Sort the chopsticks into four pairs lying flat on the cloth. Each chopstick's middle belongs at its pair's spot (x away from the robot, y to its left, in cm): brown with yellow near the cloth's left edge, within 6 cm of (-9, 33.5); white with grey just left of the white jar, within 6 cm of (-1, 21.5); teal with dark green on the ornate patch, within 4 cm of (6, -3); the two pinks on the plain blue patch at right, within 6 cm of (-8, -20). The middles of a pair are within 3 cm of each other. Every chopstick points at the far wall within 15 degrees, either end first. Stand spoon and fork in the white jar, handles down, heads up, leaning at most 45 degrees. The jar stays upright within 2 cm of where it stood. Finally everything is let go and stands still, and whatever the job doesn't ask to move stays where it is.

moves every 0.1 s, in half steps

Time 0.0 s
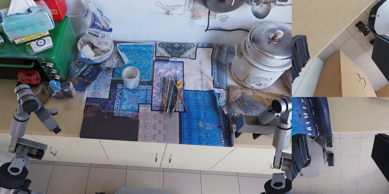C560 R618753342501600501600499492072e639734307 L396754353502600497568496427072e371736323

R493502510502502502500e494502502
R470506538506504506500e473508512
R444512569511508511500e449512525
R419516599515510515500e426514532
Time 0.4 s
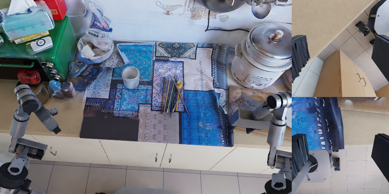C560 R612754349497600505599504488072e635735309 L396754353502600497568496427072e371736323

R398518618517510513500e404512539
R383518627517510511500e386506542
R371516627518508507500e374498539
R363510620520502501500e368488534
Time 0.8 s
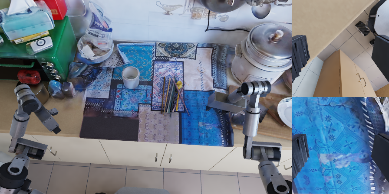C560 R586759380491598520597513481072e609735318 L396754353502600497568496427072e371736323

R356504608520498495500e367480526
R357498592521494489500e371472515
R364490574521488485500e380470505
R375482557521486485500e394468498
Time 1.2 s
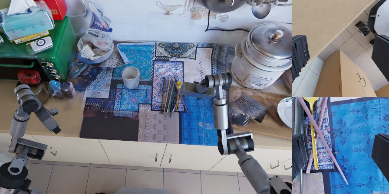C560 R561759398497595532599508486072e586731322 L396754353502600497568496427072e371736323

R392478542519488485500e413472493
R417480527515488487500e437478492
R449486515512492493500e463488492
R478492505506496498500e486496495
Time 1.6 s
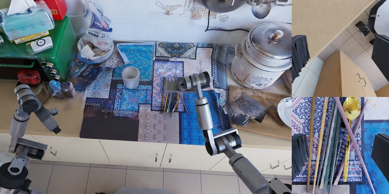C560 R544756404502590543600501494072e572726320 L396754353502600497568496427072e371736323

R494496500
hold
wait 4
R506508498498494500500e510506499
R520526493496480500500e534522498
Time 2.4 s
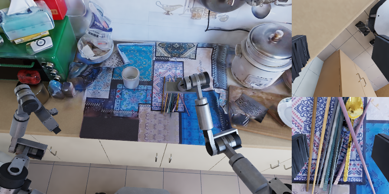C560 R544757404500591543600500500072e574728320 L396754353502600497568496427072e371736323

R537544486494464500500e562540493
R547550479496456500500e575546488
R545544475498460500500e573542484
R533530480498474498500e549526487
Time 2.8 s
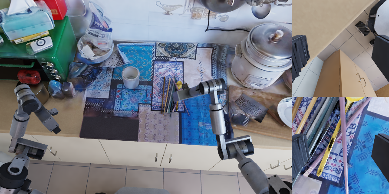C560 R551765400488591539596501527072e587735318 L396754353502600497568496427072e371736323

R516512493500490498500e520510495
hold
hold
hold
hold
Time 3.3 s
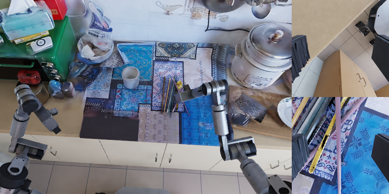C560 R554767399488591538595500531072e589736317 L396754353502600497568496427072e371736323

R498502498500500500460
R498506498500500500460
R500506500500500500471
R500506498498498500482
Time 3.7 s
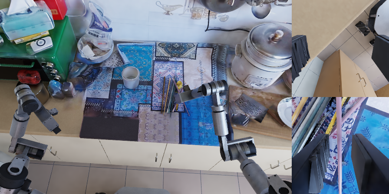C560 R553767399488592538595500531025e589737317 L396754353502600497568496427072e371736323

R498506498498498500494
R498506500
R498506500
R498506500
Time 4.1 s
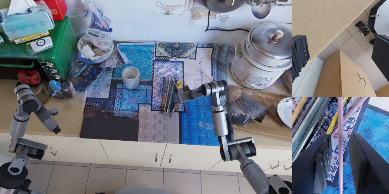C560 R553768399487592538595500532020e589737317 L396754353502600497568496427072e371736323

R500512500
R500516500
R500514498
R500512498
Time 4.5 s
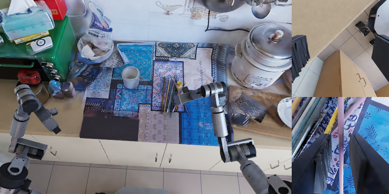C560 R553771399487592538595500532020e589738316 L396754353502600497568496427072e371736323

R500510500
R500508500
R500504500500500502480
R500500500500500502480
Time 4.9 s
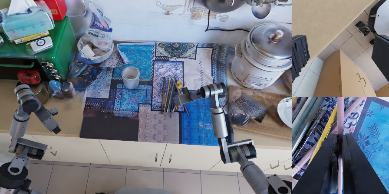C560 R553773399487592538595501532004e590738315 L396754353502600497568496427072e371736323

hold
hold
hold
R500470500
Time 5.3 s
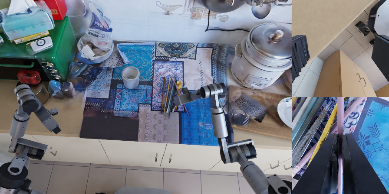C560 R553772398487592537595501532004e590738315 L396754353502600497568496427072e371736323

R500440500
R500456504
R500486504
hold
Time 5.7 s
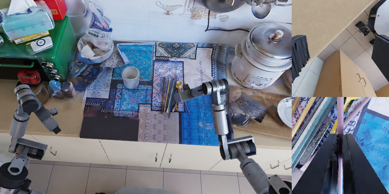C560 R552765399486591538595501532004e589736317 L396754353502600497568496427072e371736323

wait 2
R523510483498512498497e505512488
R575526442492542496497e516538463
R611536410488564497497e523552443
R592528421492552498497e519542449
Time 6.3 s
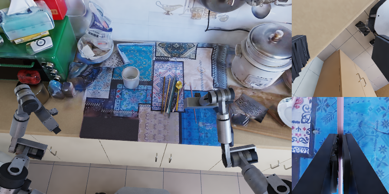C560 R567769388499594535600500504004e592742311 L396754353502600497568496427072e371736323

R538514464498522500497e511520475
R506504494
hold
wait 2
R500508500
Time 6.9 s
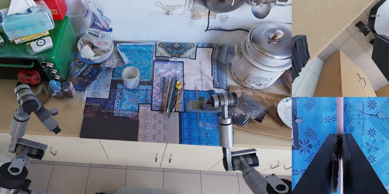C560 R571771383502594534600500494004e593744308 L396754353502600497568496427072e371736323

R500516500
R502520500
R502520500
R500512500498500500514
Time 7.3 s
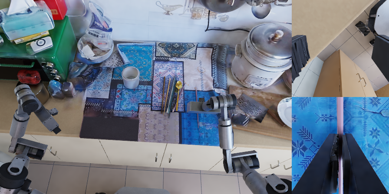C560 R572775384502594534600500494008e594746306 L396754353502600497568496427072e371736323

R500504498498500500508
R500500500
hold
hold
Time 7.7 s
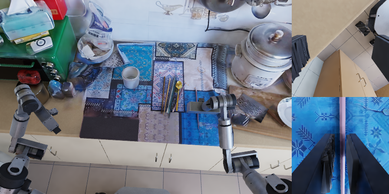C560 R572775384502594534600500494013e594746307 L396754353502600497568496427072e371736323

hold
hold
R500484498
R500468496
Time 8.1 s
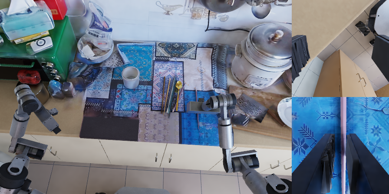C560 R571774383502594533600500494013e593745307 L396754353502600497568496427072e371736323

R500446496502500500524
R498432496502500500524
R498458500502500500505
R500488502
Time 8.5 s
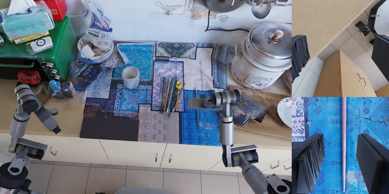C560 R571763382502594534600500495036e592742312 L396754353502600497568496427072e371736323

hold
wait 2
R486502507e492496502
R455508523500504502500e470488508
R416512539502506504500e447480513
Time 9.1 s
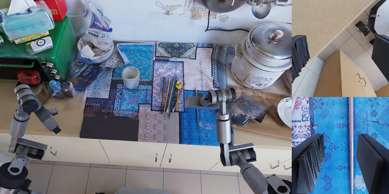C560 R565765386502594534600501492036e588740313 L396754353502600497568496427072e371736323

R380516545504504502500e431470514
R362516542506504500500e420464511
R360514534510502497500e420462507
R371512523512500495500e430464502
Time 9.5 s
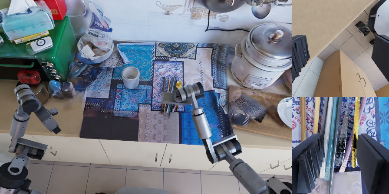C560 R538769394504592540599501488036e573733315 L396754353502600497568496427072e371736323

R399508514510498495500e444470499
R438502505506498498500e466480498
R476500501e486492499
R494500500
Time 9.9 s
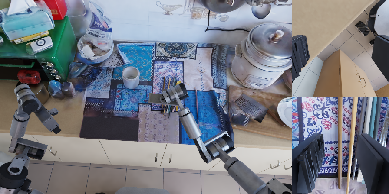C560 R527769396505590543599500489036e566729314 L396754353502600497568496427072e371736323

R500500500
hold
hold
R498502502500500500480
R498504502500500500480
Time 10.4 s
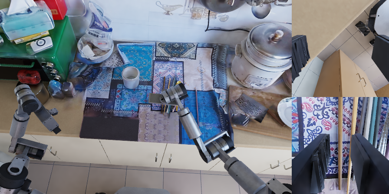C560 R526770396505590543599500489021e566729315 L396754353502600497568496427072e371736323

R500504502502500500493
R500502502
R498504500e515500511
R498504500e517500513
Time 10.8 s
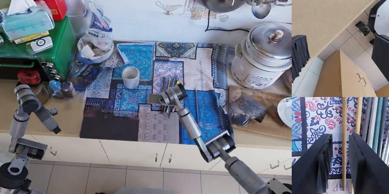C560 R525770396504590544599501490018e567730315 L396754353502600497568496427072e371736323

R502502504
R500502502
R500504502
R500504502502500500500
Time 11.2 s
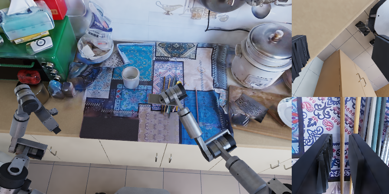C560 R526771396505590544599500489018e568729316 L396754353502600497568496427072e371736323

R500504502
R498504502
R498504502e513500509
Re515500509
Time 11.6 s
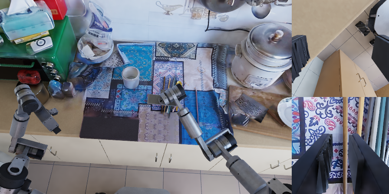C560 R525772396504589545599501490018e569730316 L396754353502600497568496427072e371736323

R502502504502500500500
R500504502
R500506500
R500504502502500500500
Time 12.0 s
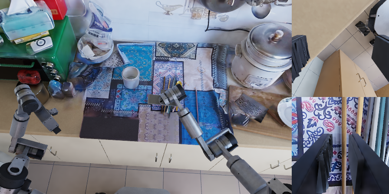C560 R525773397504589545599500489018e570730317 L396754353502600497568496427072e371736323

R500504502
R498504500
R498502500
R500504500
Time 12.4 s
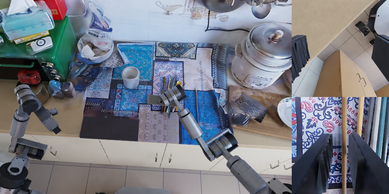C560 R525773397504589546599501489018e570730316 L396754353502600497568496427072e371736323

R500504500e508498508
R500504500e510498507
R504504502
R502504502
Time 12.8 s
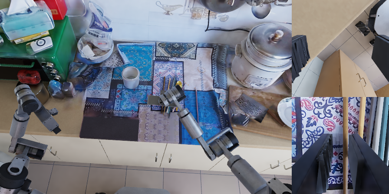C560 R525774397504589546599501489018e571730317 L396754353502600497568496427072e371736323

R500504500
R500504500
R500506500
R500504500
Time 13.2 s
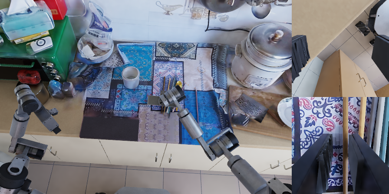C560 R525775397504589546599501489018e571731317 L396754353502600497568496427072e371736323

R500504500
R502506500
R502506500
R500504500
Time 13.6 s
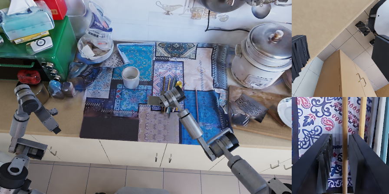C560 R525776397504589546599501489018e571731317 L396754353502600497568496427072e371736323

R500500500
hold
R500500498
R500498498
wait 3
R500500500500500500483
R500498500500500500483
hold
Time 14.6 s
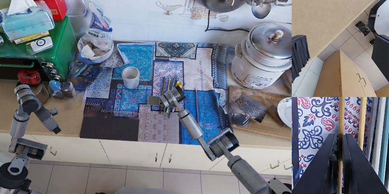C560 R525776398504589546599501489004e571730317 L396754353502600497568496427072e371736323

hold
hold
R500452498
R498406496
R483390487515502509497
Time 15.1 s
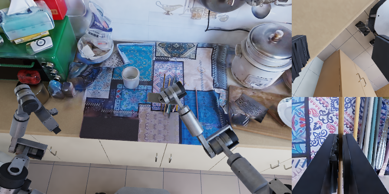C560 R525764396504588548599502489004e570728318 L396754353502600497568496427072e371736323

R473394476529502518497
R470402466529502520497
R468402464529504518497
R468400464529504518497
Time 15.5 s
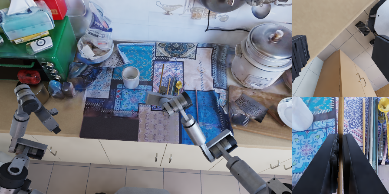C560 R519744391495577564598516488004e570731315 L396754353502600497568496427072e371736323

R468400462529502520497e496502496
R481444479517500511497e502498504
R496486496
R500500500
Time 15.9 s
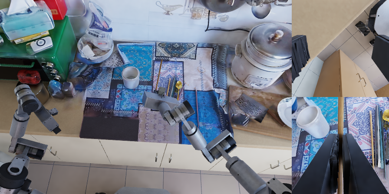C560 R514731386489567573596526491004e569732315 L396754353502600497568496427072e371736323

hold
hold
R492504500500498500497e500502500
R468514504498490502497e500502498
R438530504496482504497e498502496
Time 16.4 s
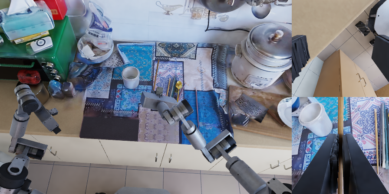C560 R512733386486568572596527493004e569732315 L396754353502600497568496427072e371736323

R412546499494474506497e496502496
R389558492491470511497e496504494
R379568485487468515497e494502494
R374574475485470521497e494504492
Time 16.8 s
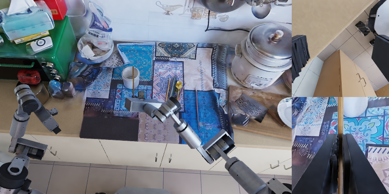C560 R485746384462570561592537514004e568732314 L396754353502600497568496427072e371736323

R376574469481474525497e494504492
R386572466480478529497e494504492
R400564472480486531497e494504492
R417558479478492531497e494504492
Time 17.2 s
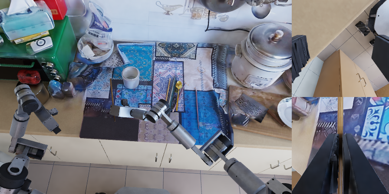C560 R462760379439565544578560519004e567733312 L396754353502600497568496427072e371736323

R433548488480498529497e494502492
R454540497483504525497e494502494
R468532502485506521497e496502494
R480524505489506515497e496502496
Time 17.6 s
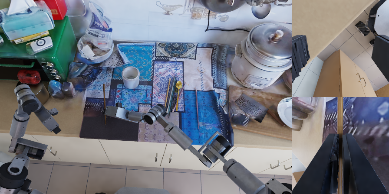C560 R452767378428558539566575509004e566734311 L396754353502600497568496427072e371736323

R490514505494506508497e498500498
R496506502e500500500
hold
hold
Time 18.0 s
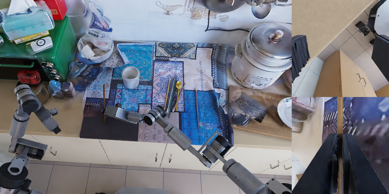C560 R451768379428557539564577507004e566734311 L396754353502600497568496427072e371736323

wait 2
R500510500
R500518498
R500522498
R502522500
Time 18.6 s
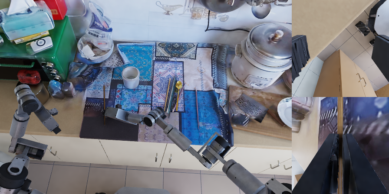C560 R451772379428557539564577507004e566734310 L396754353502600497568496427072e371736323

R502514500500498498514
R500504498500498500508
hold
hold
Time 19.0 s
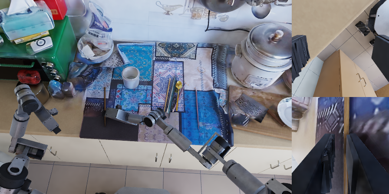C560 R451773379427557539564577507013e566735310 L396754353502600497568496427072e371736323

hold
hold
hold
R506484498
R514468497
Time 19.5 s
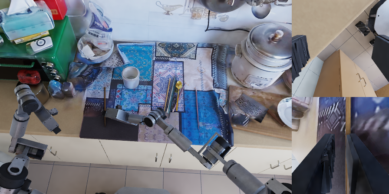C560 R452771378427557538564577507013e567735310 L396754353502600497568496427072e371736323

R524448497500500500524
R530434494500500500524
R518458497502502500505
R504490500
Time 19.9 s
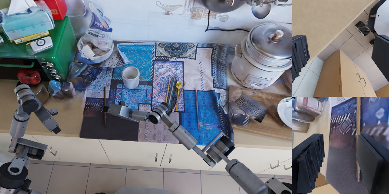C560 R456761377427556539564577508037e570736312 L396754353502600497568496427072e371736323

hold
hold
hold
R506502504500500498500e500498502
R519508509503500490500e498498502
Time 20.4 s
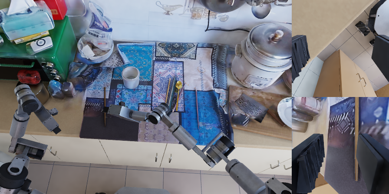C560 R456761377428557539564576508037e570736311 L396754353502600497568496427072e371736323

R535516516507500480500e496496502
R553522525508502471500e496494502
R574524534508504465500e494494502
R592522541508508459500e494492502
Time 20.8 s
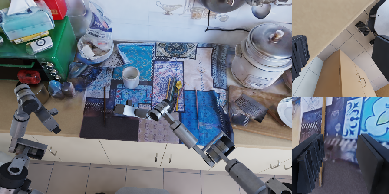C560 R469768382442569543579560510037e570735312 L396754353502600497568496427072e371736323

R609518544508512458500e492492502
R625512545506516456500e494492502
R634506540502520456500e494492504
R636498532500520458500e494492502
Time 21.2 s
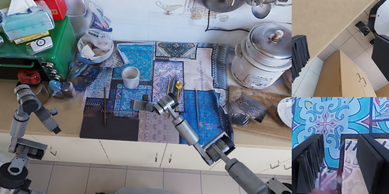C560 R499771392479583551597525500037e568733313 L396754353502600497568496427072e371736323

R631492521498522462500e494492502
R619490511496522468500e496494502
R600488504495520476500e496494502
R574488500495516482500e496496502
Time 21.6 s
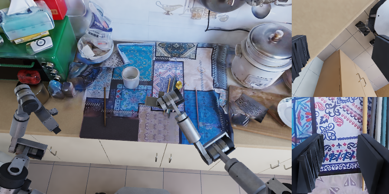C560 R523769394506587549599503484036e567732313 L396754353502600497568496427072e371736323

R542492498497510490500e498496500
R514496499e500500500
hold
hold
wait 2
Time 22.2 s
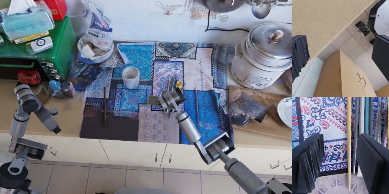C560 R527768394509587548598500481036e567731313 L396754353502600497568496427072e371736323

R500508500498500500480
R500516498496500500480
R500520498496500500493
R500520500
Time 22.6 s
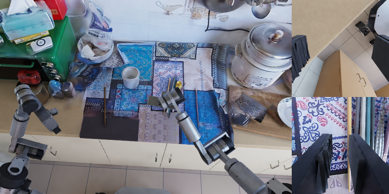C560 R527770394509588547598499481018e567731313 L396754353502600497568496427072e371736323

R502518500e517504509
R502516500e519504509
R504514502
R500512500
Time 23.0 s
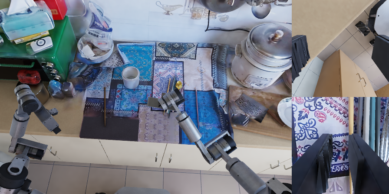C560 R527774393509588546598500481018e569732314 L396754353502600497568496427072e371736323

R500510500
R500506500
R496504500
R494502500e507494510
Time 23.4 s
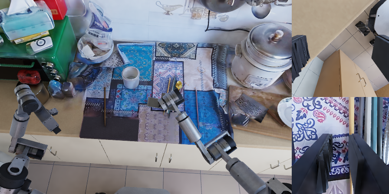C560 R526775394509588547598500481018e569732314 L396754353502600497568496427072e371736323

R490500501e505492512
R486500505
R484500503
R484498501
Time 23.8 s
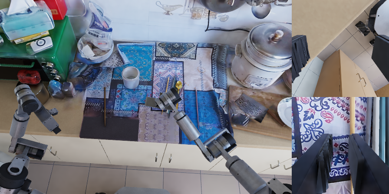C560 R524775395509588547598500481018e569730316 L396754353502600497568496427072e371736323

R490492501
R496486500
R516472499500500500519
R530460496500500500519
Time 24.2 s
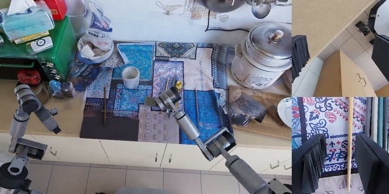C560 R525771394509588546598499482034e568729316 L396754353502600497568496427072e371736323

R520474499
R504494500
hold
hold
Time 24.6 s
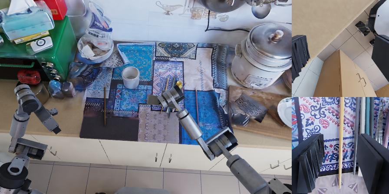C560 R527769394509588547598500481036e570730317 L396754353502600497568496427072e371736323

R500508500500500502480
R502516500500502502480
R502520500498504500493
R500520500
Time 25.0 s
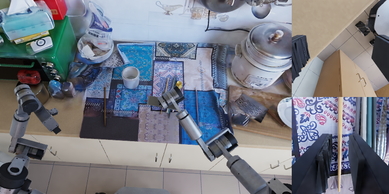C560 R527772394509589546598500480018e570731316 L396754353502600497568496427072e371736323

R500518500
R500518500
R500516500
R500512498
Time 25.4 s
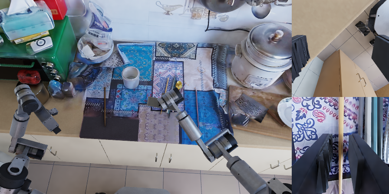C560 R527775394509589545598500479018e570731316 L396754353502600497568496427072e371736323

R502508498
R502508500
R500504500500500500483
R500500500500502500483e506498508
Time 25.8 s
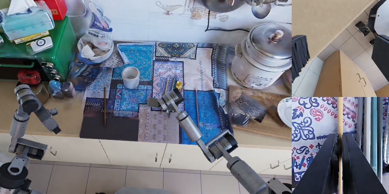C560 R527776394510589545598500479004e571732315 L396754353502600497568496427072e371736323

R498502496
hold
hold
R500452500
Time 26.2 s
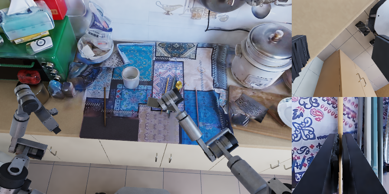C560 R527775393510589545598499479004e571731316 L396754353502600497568496427072e371736323

R500406498
R483388489517500509498
R471392476529502514498
R470400466531502516498
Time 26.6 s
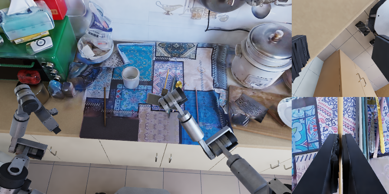C560 R523752390504582557597510478004e570729317 L396754353502600497568496427072e371736323

R468400466533502516498
R468400464531504516498
R466398464531504516498
R481440481519502509498
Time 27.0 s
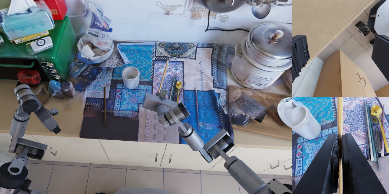C560 R517732383498568573595525479003e567731315 L396754353502600497568496427072e371736323

R494486494
hold
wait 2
R494502500500498502498e502502500
R478508505502494502498e502502498
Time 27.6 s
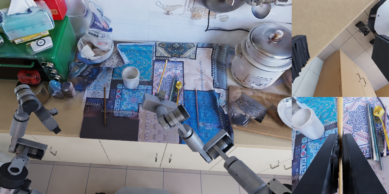C560 R515731382496567574594527481003e567731314 L396754353502600497568496427072e371736323

R459518510502488504498e500504498
R436528510500484506498e500504496
R420538509500482508498e500504496
R408546505501478510498e502506494
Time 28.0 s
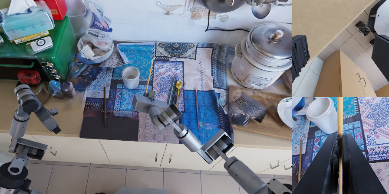C560 R500738385483565574594532493003e567732314 L396754353502600497568496427072e371736323

R400556500497476514498e502508492
R395562492495478516498e502508492
R397566486493480520498e502508492
R401566482491480523498e502510492
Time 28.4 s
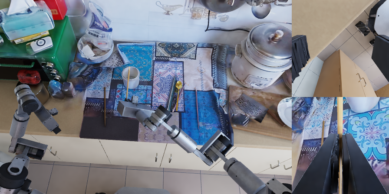C560 R478750383461564567589546507003e567734312 L396754353502600497568496427072e371736323

R411566479489484523498e502510492
R421562476487488525498e502508492
R433556478487490525498e504508494
R447548483487494523498e502508494
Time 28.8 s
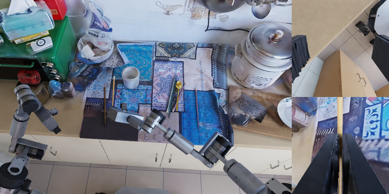C560 R461762379444560557577563510003e568735311 L396754353502600497568496427072e371736323

R459540488489498519498e500506494
R467532492491498517498e500504496
R478524493493498512498e502504498
R490516497496500506498e502502498
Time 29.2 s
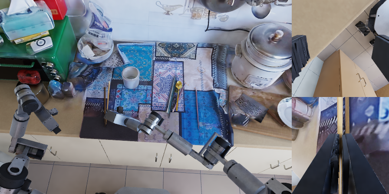C560 R455768377437557553570571507003e568736310 L396754353502600497568496427072e371736323

R496506498e500500500
R500502500
hold
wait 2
R500508498494496500498
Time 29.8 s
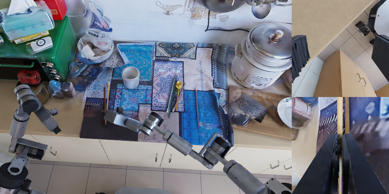C560 R454769377436557552569572507003e568736310 L396754353502600497568496427072e371736323

R500518498488490499498
R500520500488488499498
R500518500488488499498
R502512502492494498514
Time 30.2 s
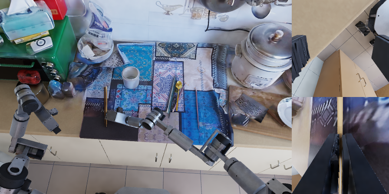C560 R454773376433561541569572507003e568734313 L396754353502600497568496427072e371736323

R500502504498498500508
hold
hold
hold
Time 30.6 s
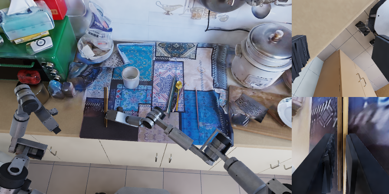C560 R454773376432562540569572507012e569734313 L396754353502600497568496427072e371736323

hold
hold
R508482498
R514468495
R520448495500500500525
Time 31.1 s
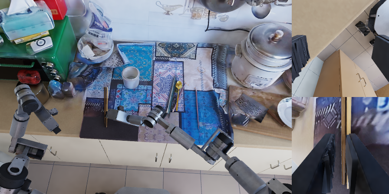C560 R455770376432562540569572507012e570734314 L396754353502600497568496427072e371736323

R528434492500500500525
R516458497502502502505e510504499
R504488502e500506492
hold
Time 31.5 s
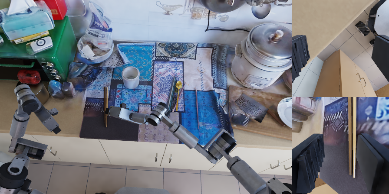C560 R459762375433561541569572506037e572734315 L396754353502600497568496427072e371736323

hold
hold
R506502504500500496500e498498500
R525506519503502488500e496496500
R552510539507506478500e494496500
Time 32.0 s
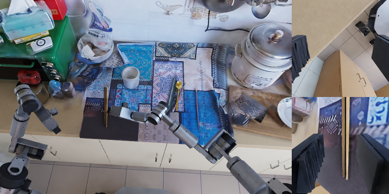C560 R463763378438565543574567507037e572734315 L396754353502600497568496427072e371736323

R581514555508508467500e492496498
R606516564508512461500e490494499
R630518563504518456500e490494499
R649520554497520454500e488492499
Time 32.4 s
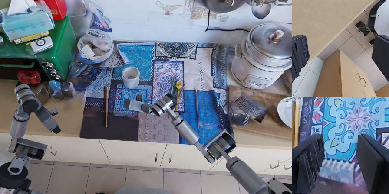C560 R485767390462578550590543502037e570733314 L396754353502600497568496427072e371736323

R656516539493520454500e490492499
R657514521488522457500e490492499
R645510506484522463500e490492499
R622508493484520471500e492494498
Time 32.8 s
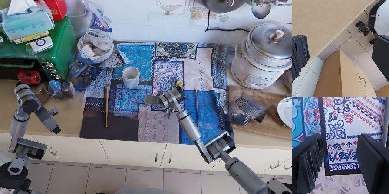C560 R518770395497589546598511485037e568731314 L396754353502600497568496427072e371736323

R591504487485516479500e494496500
R553502489489510489500e496496500
R518500497e500500500
hold
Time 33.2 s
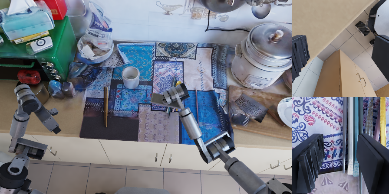C560 R531771393509591540597500477037e567730314 L396754353502600497568496427072e371736323

hold
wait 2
R500504500500500500482
R500508500502498500482
R500508500502498498493
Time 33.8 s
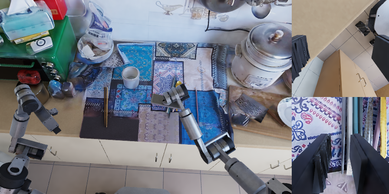C560 R531772392509591539597500477020e567731314 L396754353502600497568496427072e371736323

R500510498
R500510500e517502511
R500512500e519502513
R504508504
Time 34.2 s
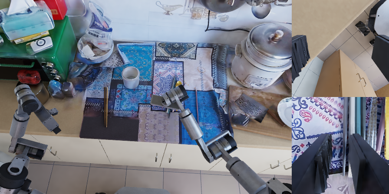C560 R531774392510591540597500477019e569731315 L396754353502600497568496427072e371736323

R500508500
R500506500
R502506500
R496504500
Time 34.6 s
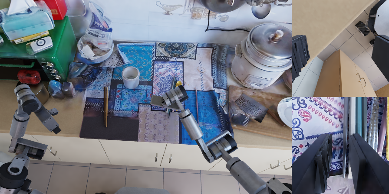C560 R531774393510591540597500477019e569731315 L396754353502600497568496427072e371736323

R490502501
R486500503e503488514
R482500503e501486516
R490500503
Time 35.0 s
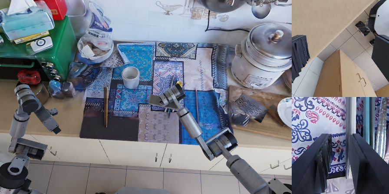C560 R528774394510591540597499477019e569729317 L396754353502600497568496427072e371736323

R490500503
R484500503
R486500503
R494494500
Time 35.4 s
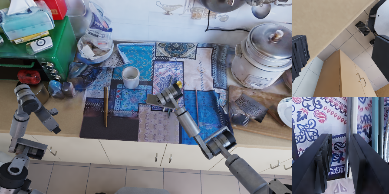C560 R526774394510591540597499477019e568728317 L396754353502600497568496427072e371736323

R500486500
R514472497500500502517
R526460495500500502517
R518476497
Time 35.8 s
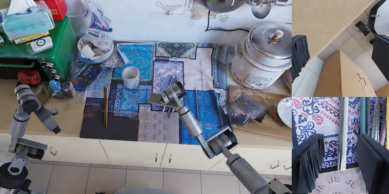C560 R529769393509591540597500478036e569728318 L396754353502600497568496427072e371736323

R504494500
hold
hold
hold
R502506506500502500486
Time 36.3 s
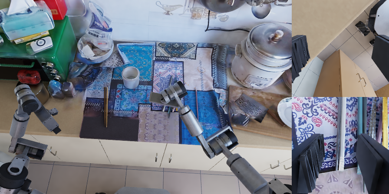C560 R529769393509591540597500477032e569728318 L396754353502600497568496427072e371736323

R505512514500502498486
R505514516498502498495
R503512516
R503512516500504500500
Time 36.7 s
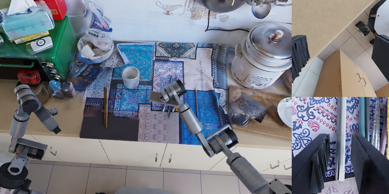C560 R530772396511591539597499476024e569726319 L396754353502600497568496427072e371736323

R505512516
R504514508
R502516502
R500514500
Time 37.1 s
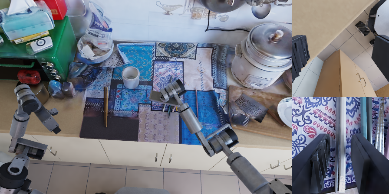C560 R530774398511591539597499475023e569726320 L396754353502600497568496427072e371736323

R500512500
R500510500
R500508500
R500504500500500500477
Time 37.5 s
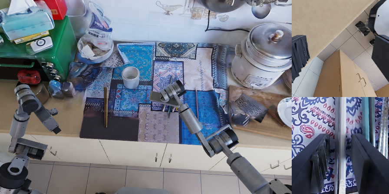C560 R530776398511591539597500475016e569726319 L396754353502600497568496427072e371736323

R500500500500500500477
R500500500500500500492
R500500500500500500492
R500500500500500500492
R500452498
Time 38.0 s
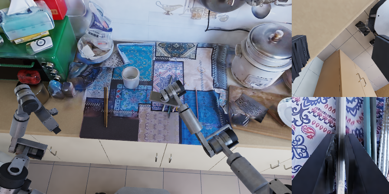C560 R530775397511592538597499475009e569727319 L396754353502600497568496427072e371736323

R500404498
R495388488516500507492
R488396469527502517492
R497444482517500509492e516524491
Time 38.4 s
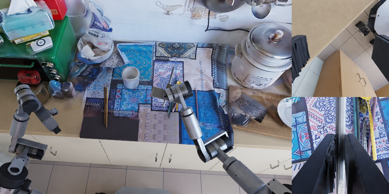C560 R529754395506587549597508475009e564728314 L396754353502600497568496427072e371736323

R500488496e514504505
hold
hold
hold
R486500503502498504492e500502498
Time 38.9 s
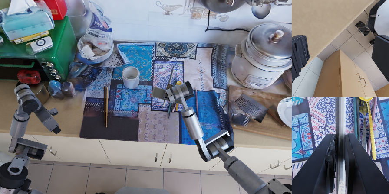C560 R529753395505586550597509475009e565728315 L396754353502600497568496427072e371736323

R444500507505490514492e498502498
R393496512510480528492e498500498
R352488506510472539492e498502498
R331478496509472548493e496500498
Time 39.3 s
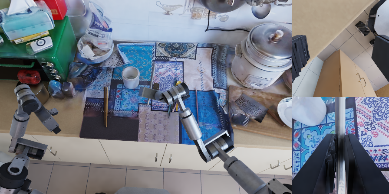C560 R504751397476580554594533492009e565729315 L396754353502600497568496427072e371736323

R329466482505474554492e496500498
R340454473501478556493e496500498
R368450471499484550492e496500498
R404456473496490538493e498500498
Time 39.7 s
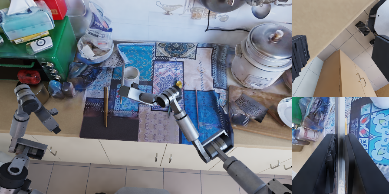C560 R472741392440563549574567505009e565729314 L396754353502600497568496427072e371736323

R445472483497494524493e498500500
R480490495498498508493e500500500
hold
hold
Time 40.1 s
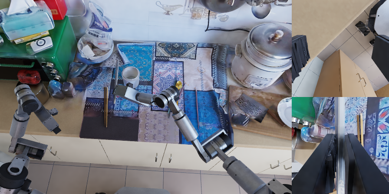C560 R467738390435559548569572505009e564728314 L396754353502600497568496427072e371736323

hold
hold
R500518500500498498493e502502498
R496562502496494492493e500504498
R496612502491492486493e498502498
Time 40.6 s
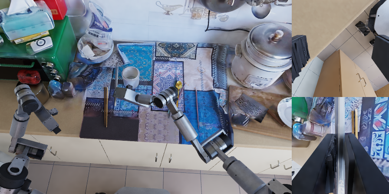C560 R467744391436562546571570506009e564729314 L396754353502600497568496427072e371736323

R500634500489490485493e498502496
R506626494489490485493e496500498
R506584494491494490493e498500498
R504534498e498500500
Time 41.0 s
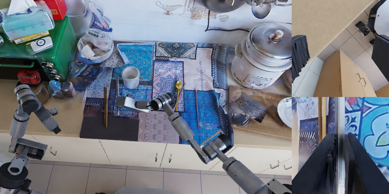C560 R468770390440571537578563506009e564729313 L396754353502600497568496427072e371736323

R500506500
hold
hold
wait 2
R500508500500500498493
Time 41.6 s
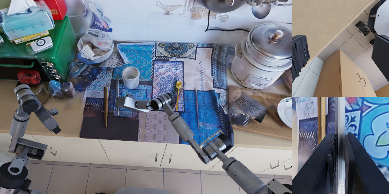C560 R468770390440571537578563506009e564729313 L396754353502600497568496427072e371736323

R500516498
R500520498500500496493
R502522500
R500512500500498498514
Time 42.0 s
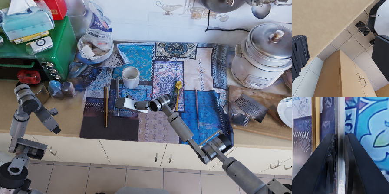C560 R468773390441572537579561506009e563729313 L396754353502600497568496427072e371736323

R500502500500498500507
hold
hold
hold
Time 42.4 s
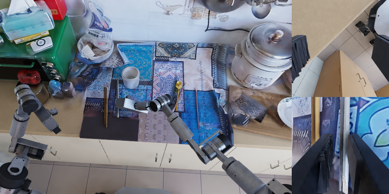C560 R467773390441572536579561507016e563729313 L396754353502600497568496427072e371736323

hold
hold
R506484498
R510470495
R518448495500502500520
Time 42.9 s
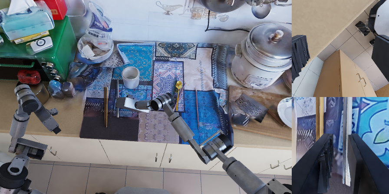C560 R469769389441572536579561506024e564729314 L396754353502600497568496427072e371736323

R524434493500502500520
R514458499502500500505e517498515
R504490502e513498513
hold
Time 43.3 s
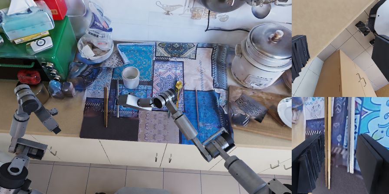C560 R471762388441572536579561506036e567729315 L396754353502600497568496427072e371736323

hold
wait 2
R508502502500500498500e502502500
R534510506503500490500e506506498
R571518512507500478500e512512493
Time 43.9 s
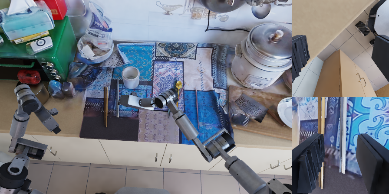C560 R477764389446575538583556508036e568730315 L396754353502600497568496427072e371736323

R605524518506502468500e516516491
R635526522506508462500e519520489
R662524523506512460500e523526487
R679522516502516458500e525526485
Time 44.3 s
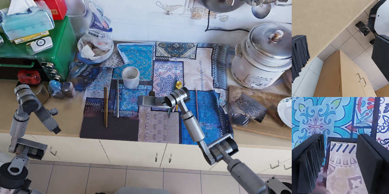C560 R503768393468585543594532506036e571734313 L396754353502600497568496427072e371736323

R685518506498520460500e523524485
R676510494494522464500e521522485
R655506483492524470500e519518487
R617502481495520478500e515514489
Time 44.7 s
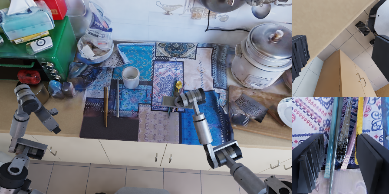C560 R540771392500591542599505489036e575738310 L396754353502600497568496427072e371736323

R569502486495510488500e510510493
R526502495e504504498
R504500500
hold
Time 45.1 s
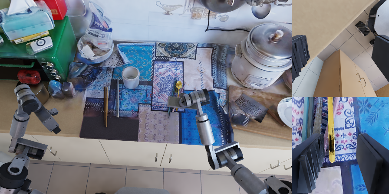C560 R549771390506592540599500485036e577739310 L396754353502600497568496427072e371736323

hold
hold
R500504498502500500479
R500508498502502500479
R500512496500502500493
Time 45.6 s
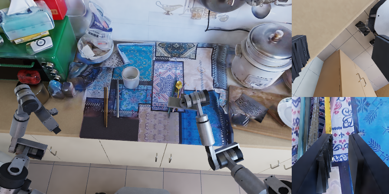C560 R549772390507591540599500484017e577740309 L396754353502600497568496427072e371736323

R500510496e520504507
R500512498e527504511
R504512502
R502512500
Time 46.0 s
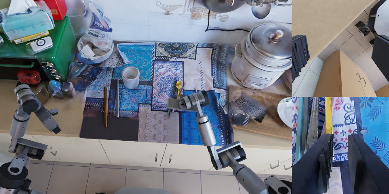C560 R549774389506591540599500484016e580741310 L396754353502600497568496427072e371736323

R502510500
R500508500
R500506498e517500509
R502504498e521500511
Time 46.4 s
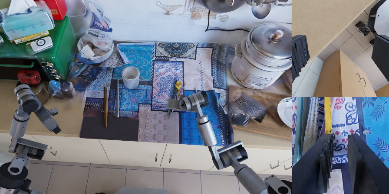C560 R548775390506591541599501484016e582741310 L396754353502600497568496427072e371736323

R506500500
R510500499
R514502499
R514502497
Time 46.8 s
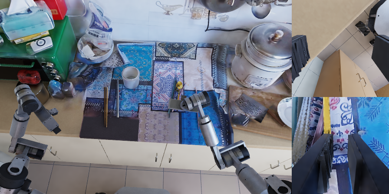C560 R550775390506591541599501484016e584741310 L396754353502600497568496427072e371736323

R512500497
R506494500
R502488500e513492513
R486472501500500500520e499482522
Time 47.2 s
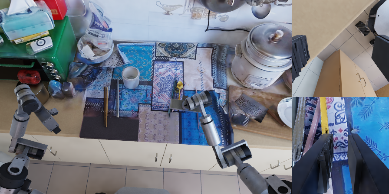C560 R552774389506591540599500484024e585741312 L396754353502600497568496427072e371736323

R472458506500500500520
R480472505500500500505
R494492502
hold
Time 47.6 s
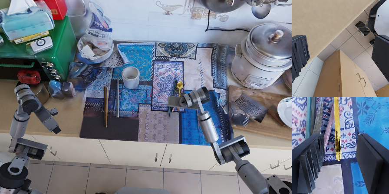C560 R548769390506591540599500484036e583738314 L396754353502600497568496427072e371736323

hold
hold
R498508502500496500479
R498514502500494500479
R500518500500494500493
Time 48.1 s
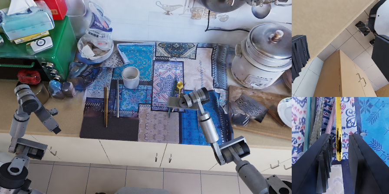C560 R548771390505591540599500486017e584739314 L396754353502600497568496427072e371736323

R500518500
R500518500
R500518500
R500514500
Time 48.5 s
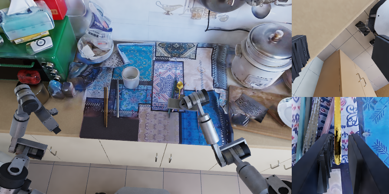C560 R549774390505591541599500487017e585740312 L396754353502600497568496427072e371736323

R500512500
R500510500
R500508500e512500503
R500504500500498500484e510498505
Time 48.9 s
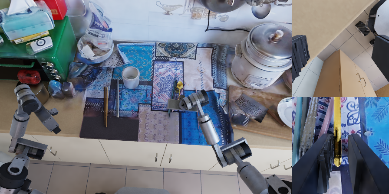C560 R548776390505591541599500487017e586740312 L396754353502600497568496427072e371736323

R500500500500498500484
R500500498500500500494
R500500500500500500494
R500502500500500500494
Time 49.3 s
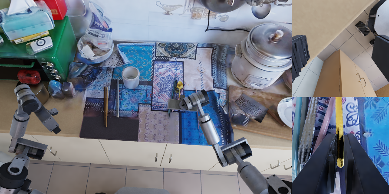C560 R549776390505591541599500488007e586740313 L396754353502600497568496427072e371736323

R498454498
R496404496
R478406495512488501494
R466428494524476505494
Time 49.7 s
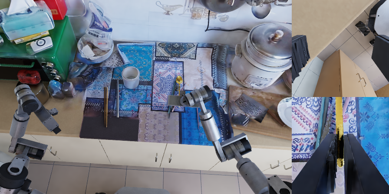C560 R546761389502589546600501494007e585737316 L396754353502600497568496427072e371736323

R461442486526472505494
R461444484526474503494
R459444484524474503494
R459442484524474503494
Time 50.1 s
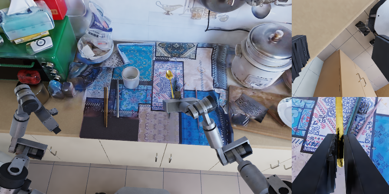C560 R537749386488579561599503515007e587740314 L396754353502600497568496427072e371736323

R461442484526474503494
R459442482526472505494
R459442482526474505494
R461442484526474503494
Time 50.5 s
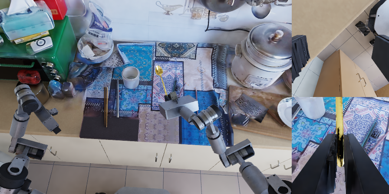C560 R527736382473565571594501535007e589742312 L396754353502600497568496427072e371736323

R477468489514484501494
R498494498
hold
hold
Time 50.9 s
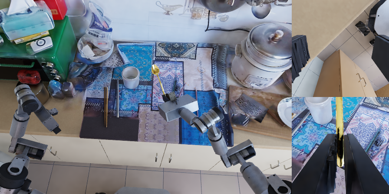C560 R526733381469562572592500539007e590742312 L396754353502600497568496427072e371736323

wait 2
L506500502e502500500
L523502509500502494500e504500504
L547506517499504486500e508500506
L570506526499506480500e515498509
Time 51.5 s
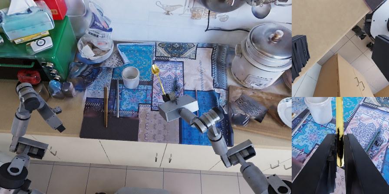C560 R526733381469562572592500539007e590742312 L403754356509600497567491426072e373735324

L590504531499508476500e521498513
L608502534498508470500e523496515
L624498535498506466500e527496517
L636492536498506464500e531494518
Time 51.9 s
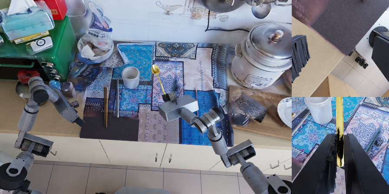C560 R526733381469562572592500539007e590742312 L428754364533594495559476423072e378734327

L648482536496506460500e533492520
L654474535496502456500e535490520
L656464537493500454500e537490520
L654456537492498456500e539488522
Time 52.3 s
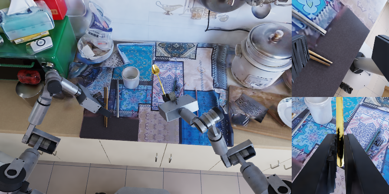C560 R526733381469562572592500539007e591742312 L462748372562578491546455424072e385732332

L650448540492494456500e539486522
L643442542492490456500e539486520
L631440547490488459500e539486518
L619440551490486461500e539484518
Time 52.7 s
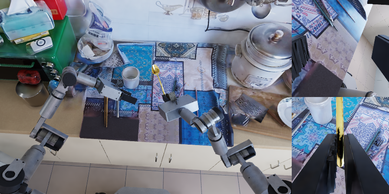C560 R526733381469562572592500539007e591742312 L488737381582556492536438430072e392730335

L607440554490484465500e537484516
L593444557490482469500e535482516
L581448557490482470500e533484512
L567456554491482474500e531486510
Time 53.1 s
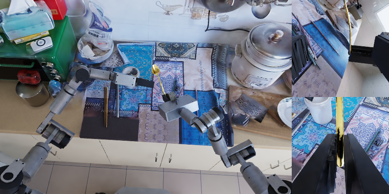C560 R526733381469562572592500539007e591742312 L511723396595531503526424441072e401726339

L553464551493484478500e527486509
L541470548493486482500e522488507
L530476540495486486500e518490505
L522484527497490490500e512494503
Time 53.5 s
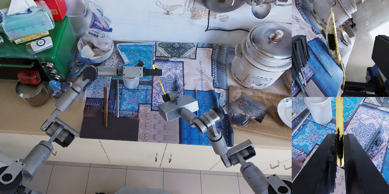C560 R526733381469562572592500539007e591742312 L518717405597520512523419446072e405724340

L511494513498496494500e506496502
L504498506e502496502
hold
hold
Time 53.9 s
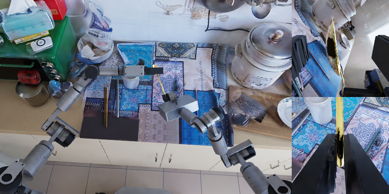C560 R526733381469562572592500539007e591742312 L520716406598517513522418448072e406723341

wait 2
L500502502e500500500
L498508506e500500500
L496510506e502500500
L498506502e500500500
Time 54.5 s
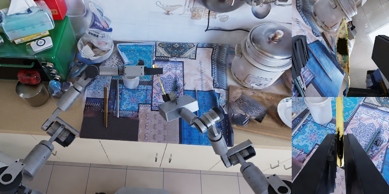C560 R526733381469562572592500539007e591742312 L519718407598518513522418447072e406723341

hold
hold
hold
hold
L500500500500500500460
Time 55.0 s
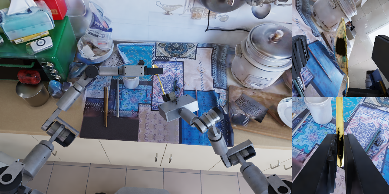C560 R526733381469562572592500539007e591742312 L519718407598517513522418447072e406723341

L500500502500500500460
L500500500500500500460
L500500500500500500464
L500500500500500500485
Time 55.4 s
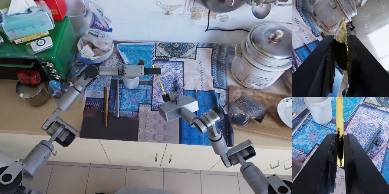C560 R526733381469562572592500539007e591742312 L519718407598517513522417448011e406723341

L500500500500500502490
L500500500500500500490
L500500500502500500490
hold
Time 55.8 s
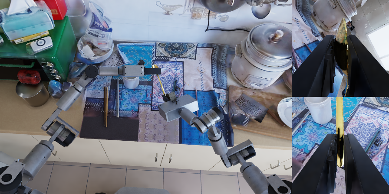C560 R526733381469562572592500539007e591742312 L520718407598517513522417448011e406723341

hold
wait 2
R500500500500500500514
R500498500500500500510
R500500500 L500500500498500500491
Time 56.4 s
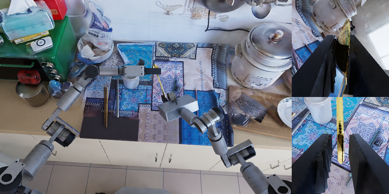C560 R526733381469562572592500539018e591742312 L520718407598517513522418447009e406723341

L500498500498500500492
L500498502500500500492
hold
hold
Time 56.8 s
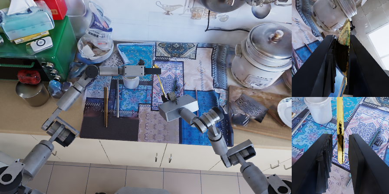C560 R526733381469562572592500539018e590742312 L520718407598518513522418447009e406723341

R507470480500500500519
R516442459500500500519
R509456475
R500486496
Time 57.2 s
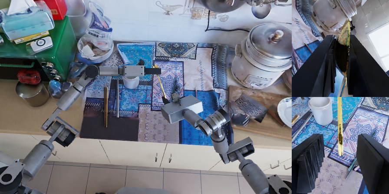C560 R528726376469562573592500539037e588739315 L520718407598518513522418447009e406723341

hold
hold
L492502502508498504492e492502498
L473500514533498512492e476504497
L449498523561498523492e458504498
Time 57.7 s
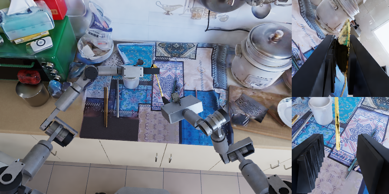C560 R528726376469562572592500539037e588739315 L516717409596521517527430434009e402723341

L429492528584496531492e438504496
L419486525598498537492e427504492
L423482512603504542492e425500488
L432478500597506543492e429496488
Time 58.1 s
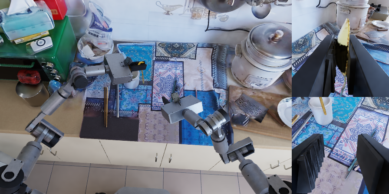C560 R528726376469562572592500539037e588739315 L500713413589528536536502407009e389723339

L443476489586506539492e435496486
L459480482566506532492e449496487
L477488487539504518492e469496492
L492496494514502507492e488498497
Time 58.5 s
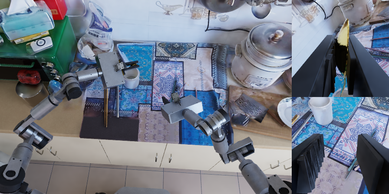C560 R528726376469562572592500539037e588739315 L493709410586527544529546416009e379722337

hold
hold
hold
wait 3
L500508504e502504498
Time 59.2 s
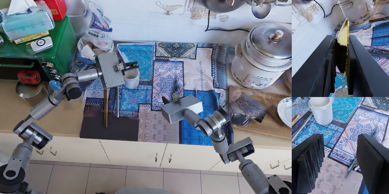C560 R528726376469562572592500539037e588739315 L493710410585528544528546416009e379722337

L501530512e504512494
L499558520500502500492e507522488
L497582524e511532481
L495596526498502498492e513534477
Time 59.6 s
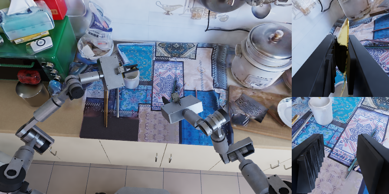C560 R528726376469562572592500539037e588739315 L493723415586528543526548416009e381727334

L491602525e513534477
L487596523496498500492e513532477
L489578517496496500492e511526481
L494548508e505516488
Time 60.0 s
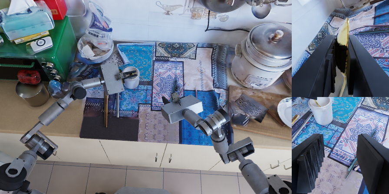C560 R528726376469562572592500539037e588739315 L491740419586528543527547416009e383733330

L498520502e500506494
L500504500
hold
hold
hold
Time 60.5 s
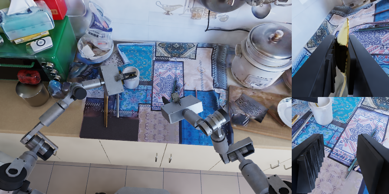C560 R528726376469562572592500539037e588739315 L490743419585528544528546416009e383733330

L500500500500500500540
L500500500502500500540
L500500500500500500528
L500500500500500500508
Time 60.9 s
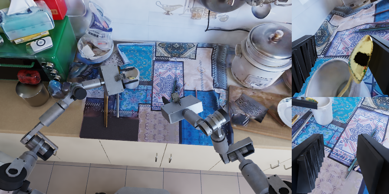C560 R528726376469562572592500539037e588739315 L490743419585528544528547416055e383733330

hold
hold
hold
hold
L489490487500500500516
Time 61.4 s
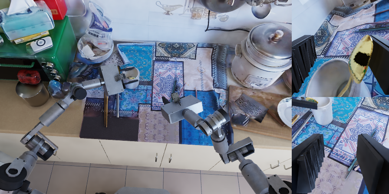C560 R528726376469562572592500539037e588739315 L490742419585528544528547416056e383733330

L480478473500500500516
L472458458
L469436448
L472418464
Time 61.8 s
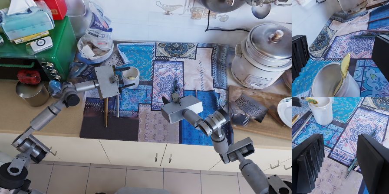C560 R528726376469562572592500539037e588739315 L485731409586528543528546415072e375733327

L475406483
L488440497
L498482502
L500500500
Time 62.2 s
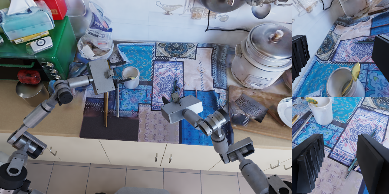C560 R528726376469562572592500539037e588739315 L482720409585527544528547416072e372729329

hold
hold
R502508506496504500500e496500498
R505534518486516503500e486500495
R510564530474530505500e473500491
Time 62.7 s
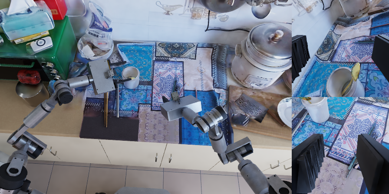C560 R529731379475567570595504531037e586739314 L482720409585527544528547416072e372729329

R512592529464538504500e463500488
R513612521460544502500e457498486
R514622507460546498500e455498483
R516622493461542492500e457498482
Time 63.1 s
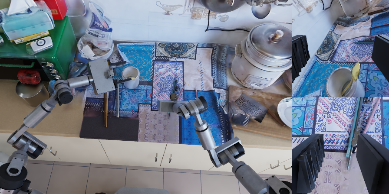C560 R533755383496585553600508495037e578739311 L482720409585527544528547416072e372729329

R515608481467536490500e461496484
R513582477477528489500e471498486
R507548482488516493500e483498491
R502518492494504498500e494500496
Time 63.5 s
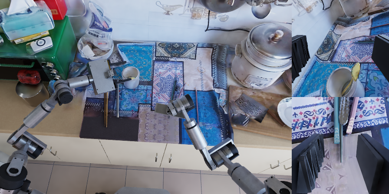C560 R535770380509591540597500478037e572738309 L482720409585527544528547416072e372729329

hold
hold
hold
hold
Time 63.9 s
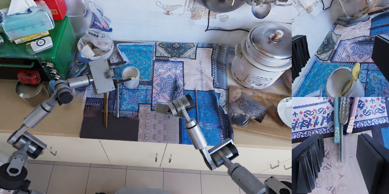C560 R535770380509591540597500478037e572738309 L482720409585527544528547416072e372729329

R497502510500500500482
R491504521502502500482
R489506525502502498493
R489506525e505482524
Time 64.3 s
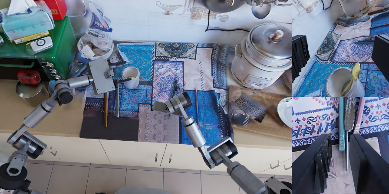C560 R533771383510591540597500477020e571736311 L482720409585527544528547416072e372729329

R489504525e510482528
R493504526
R495508514
R498512502
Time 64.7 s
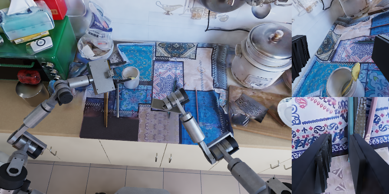C560 R532773387510591540597500477019e572734314 L482720409585527544528547416072e372729329

R500512500
R502510500
R502508500
R500506500e512500507
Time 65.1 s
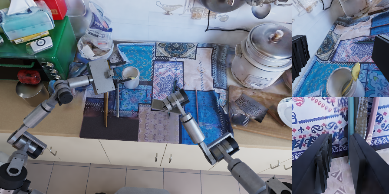C560 R532774387510591540597500477019e572734314 L482720409585527544528547416072e372729329

R496502500e511496511
R494500502
R488500503
R484502503
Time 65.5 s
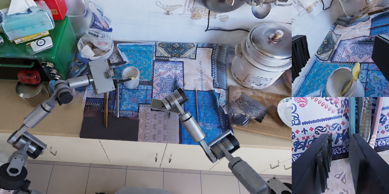C560 R530774388510591540597499477019e572733315 L482720409585527544528547416072e372729329

R484500503
R484500503
R490500501
R496492500
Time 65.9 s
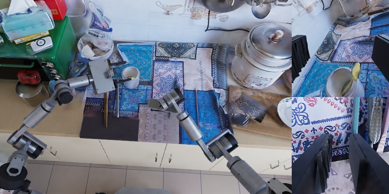C560 R528774388510591540597500477019e571731316 L482720409585527544528547416072e372729329

R498488500
R516472497500500500517
R532458492500500500517e527500515
R522474497e521498513
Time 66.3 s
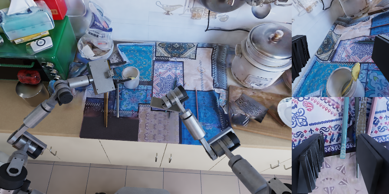C560 R531769387510591540597499477036e573731317 L482720409585527544528547416072e372729329

R506494502
hold
hold
R500510502500504500480
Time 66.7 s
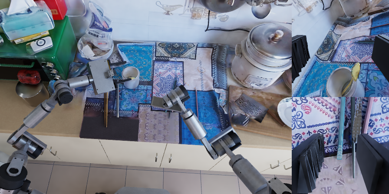C560 R532768387510591540597499476029e574731318 L482720409585527544528547416072e372729329

R500520502500506502480
R500522502498508502494
R500524502498508500500
R498520500
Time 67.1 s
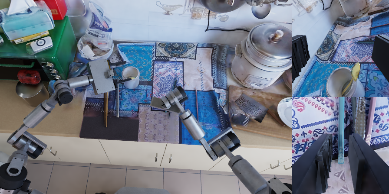C560 R531773388512591539596500471018e573732317 L482720409585527544528547416072e372729329

R500516498
R500514500
R500512500
R500510500
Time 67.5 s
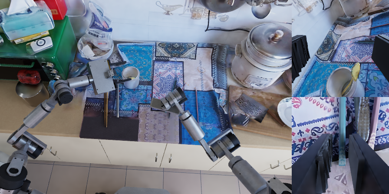C560 R531776388512592539596500471018e573732316 L482720409585527544528547416072e372729329

R500508500
R500504500500500500482
R500500500500500500482
R498500496500500500495
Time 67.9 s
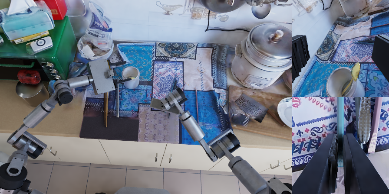C560 R531776388512591539596500471006e573732316 L482720409585527544528547416072e372729329

R500500498500500500495
R500500500500500500495
R500468500
R500436500
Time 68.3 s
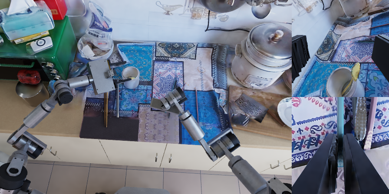C560 R531772387512592538596499471006e573732317 L482720409585527544528547416072e372729329

R496454502
R498488502
hold
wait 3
R498502508502496500495e500504496
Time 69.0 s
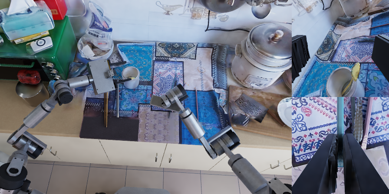C560 R531768388512591539596500472006e572730318 L482720409585527544528547416072e372729329

R493506526508484502495e497514486
R495510546514474501495e497524474
R499514552516474497495e494526468
R506514544514478495495e492522470
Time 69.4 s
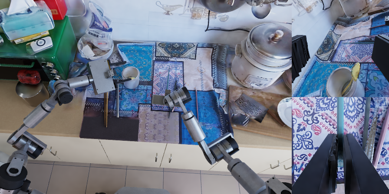C560 R530770397505587549599501487006e571734314 L482720409585527544528547416072e372729329

R508510528510484495495e497516478
R505506510504494498495e499508490
hold
hold
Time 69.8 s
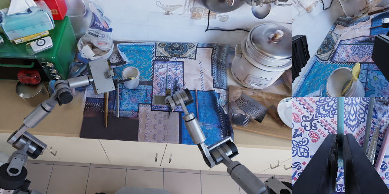C560 R531771400504585552600499495006e571735311 L482720409585527544528547416072e372729329

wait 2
R500510500492500502495
R500518498484502503495
R498518500482502501495
R498518500482500501495
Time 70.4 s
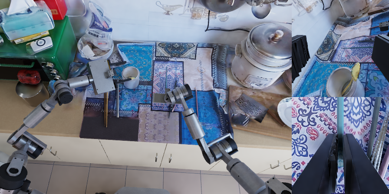C560 R531774400503589545600500494006e570732314 L482720409585527544528547416072e372729329

R500510500490500501514e509484522
R500500502498500500507e511494511
R502498504
hold
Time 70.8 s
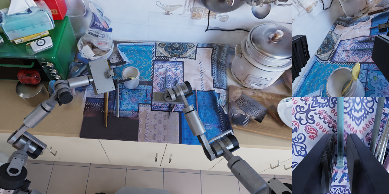C560 R531776400502591541600501494014e571730317 L482720409585527544528547416072e372729329

hold
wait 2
R500484498
R500468496
R498446496500500500523
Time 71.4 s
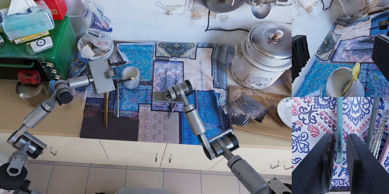C560 R531773399502592540600500494013e570729317 L482720409585527544528547416072e372729329

R500432494500500500523
R498458498502500502506
R498488500
hold
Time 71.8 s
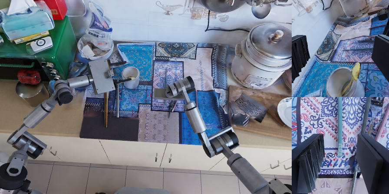C560 R531764398502591541600500494036e570727319 L482720409585527544528547416072e372729329

Re508498506
Re508498506
hold
hold
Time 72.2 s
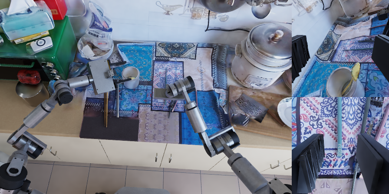C560 R531764398502591541600501494036e571727320 L482720409585527544528547416072e372729329

hold
hold
hold
hold
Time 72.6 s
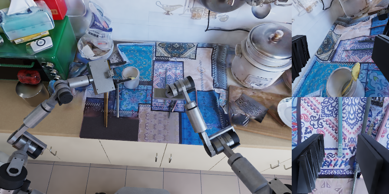C560 R531764398502591541600501494036e571727319 L482720409585527544528547416072e372729329

R510502507500506500500e500500500
R539510524504524500500e496502496
R570518536508540500500e491506490
R584526533508546498500e489506487
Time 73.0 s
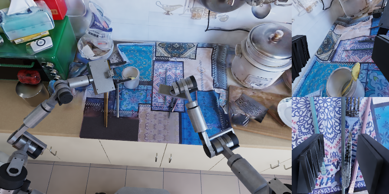C560 R542766404512589543596501472036e570727319 L482720409585527544528547416072e372729329

R579528524506542496500e489504489
R553520513502526498500e494502494
R520508503500510500500e498500498
hold
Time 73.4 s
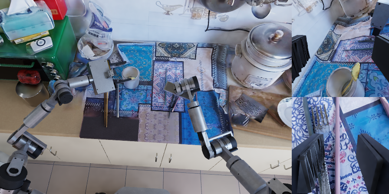C560 R551769407520588542590500457036e569727317 L482720409585527544528547416072e372729329

hold
hold
hold
R498508500500498500480
R496514500500498500480
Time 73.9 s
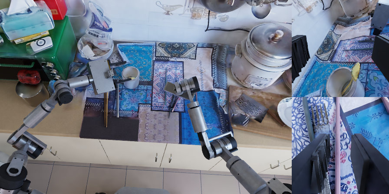C560 R551770407520588542591500457021e569728317 L482720409585527544528547416072e372729329

R496516500500500500493
R496516500
R498516498e516506505
R500516498e520508507
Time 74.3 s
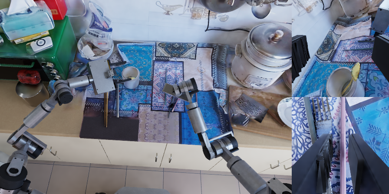C560 R549773407519588543591501458017e570729317 L482720409585527544528547416072e372729329

R502512502
R500514500
R500512498
R500500500500500500500
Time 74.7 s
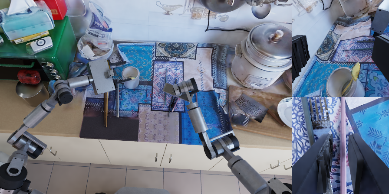C560 R550773408519588544590502457017e571729318 L482720409585527544528547416072e372729329

R500500500500500500500
R500512496
hold
R500496500
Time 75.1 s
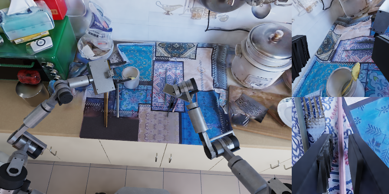C560 R550774407520588543590501457017e571729318 L482720409585527544528547416072e372729329

hold
hold
hold
R502502500500498500500
R504506500500496498500
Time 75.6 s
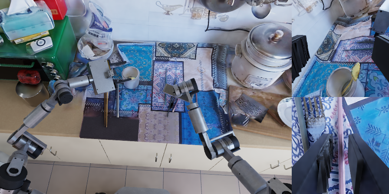C560 R550775407519588543591500458017e571729317 L482720409585527544528547416072e372729329

R504508498
R500506498
R500504500
R500504500e515500509
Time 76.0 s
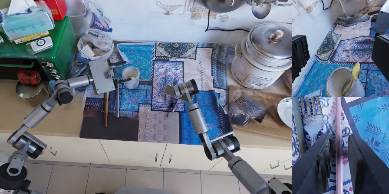C560 R550775407520588543591500459017e572730317 L482720409585527544528547416072e372729329

Re517500509
R504502502
R500500502500500500483
R500500500500500500483
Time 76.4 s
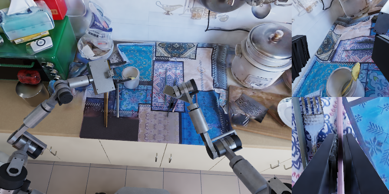C560 R550776407519588543591500459005e573730318 L482720409585527544528547416072e372729329

hold
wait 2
R502452500
R504404498
R519392489516500495496
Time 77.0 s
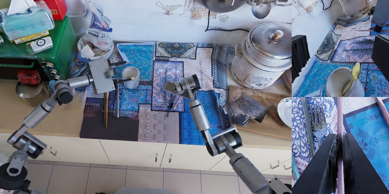C560 R551763406520587545591500459005e573728320 L482720409585527544528547416072e372729329

R537400476531500488496
R525450481520500491496
R506490494
hold
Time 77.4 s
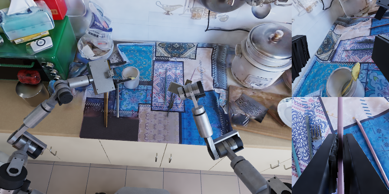C560 R556753403524581554591500459005e576732317 L482720409585527544528547416072e372729329

hold
R510512493496496502496e510508495
R531538476488484505496e535532482
R558562455482472507496e562556464
R579570437482466507496e581568447
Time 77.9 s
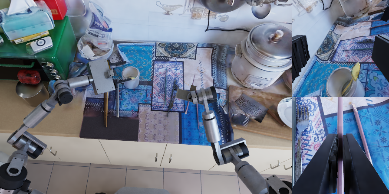C560 R563762396512586549597500475005e584739312 L482720409585527544528547416072e372729329

R586560431486464503496e587564437
R581542437492468500496e577552440
R554524457498480500496e550532457
R523510481500494500496e521514481
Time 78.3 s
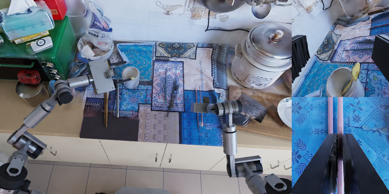C560 R576770386503588547600500494005e597749302 L482720409585527544528547416072e372729329

R504504496
hold
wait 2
R500508500
R502516500
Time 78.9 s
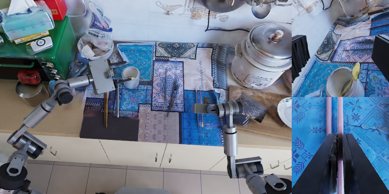C560 R577770385502588547600500494005e598749301 L482720409585527544528547416072e372729329

R502520500
R500522498
R500514498500500498514
R500504498500500498508
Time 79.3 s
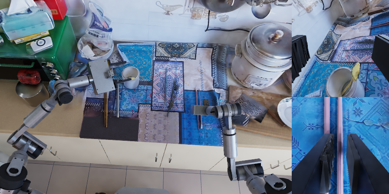C560 R577774385503588547600500494015e598750299 L482720409585527544528547416072e372729329

hold
hold
hold
hold
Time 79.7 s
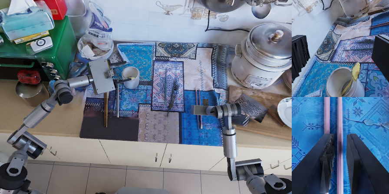C560 R577774385503588547600500494014e598750300 L482720409585527544528547416072e372729329

hold
R500484498
R500468496
R500448496500500500523
R500434494500498500523
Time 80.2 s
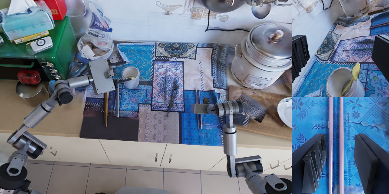C560 R576768384503589546600500494031e597749303 L482720409585527544528547416072e372729329

R498456498502498500505
R498486502
hold
hold
R488504503498502502500e492498502
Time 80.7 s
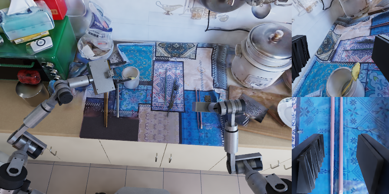C560 R576762384503588547600500495037e597747305 L482720409585527544528547416072e372729329

R454512507494506504500e472492510
R414520511492510506500e449482517
R383522513492512506500e429474520
R368522507492514502500e419466521
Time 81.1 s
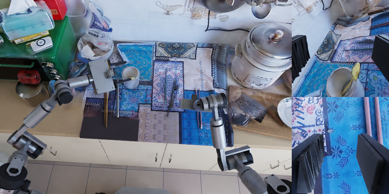C560 R557767386503591541599503485037e585743309 L482720409585527544528547416072e372729329

R368518499494514498500e419462519
R384512495498510496500e427464512
R411506493502508494500e442470505
R448502495502506496500e464480504
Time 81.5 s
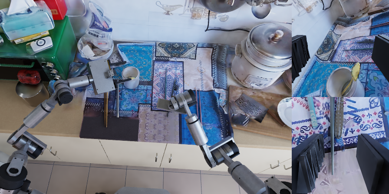C560 R536770385509592539597500476037e572736311 L482720409585527544528547416072e372729329

R478498499e486490503
R496498500
hold
hold
hold
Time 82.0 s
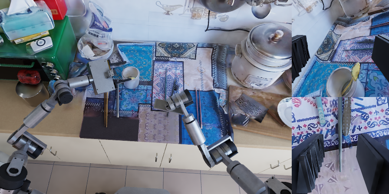C560 R534770385510592539597500476037e571735311 L482720409585527544528547416072e372729329

R500506502500498500480
R500514504500498500480
R502516504500500500493
R502516502
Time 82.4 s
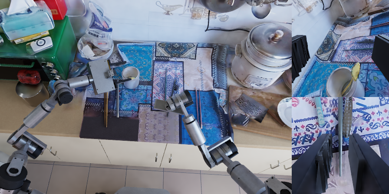C560 R534772386509591540597500477018e571736311 L482720409585527544528547416072e372729329

R500516502e519500511
R500518500e521500513
R504514502
R500510500
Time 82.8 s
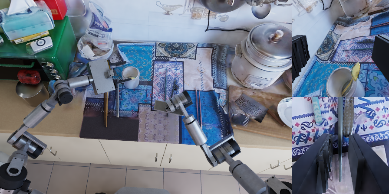C560 R535775386509591540597500477018e574737312 L482720409585527544528547416072e372729329

R500508500
R500508500
R500504500500500500483
R500500500500500498483e508496508
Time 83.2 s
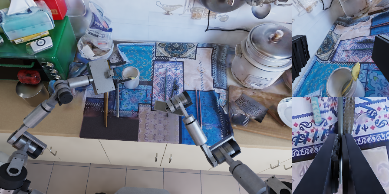C560 R534776386509591540597500476003e574737312 L482720409585527544528547416072e372729329

R502504496e508498508
hold
hold
R500468500
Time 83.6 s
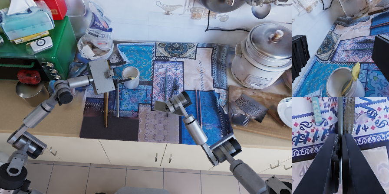C560 R535775385510591539597499477003e575736313 L482720409585527544528547416072e372729329

R498436500
R498454504
R498486502
hold
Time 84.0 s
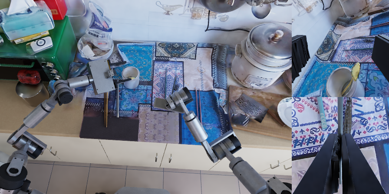C560 R534768386510591540597500477003e574733316 L482720409585527544528547416072e372729329

hold
R501498514500498502498e496496502
R501494550500492504498e484486505
R500496578500486502498e470472506
R499502580500480500498e464466506
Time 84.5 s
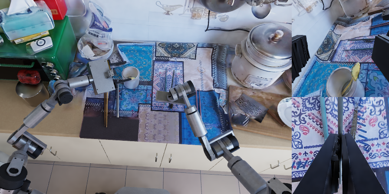C560 R535768398506591541599500485003e570730317 L482720409585527544528547416072e372729329

R494512562498478500498e468470504
R494514534498484500498e480480503
R497506510e492492500
hold
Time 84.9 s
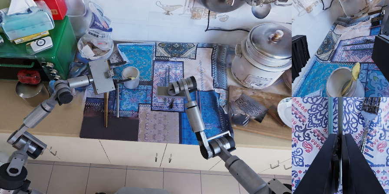C560 R535770404502591540600500494003e567726317 L482720409585527544528547416072e372729329

hold
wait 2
R498508500
R498516500
R498520500
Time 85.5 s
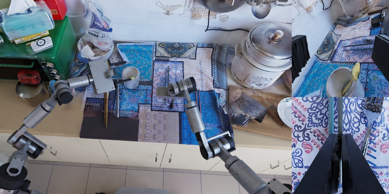C560 R534772405502591541600500495003e567727317 L482720409585527544528547416072e372729329

R498522498
R500514498498502500514e512502507
R500504500500502500508e513498509
R502498504
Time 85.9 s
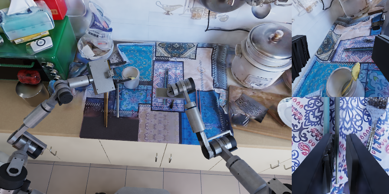C560 R534774405502591541600500494012e568727317 L482720409585527544528547416072e372729329

hold
hold
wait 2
R500484498
R500468496
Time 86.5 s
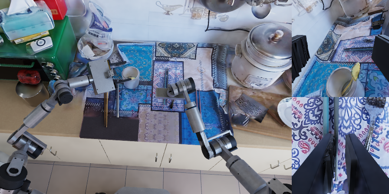C560 R534772404502592540600500493011e568727318 L482720409585527544528547416072e372729329

R500448494500500500526
R500434492500500500526
R498456498500500500506e507484518
R498486502e511494511
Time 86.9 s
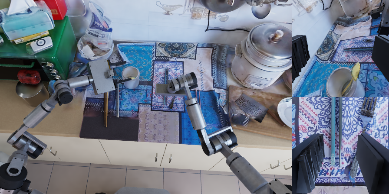C560 R533762403502592540600501494037e568724320 L482720409585527544528547416072e372729329

hold
hold
hold
R513516485500512500500e501518486
R540544456500536500500e502546462
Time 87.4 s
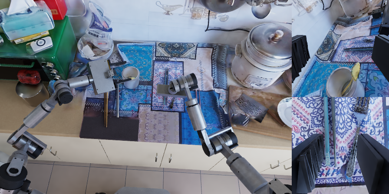C560 R536765401506592540599500485037e568726319 L482720409585527544528547416072e372729329

R545552447500540500500e502552456
R522528473500518500500e501526476
R504506494
hold
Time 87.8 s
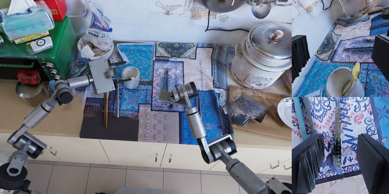C560 R541770395511592538596500472037e569731314 L482720409585527544528547416072e372729329

hold
hold
R498508500500500498484
R496514500500500498484
R496516500500500500494
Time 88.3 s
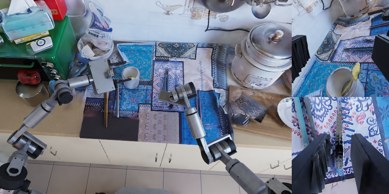C560 R540771396511591539596500472023e569732314 L482720409585527544528547416072e372729329

R496516500e516504507
R498516500e519504509
R502516502
R500514500
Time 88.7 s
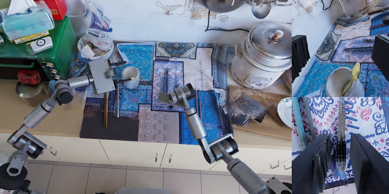C560 R539775396511591539596500472022e571732314 L482720409585527544528547416072e372729329

R500512498
R500508500
R500506500e517500509
R500504500500502500479e515500511
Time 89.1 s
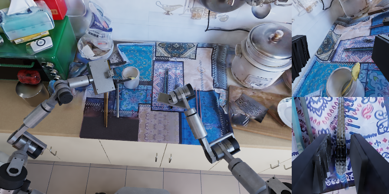C560 R540776396511591539596500472017e572733315 L482720409585527544528547416072e372729329

R502500502500500500479
R500500500500500500489
R500500498500500500489
R500502498500500500489
R500454498
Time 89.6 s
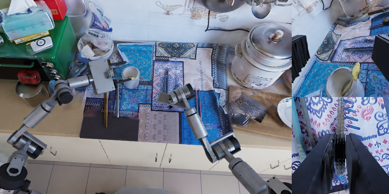C560 R540775395512592538596499472012e573733315 L482720409585527544528547416072e372729329

R498406496
R488412495510488501490
R481438491520474501490
R479454483522470501490
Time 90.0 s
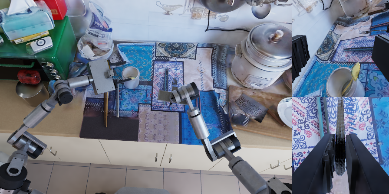C560 R537759394506587548599502484012e574732316 L482720409585527544528547416072e372729329

R479454481522472501490
R479454479522472501490e536524494
R479452479522472501490e540520498
R481452481522472501490
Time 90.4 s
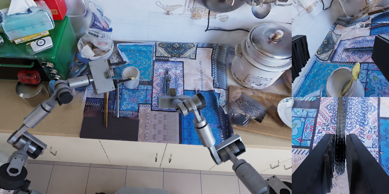C560 R532749390493578562600504506012e580737314 L482720409585527544528547416072e372729329

R479452481520470501490
R479454479520470501490
R479452479522472503490
R481452479522472503490
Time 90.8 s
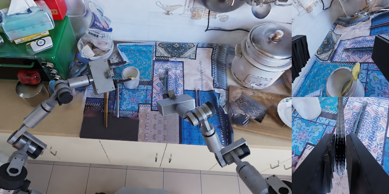C560 R527738385477568570596502529012e585741312 L482720409585527544528547416072e372729329

R481454481522472501490
R489474489512484499490
R500494496
hold
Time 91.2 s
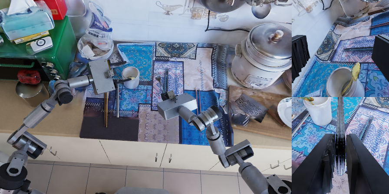C560 R525733383470562573592500539012e588742312 L482720409585527544528547416072e372729329

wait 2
L502500502494498496500e504502500
L512504503479496489500e514502505
L524508507463496482500e527502511
L538508506447496475500e539502516
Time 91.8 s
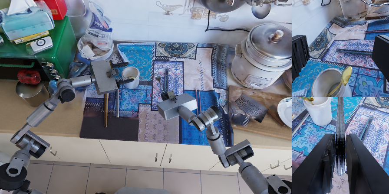C560 R525733383470562573592500539012e588742312 L485723409586528541533531411072e375730329

L550506503434494468500e549502519
L560502497426496464500e555502519
L568500490420498464500e561500519
L571494484418500465500e563496518
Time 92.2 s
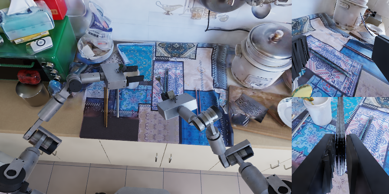C560 R525733383470562573592500539012e588742312 L499724408593525527535462415072e388730334

L573488478422502468500e559494517
L567486474428504474500e555492513
L559486475439504477500e547494509
L545486479453504483500e534494506
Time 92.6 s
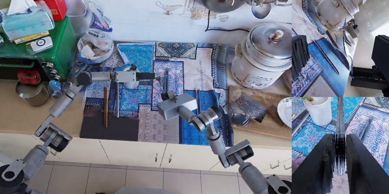C560 R525733383470562573592500539012e588742312 L512722403597518514523420445072e398729336

L525492487473504491500e522496505
L510496495492502496500e508498502
hold
hold
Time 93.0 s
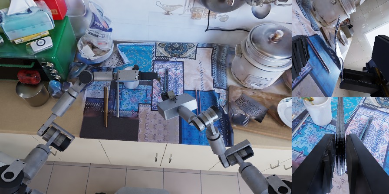C560 R525733383470562573592500539012e588742312 L514721402598516512519415451072e401728337

hold
hold
L514504503e512496503
L543512510e534490506
L548512507e541488508
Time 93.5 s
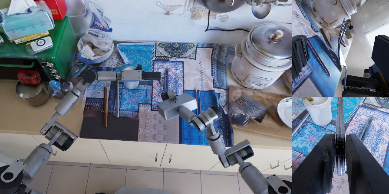C560 R525733383470562573592500539012e588742312 L519722404598515512519415451072e404727338

L526504501e522494503
L506500500
hold
hold
hold
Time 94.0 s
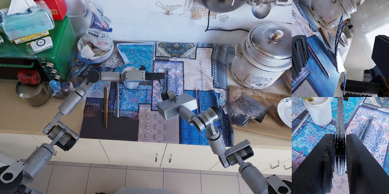C560 R525733383470562573592500539012e588742312 L521723403598515511519415452072e406727338

L500500500500500500460
L500500502500500500460
L500500500500500500460
L500500500500500500464
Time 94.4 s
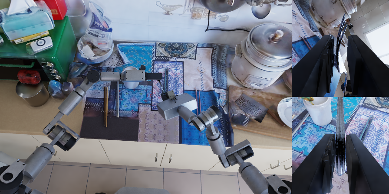C560 R525733383470562573592500539012e588742312 L521723403598515511519415452015e406727338

L500502500500500500485
hold
hold
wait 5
R500500500500500500514
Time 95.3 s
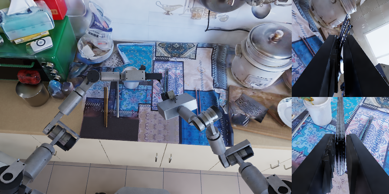C560 R525733383470562573592500539012e588742312 L521723403598515511519414452005e406727338

R500500500500500500510
hold
hold
hold
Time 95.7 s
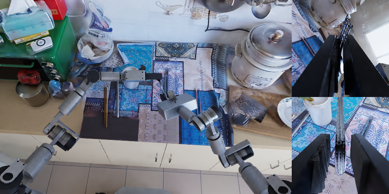C560 R525733383470562573592500539022e588741312 L521723403598515511519415451005e406727338

hold
hold
R507472482500500500514
R516442461500500500514
R509456475
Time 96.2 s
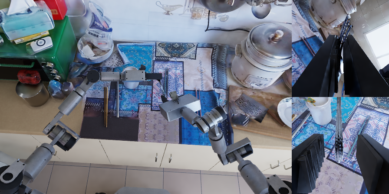C560 R527727379470562572592499538036e587739314 L521723403598515511519415451005e406727338

R500486496
hold
hold
L478492529506494506496e488490509
L418472603523478517496e461466524
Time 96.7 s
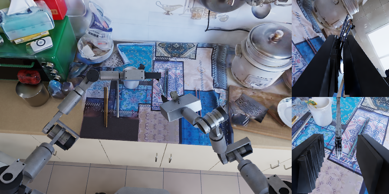C560 R527726378470562573592499539036e587739315 L517722409597519516524418448005e404725339

L344440673540462528496e434442536
L297406696548452531496e420428537
L297392670544454528496e423430528
L358420606529470518496e449450515
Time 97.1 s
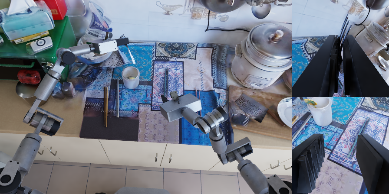C560 R527726378470562573592499539036e587739315 L478704445581526552557443440005e390713346

L440462541512488507496e480478507
L490492507
hold
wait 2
L508526500e504512496
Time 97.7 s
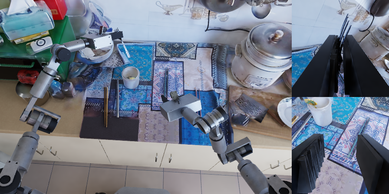C560 R527726378470562573592499539036e587739315 L475701448579526555559447440005e389712345

L524594495500502500496e515546481
L535670486e526580462
L535710474e529596448
L524700465e525588445
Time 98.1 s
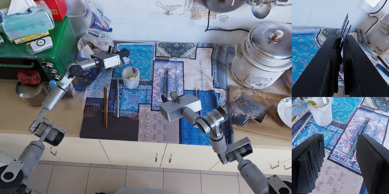C560 R527726378470562573592499539036e587739315 L481730446580526555559448438005e393724339

L512638469e516558459
L505556486e505524482
L502510496
hold
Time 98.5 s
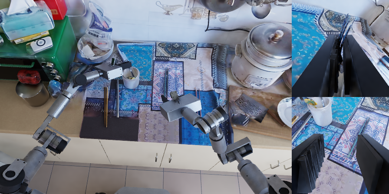C560 R527726378470562573592499539036e587739315 L483749441580527554559447439005e395731334

hold
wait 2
L500500500500498500540
L500500500500498500540
L500500500500500500531
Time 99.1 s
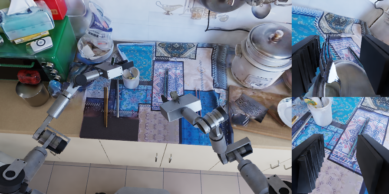C560 R527726378470562573592499539036e587739315 L483747442580526555559446440049e395732334

L500500500500500500512
hold
hold
hold
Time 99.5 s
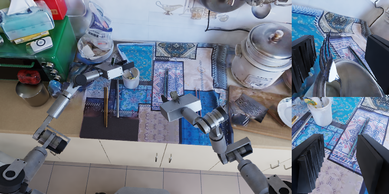C560 R527726378470562573592499539036e587739315 L483748441580526554559446440056e395732334

hold
L484490497500500500516
L468480496500500500516
L448456497
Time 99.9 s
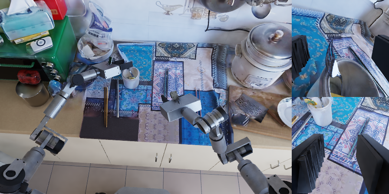C560 R527726378470562573592499539036e587739315 L478744441580526554559446440072e391731334

L436434498
L452416497
L473406491
L490442493
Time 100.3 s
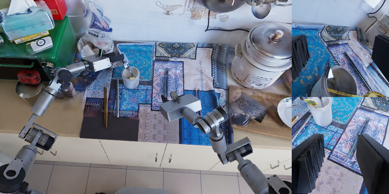C560 R527726378470562573592499539036e587739315 L469727440580526555559446440072e382727335

L496484498
hold
hold
hold
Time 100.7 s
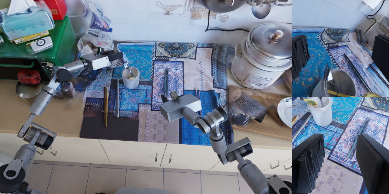C560 R527726378470562573592499539036e587739315 L469726440579526555559446440072e381727335

hold
hold
hold
hold
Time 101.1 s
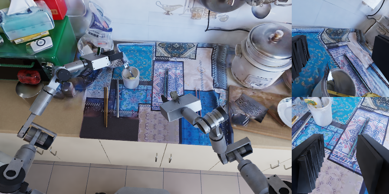C560 R527726378470562573592499539036e587739315 L469726440579526555559446440072e381727335

hold
hold
hold
hold
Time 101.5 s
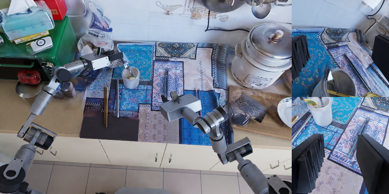C560 R527726378470562573592499539036e587739315 L469726440579526555559446440072e381727335

hold
hold
hold
hold
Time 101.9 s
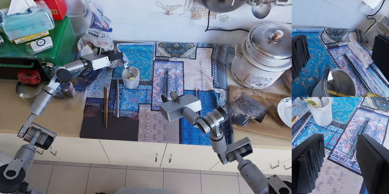C560 R527726378470562573592499539036e587739315 L469726440579526555559446440072e381727335

done
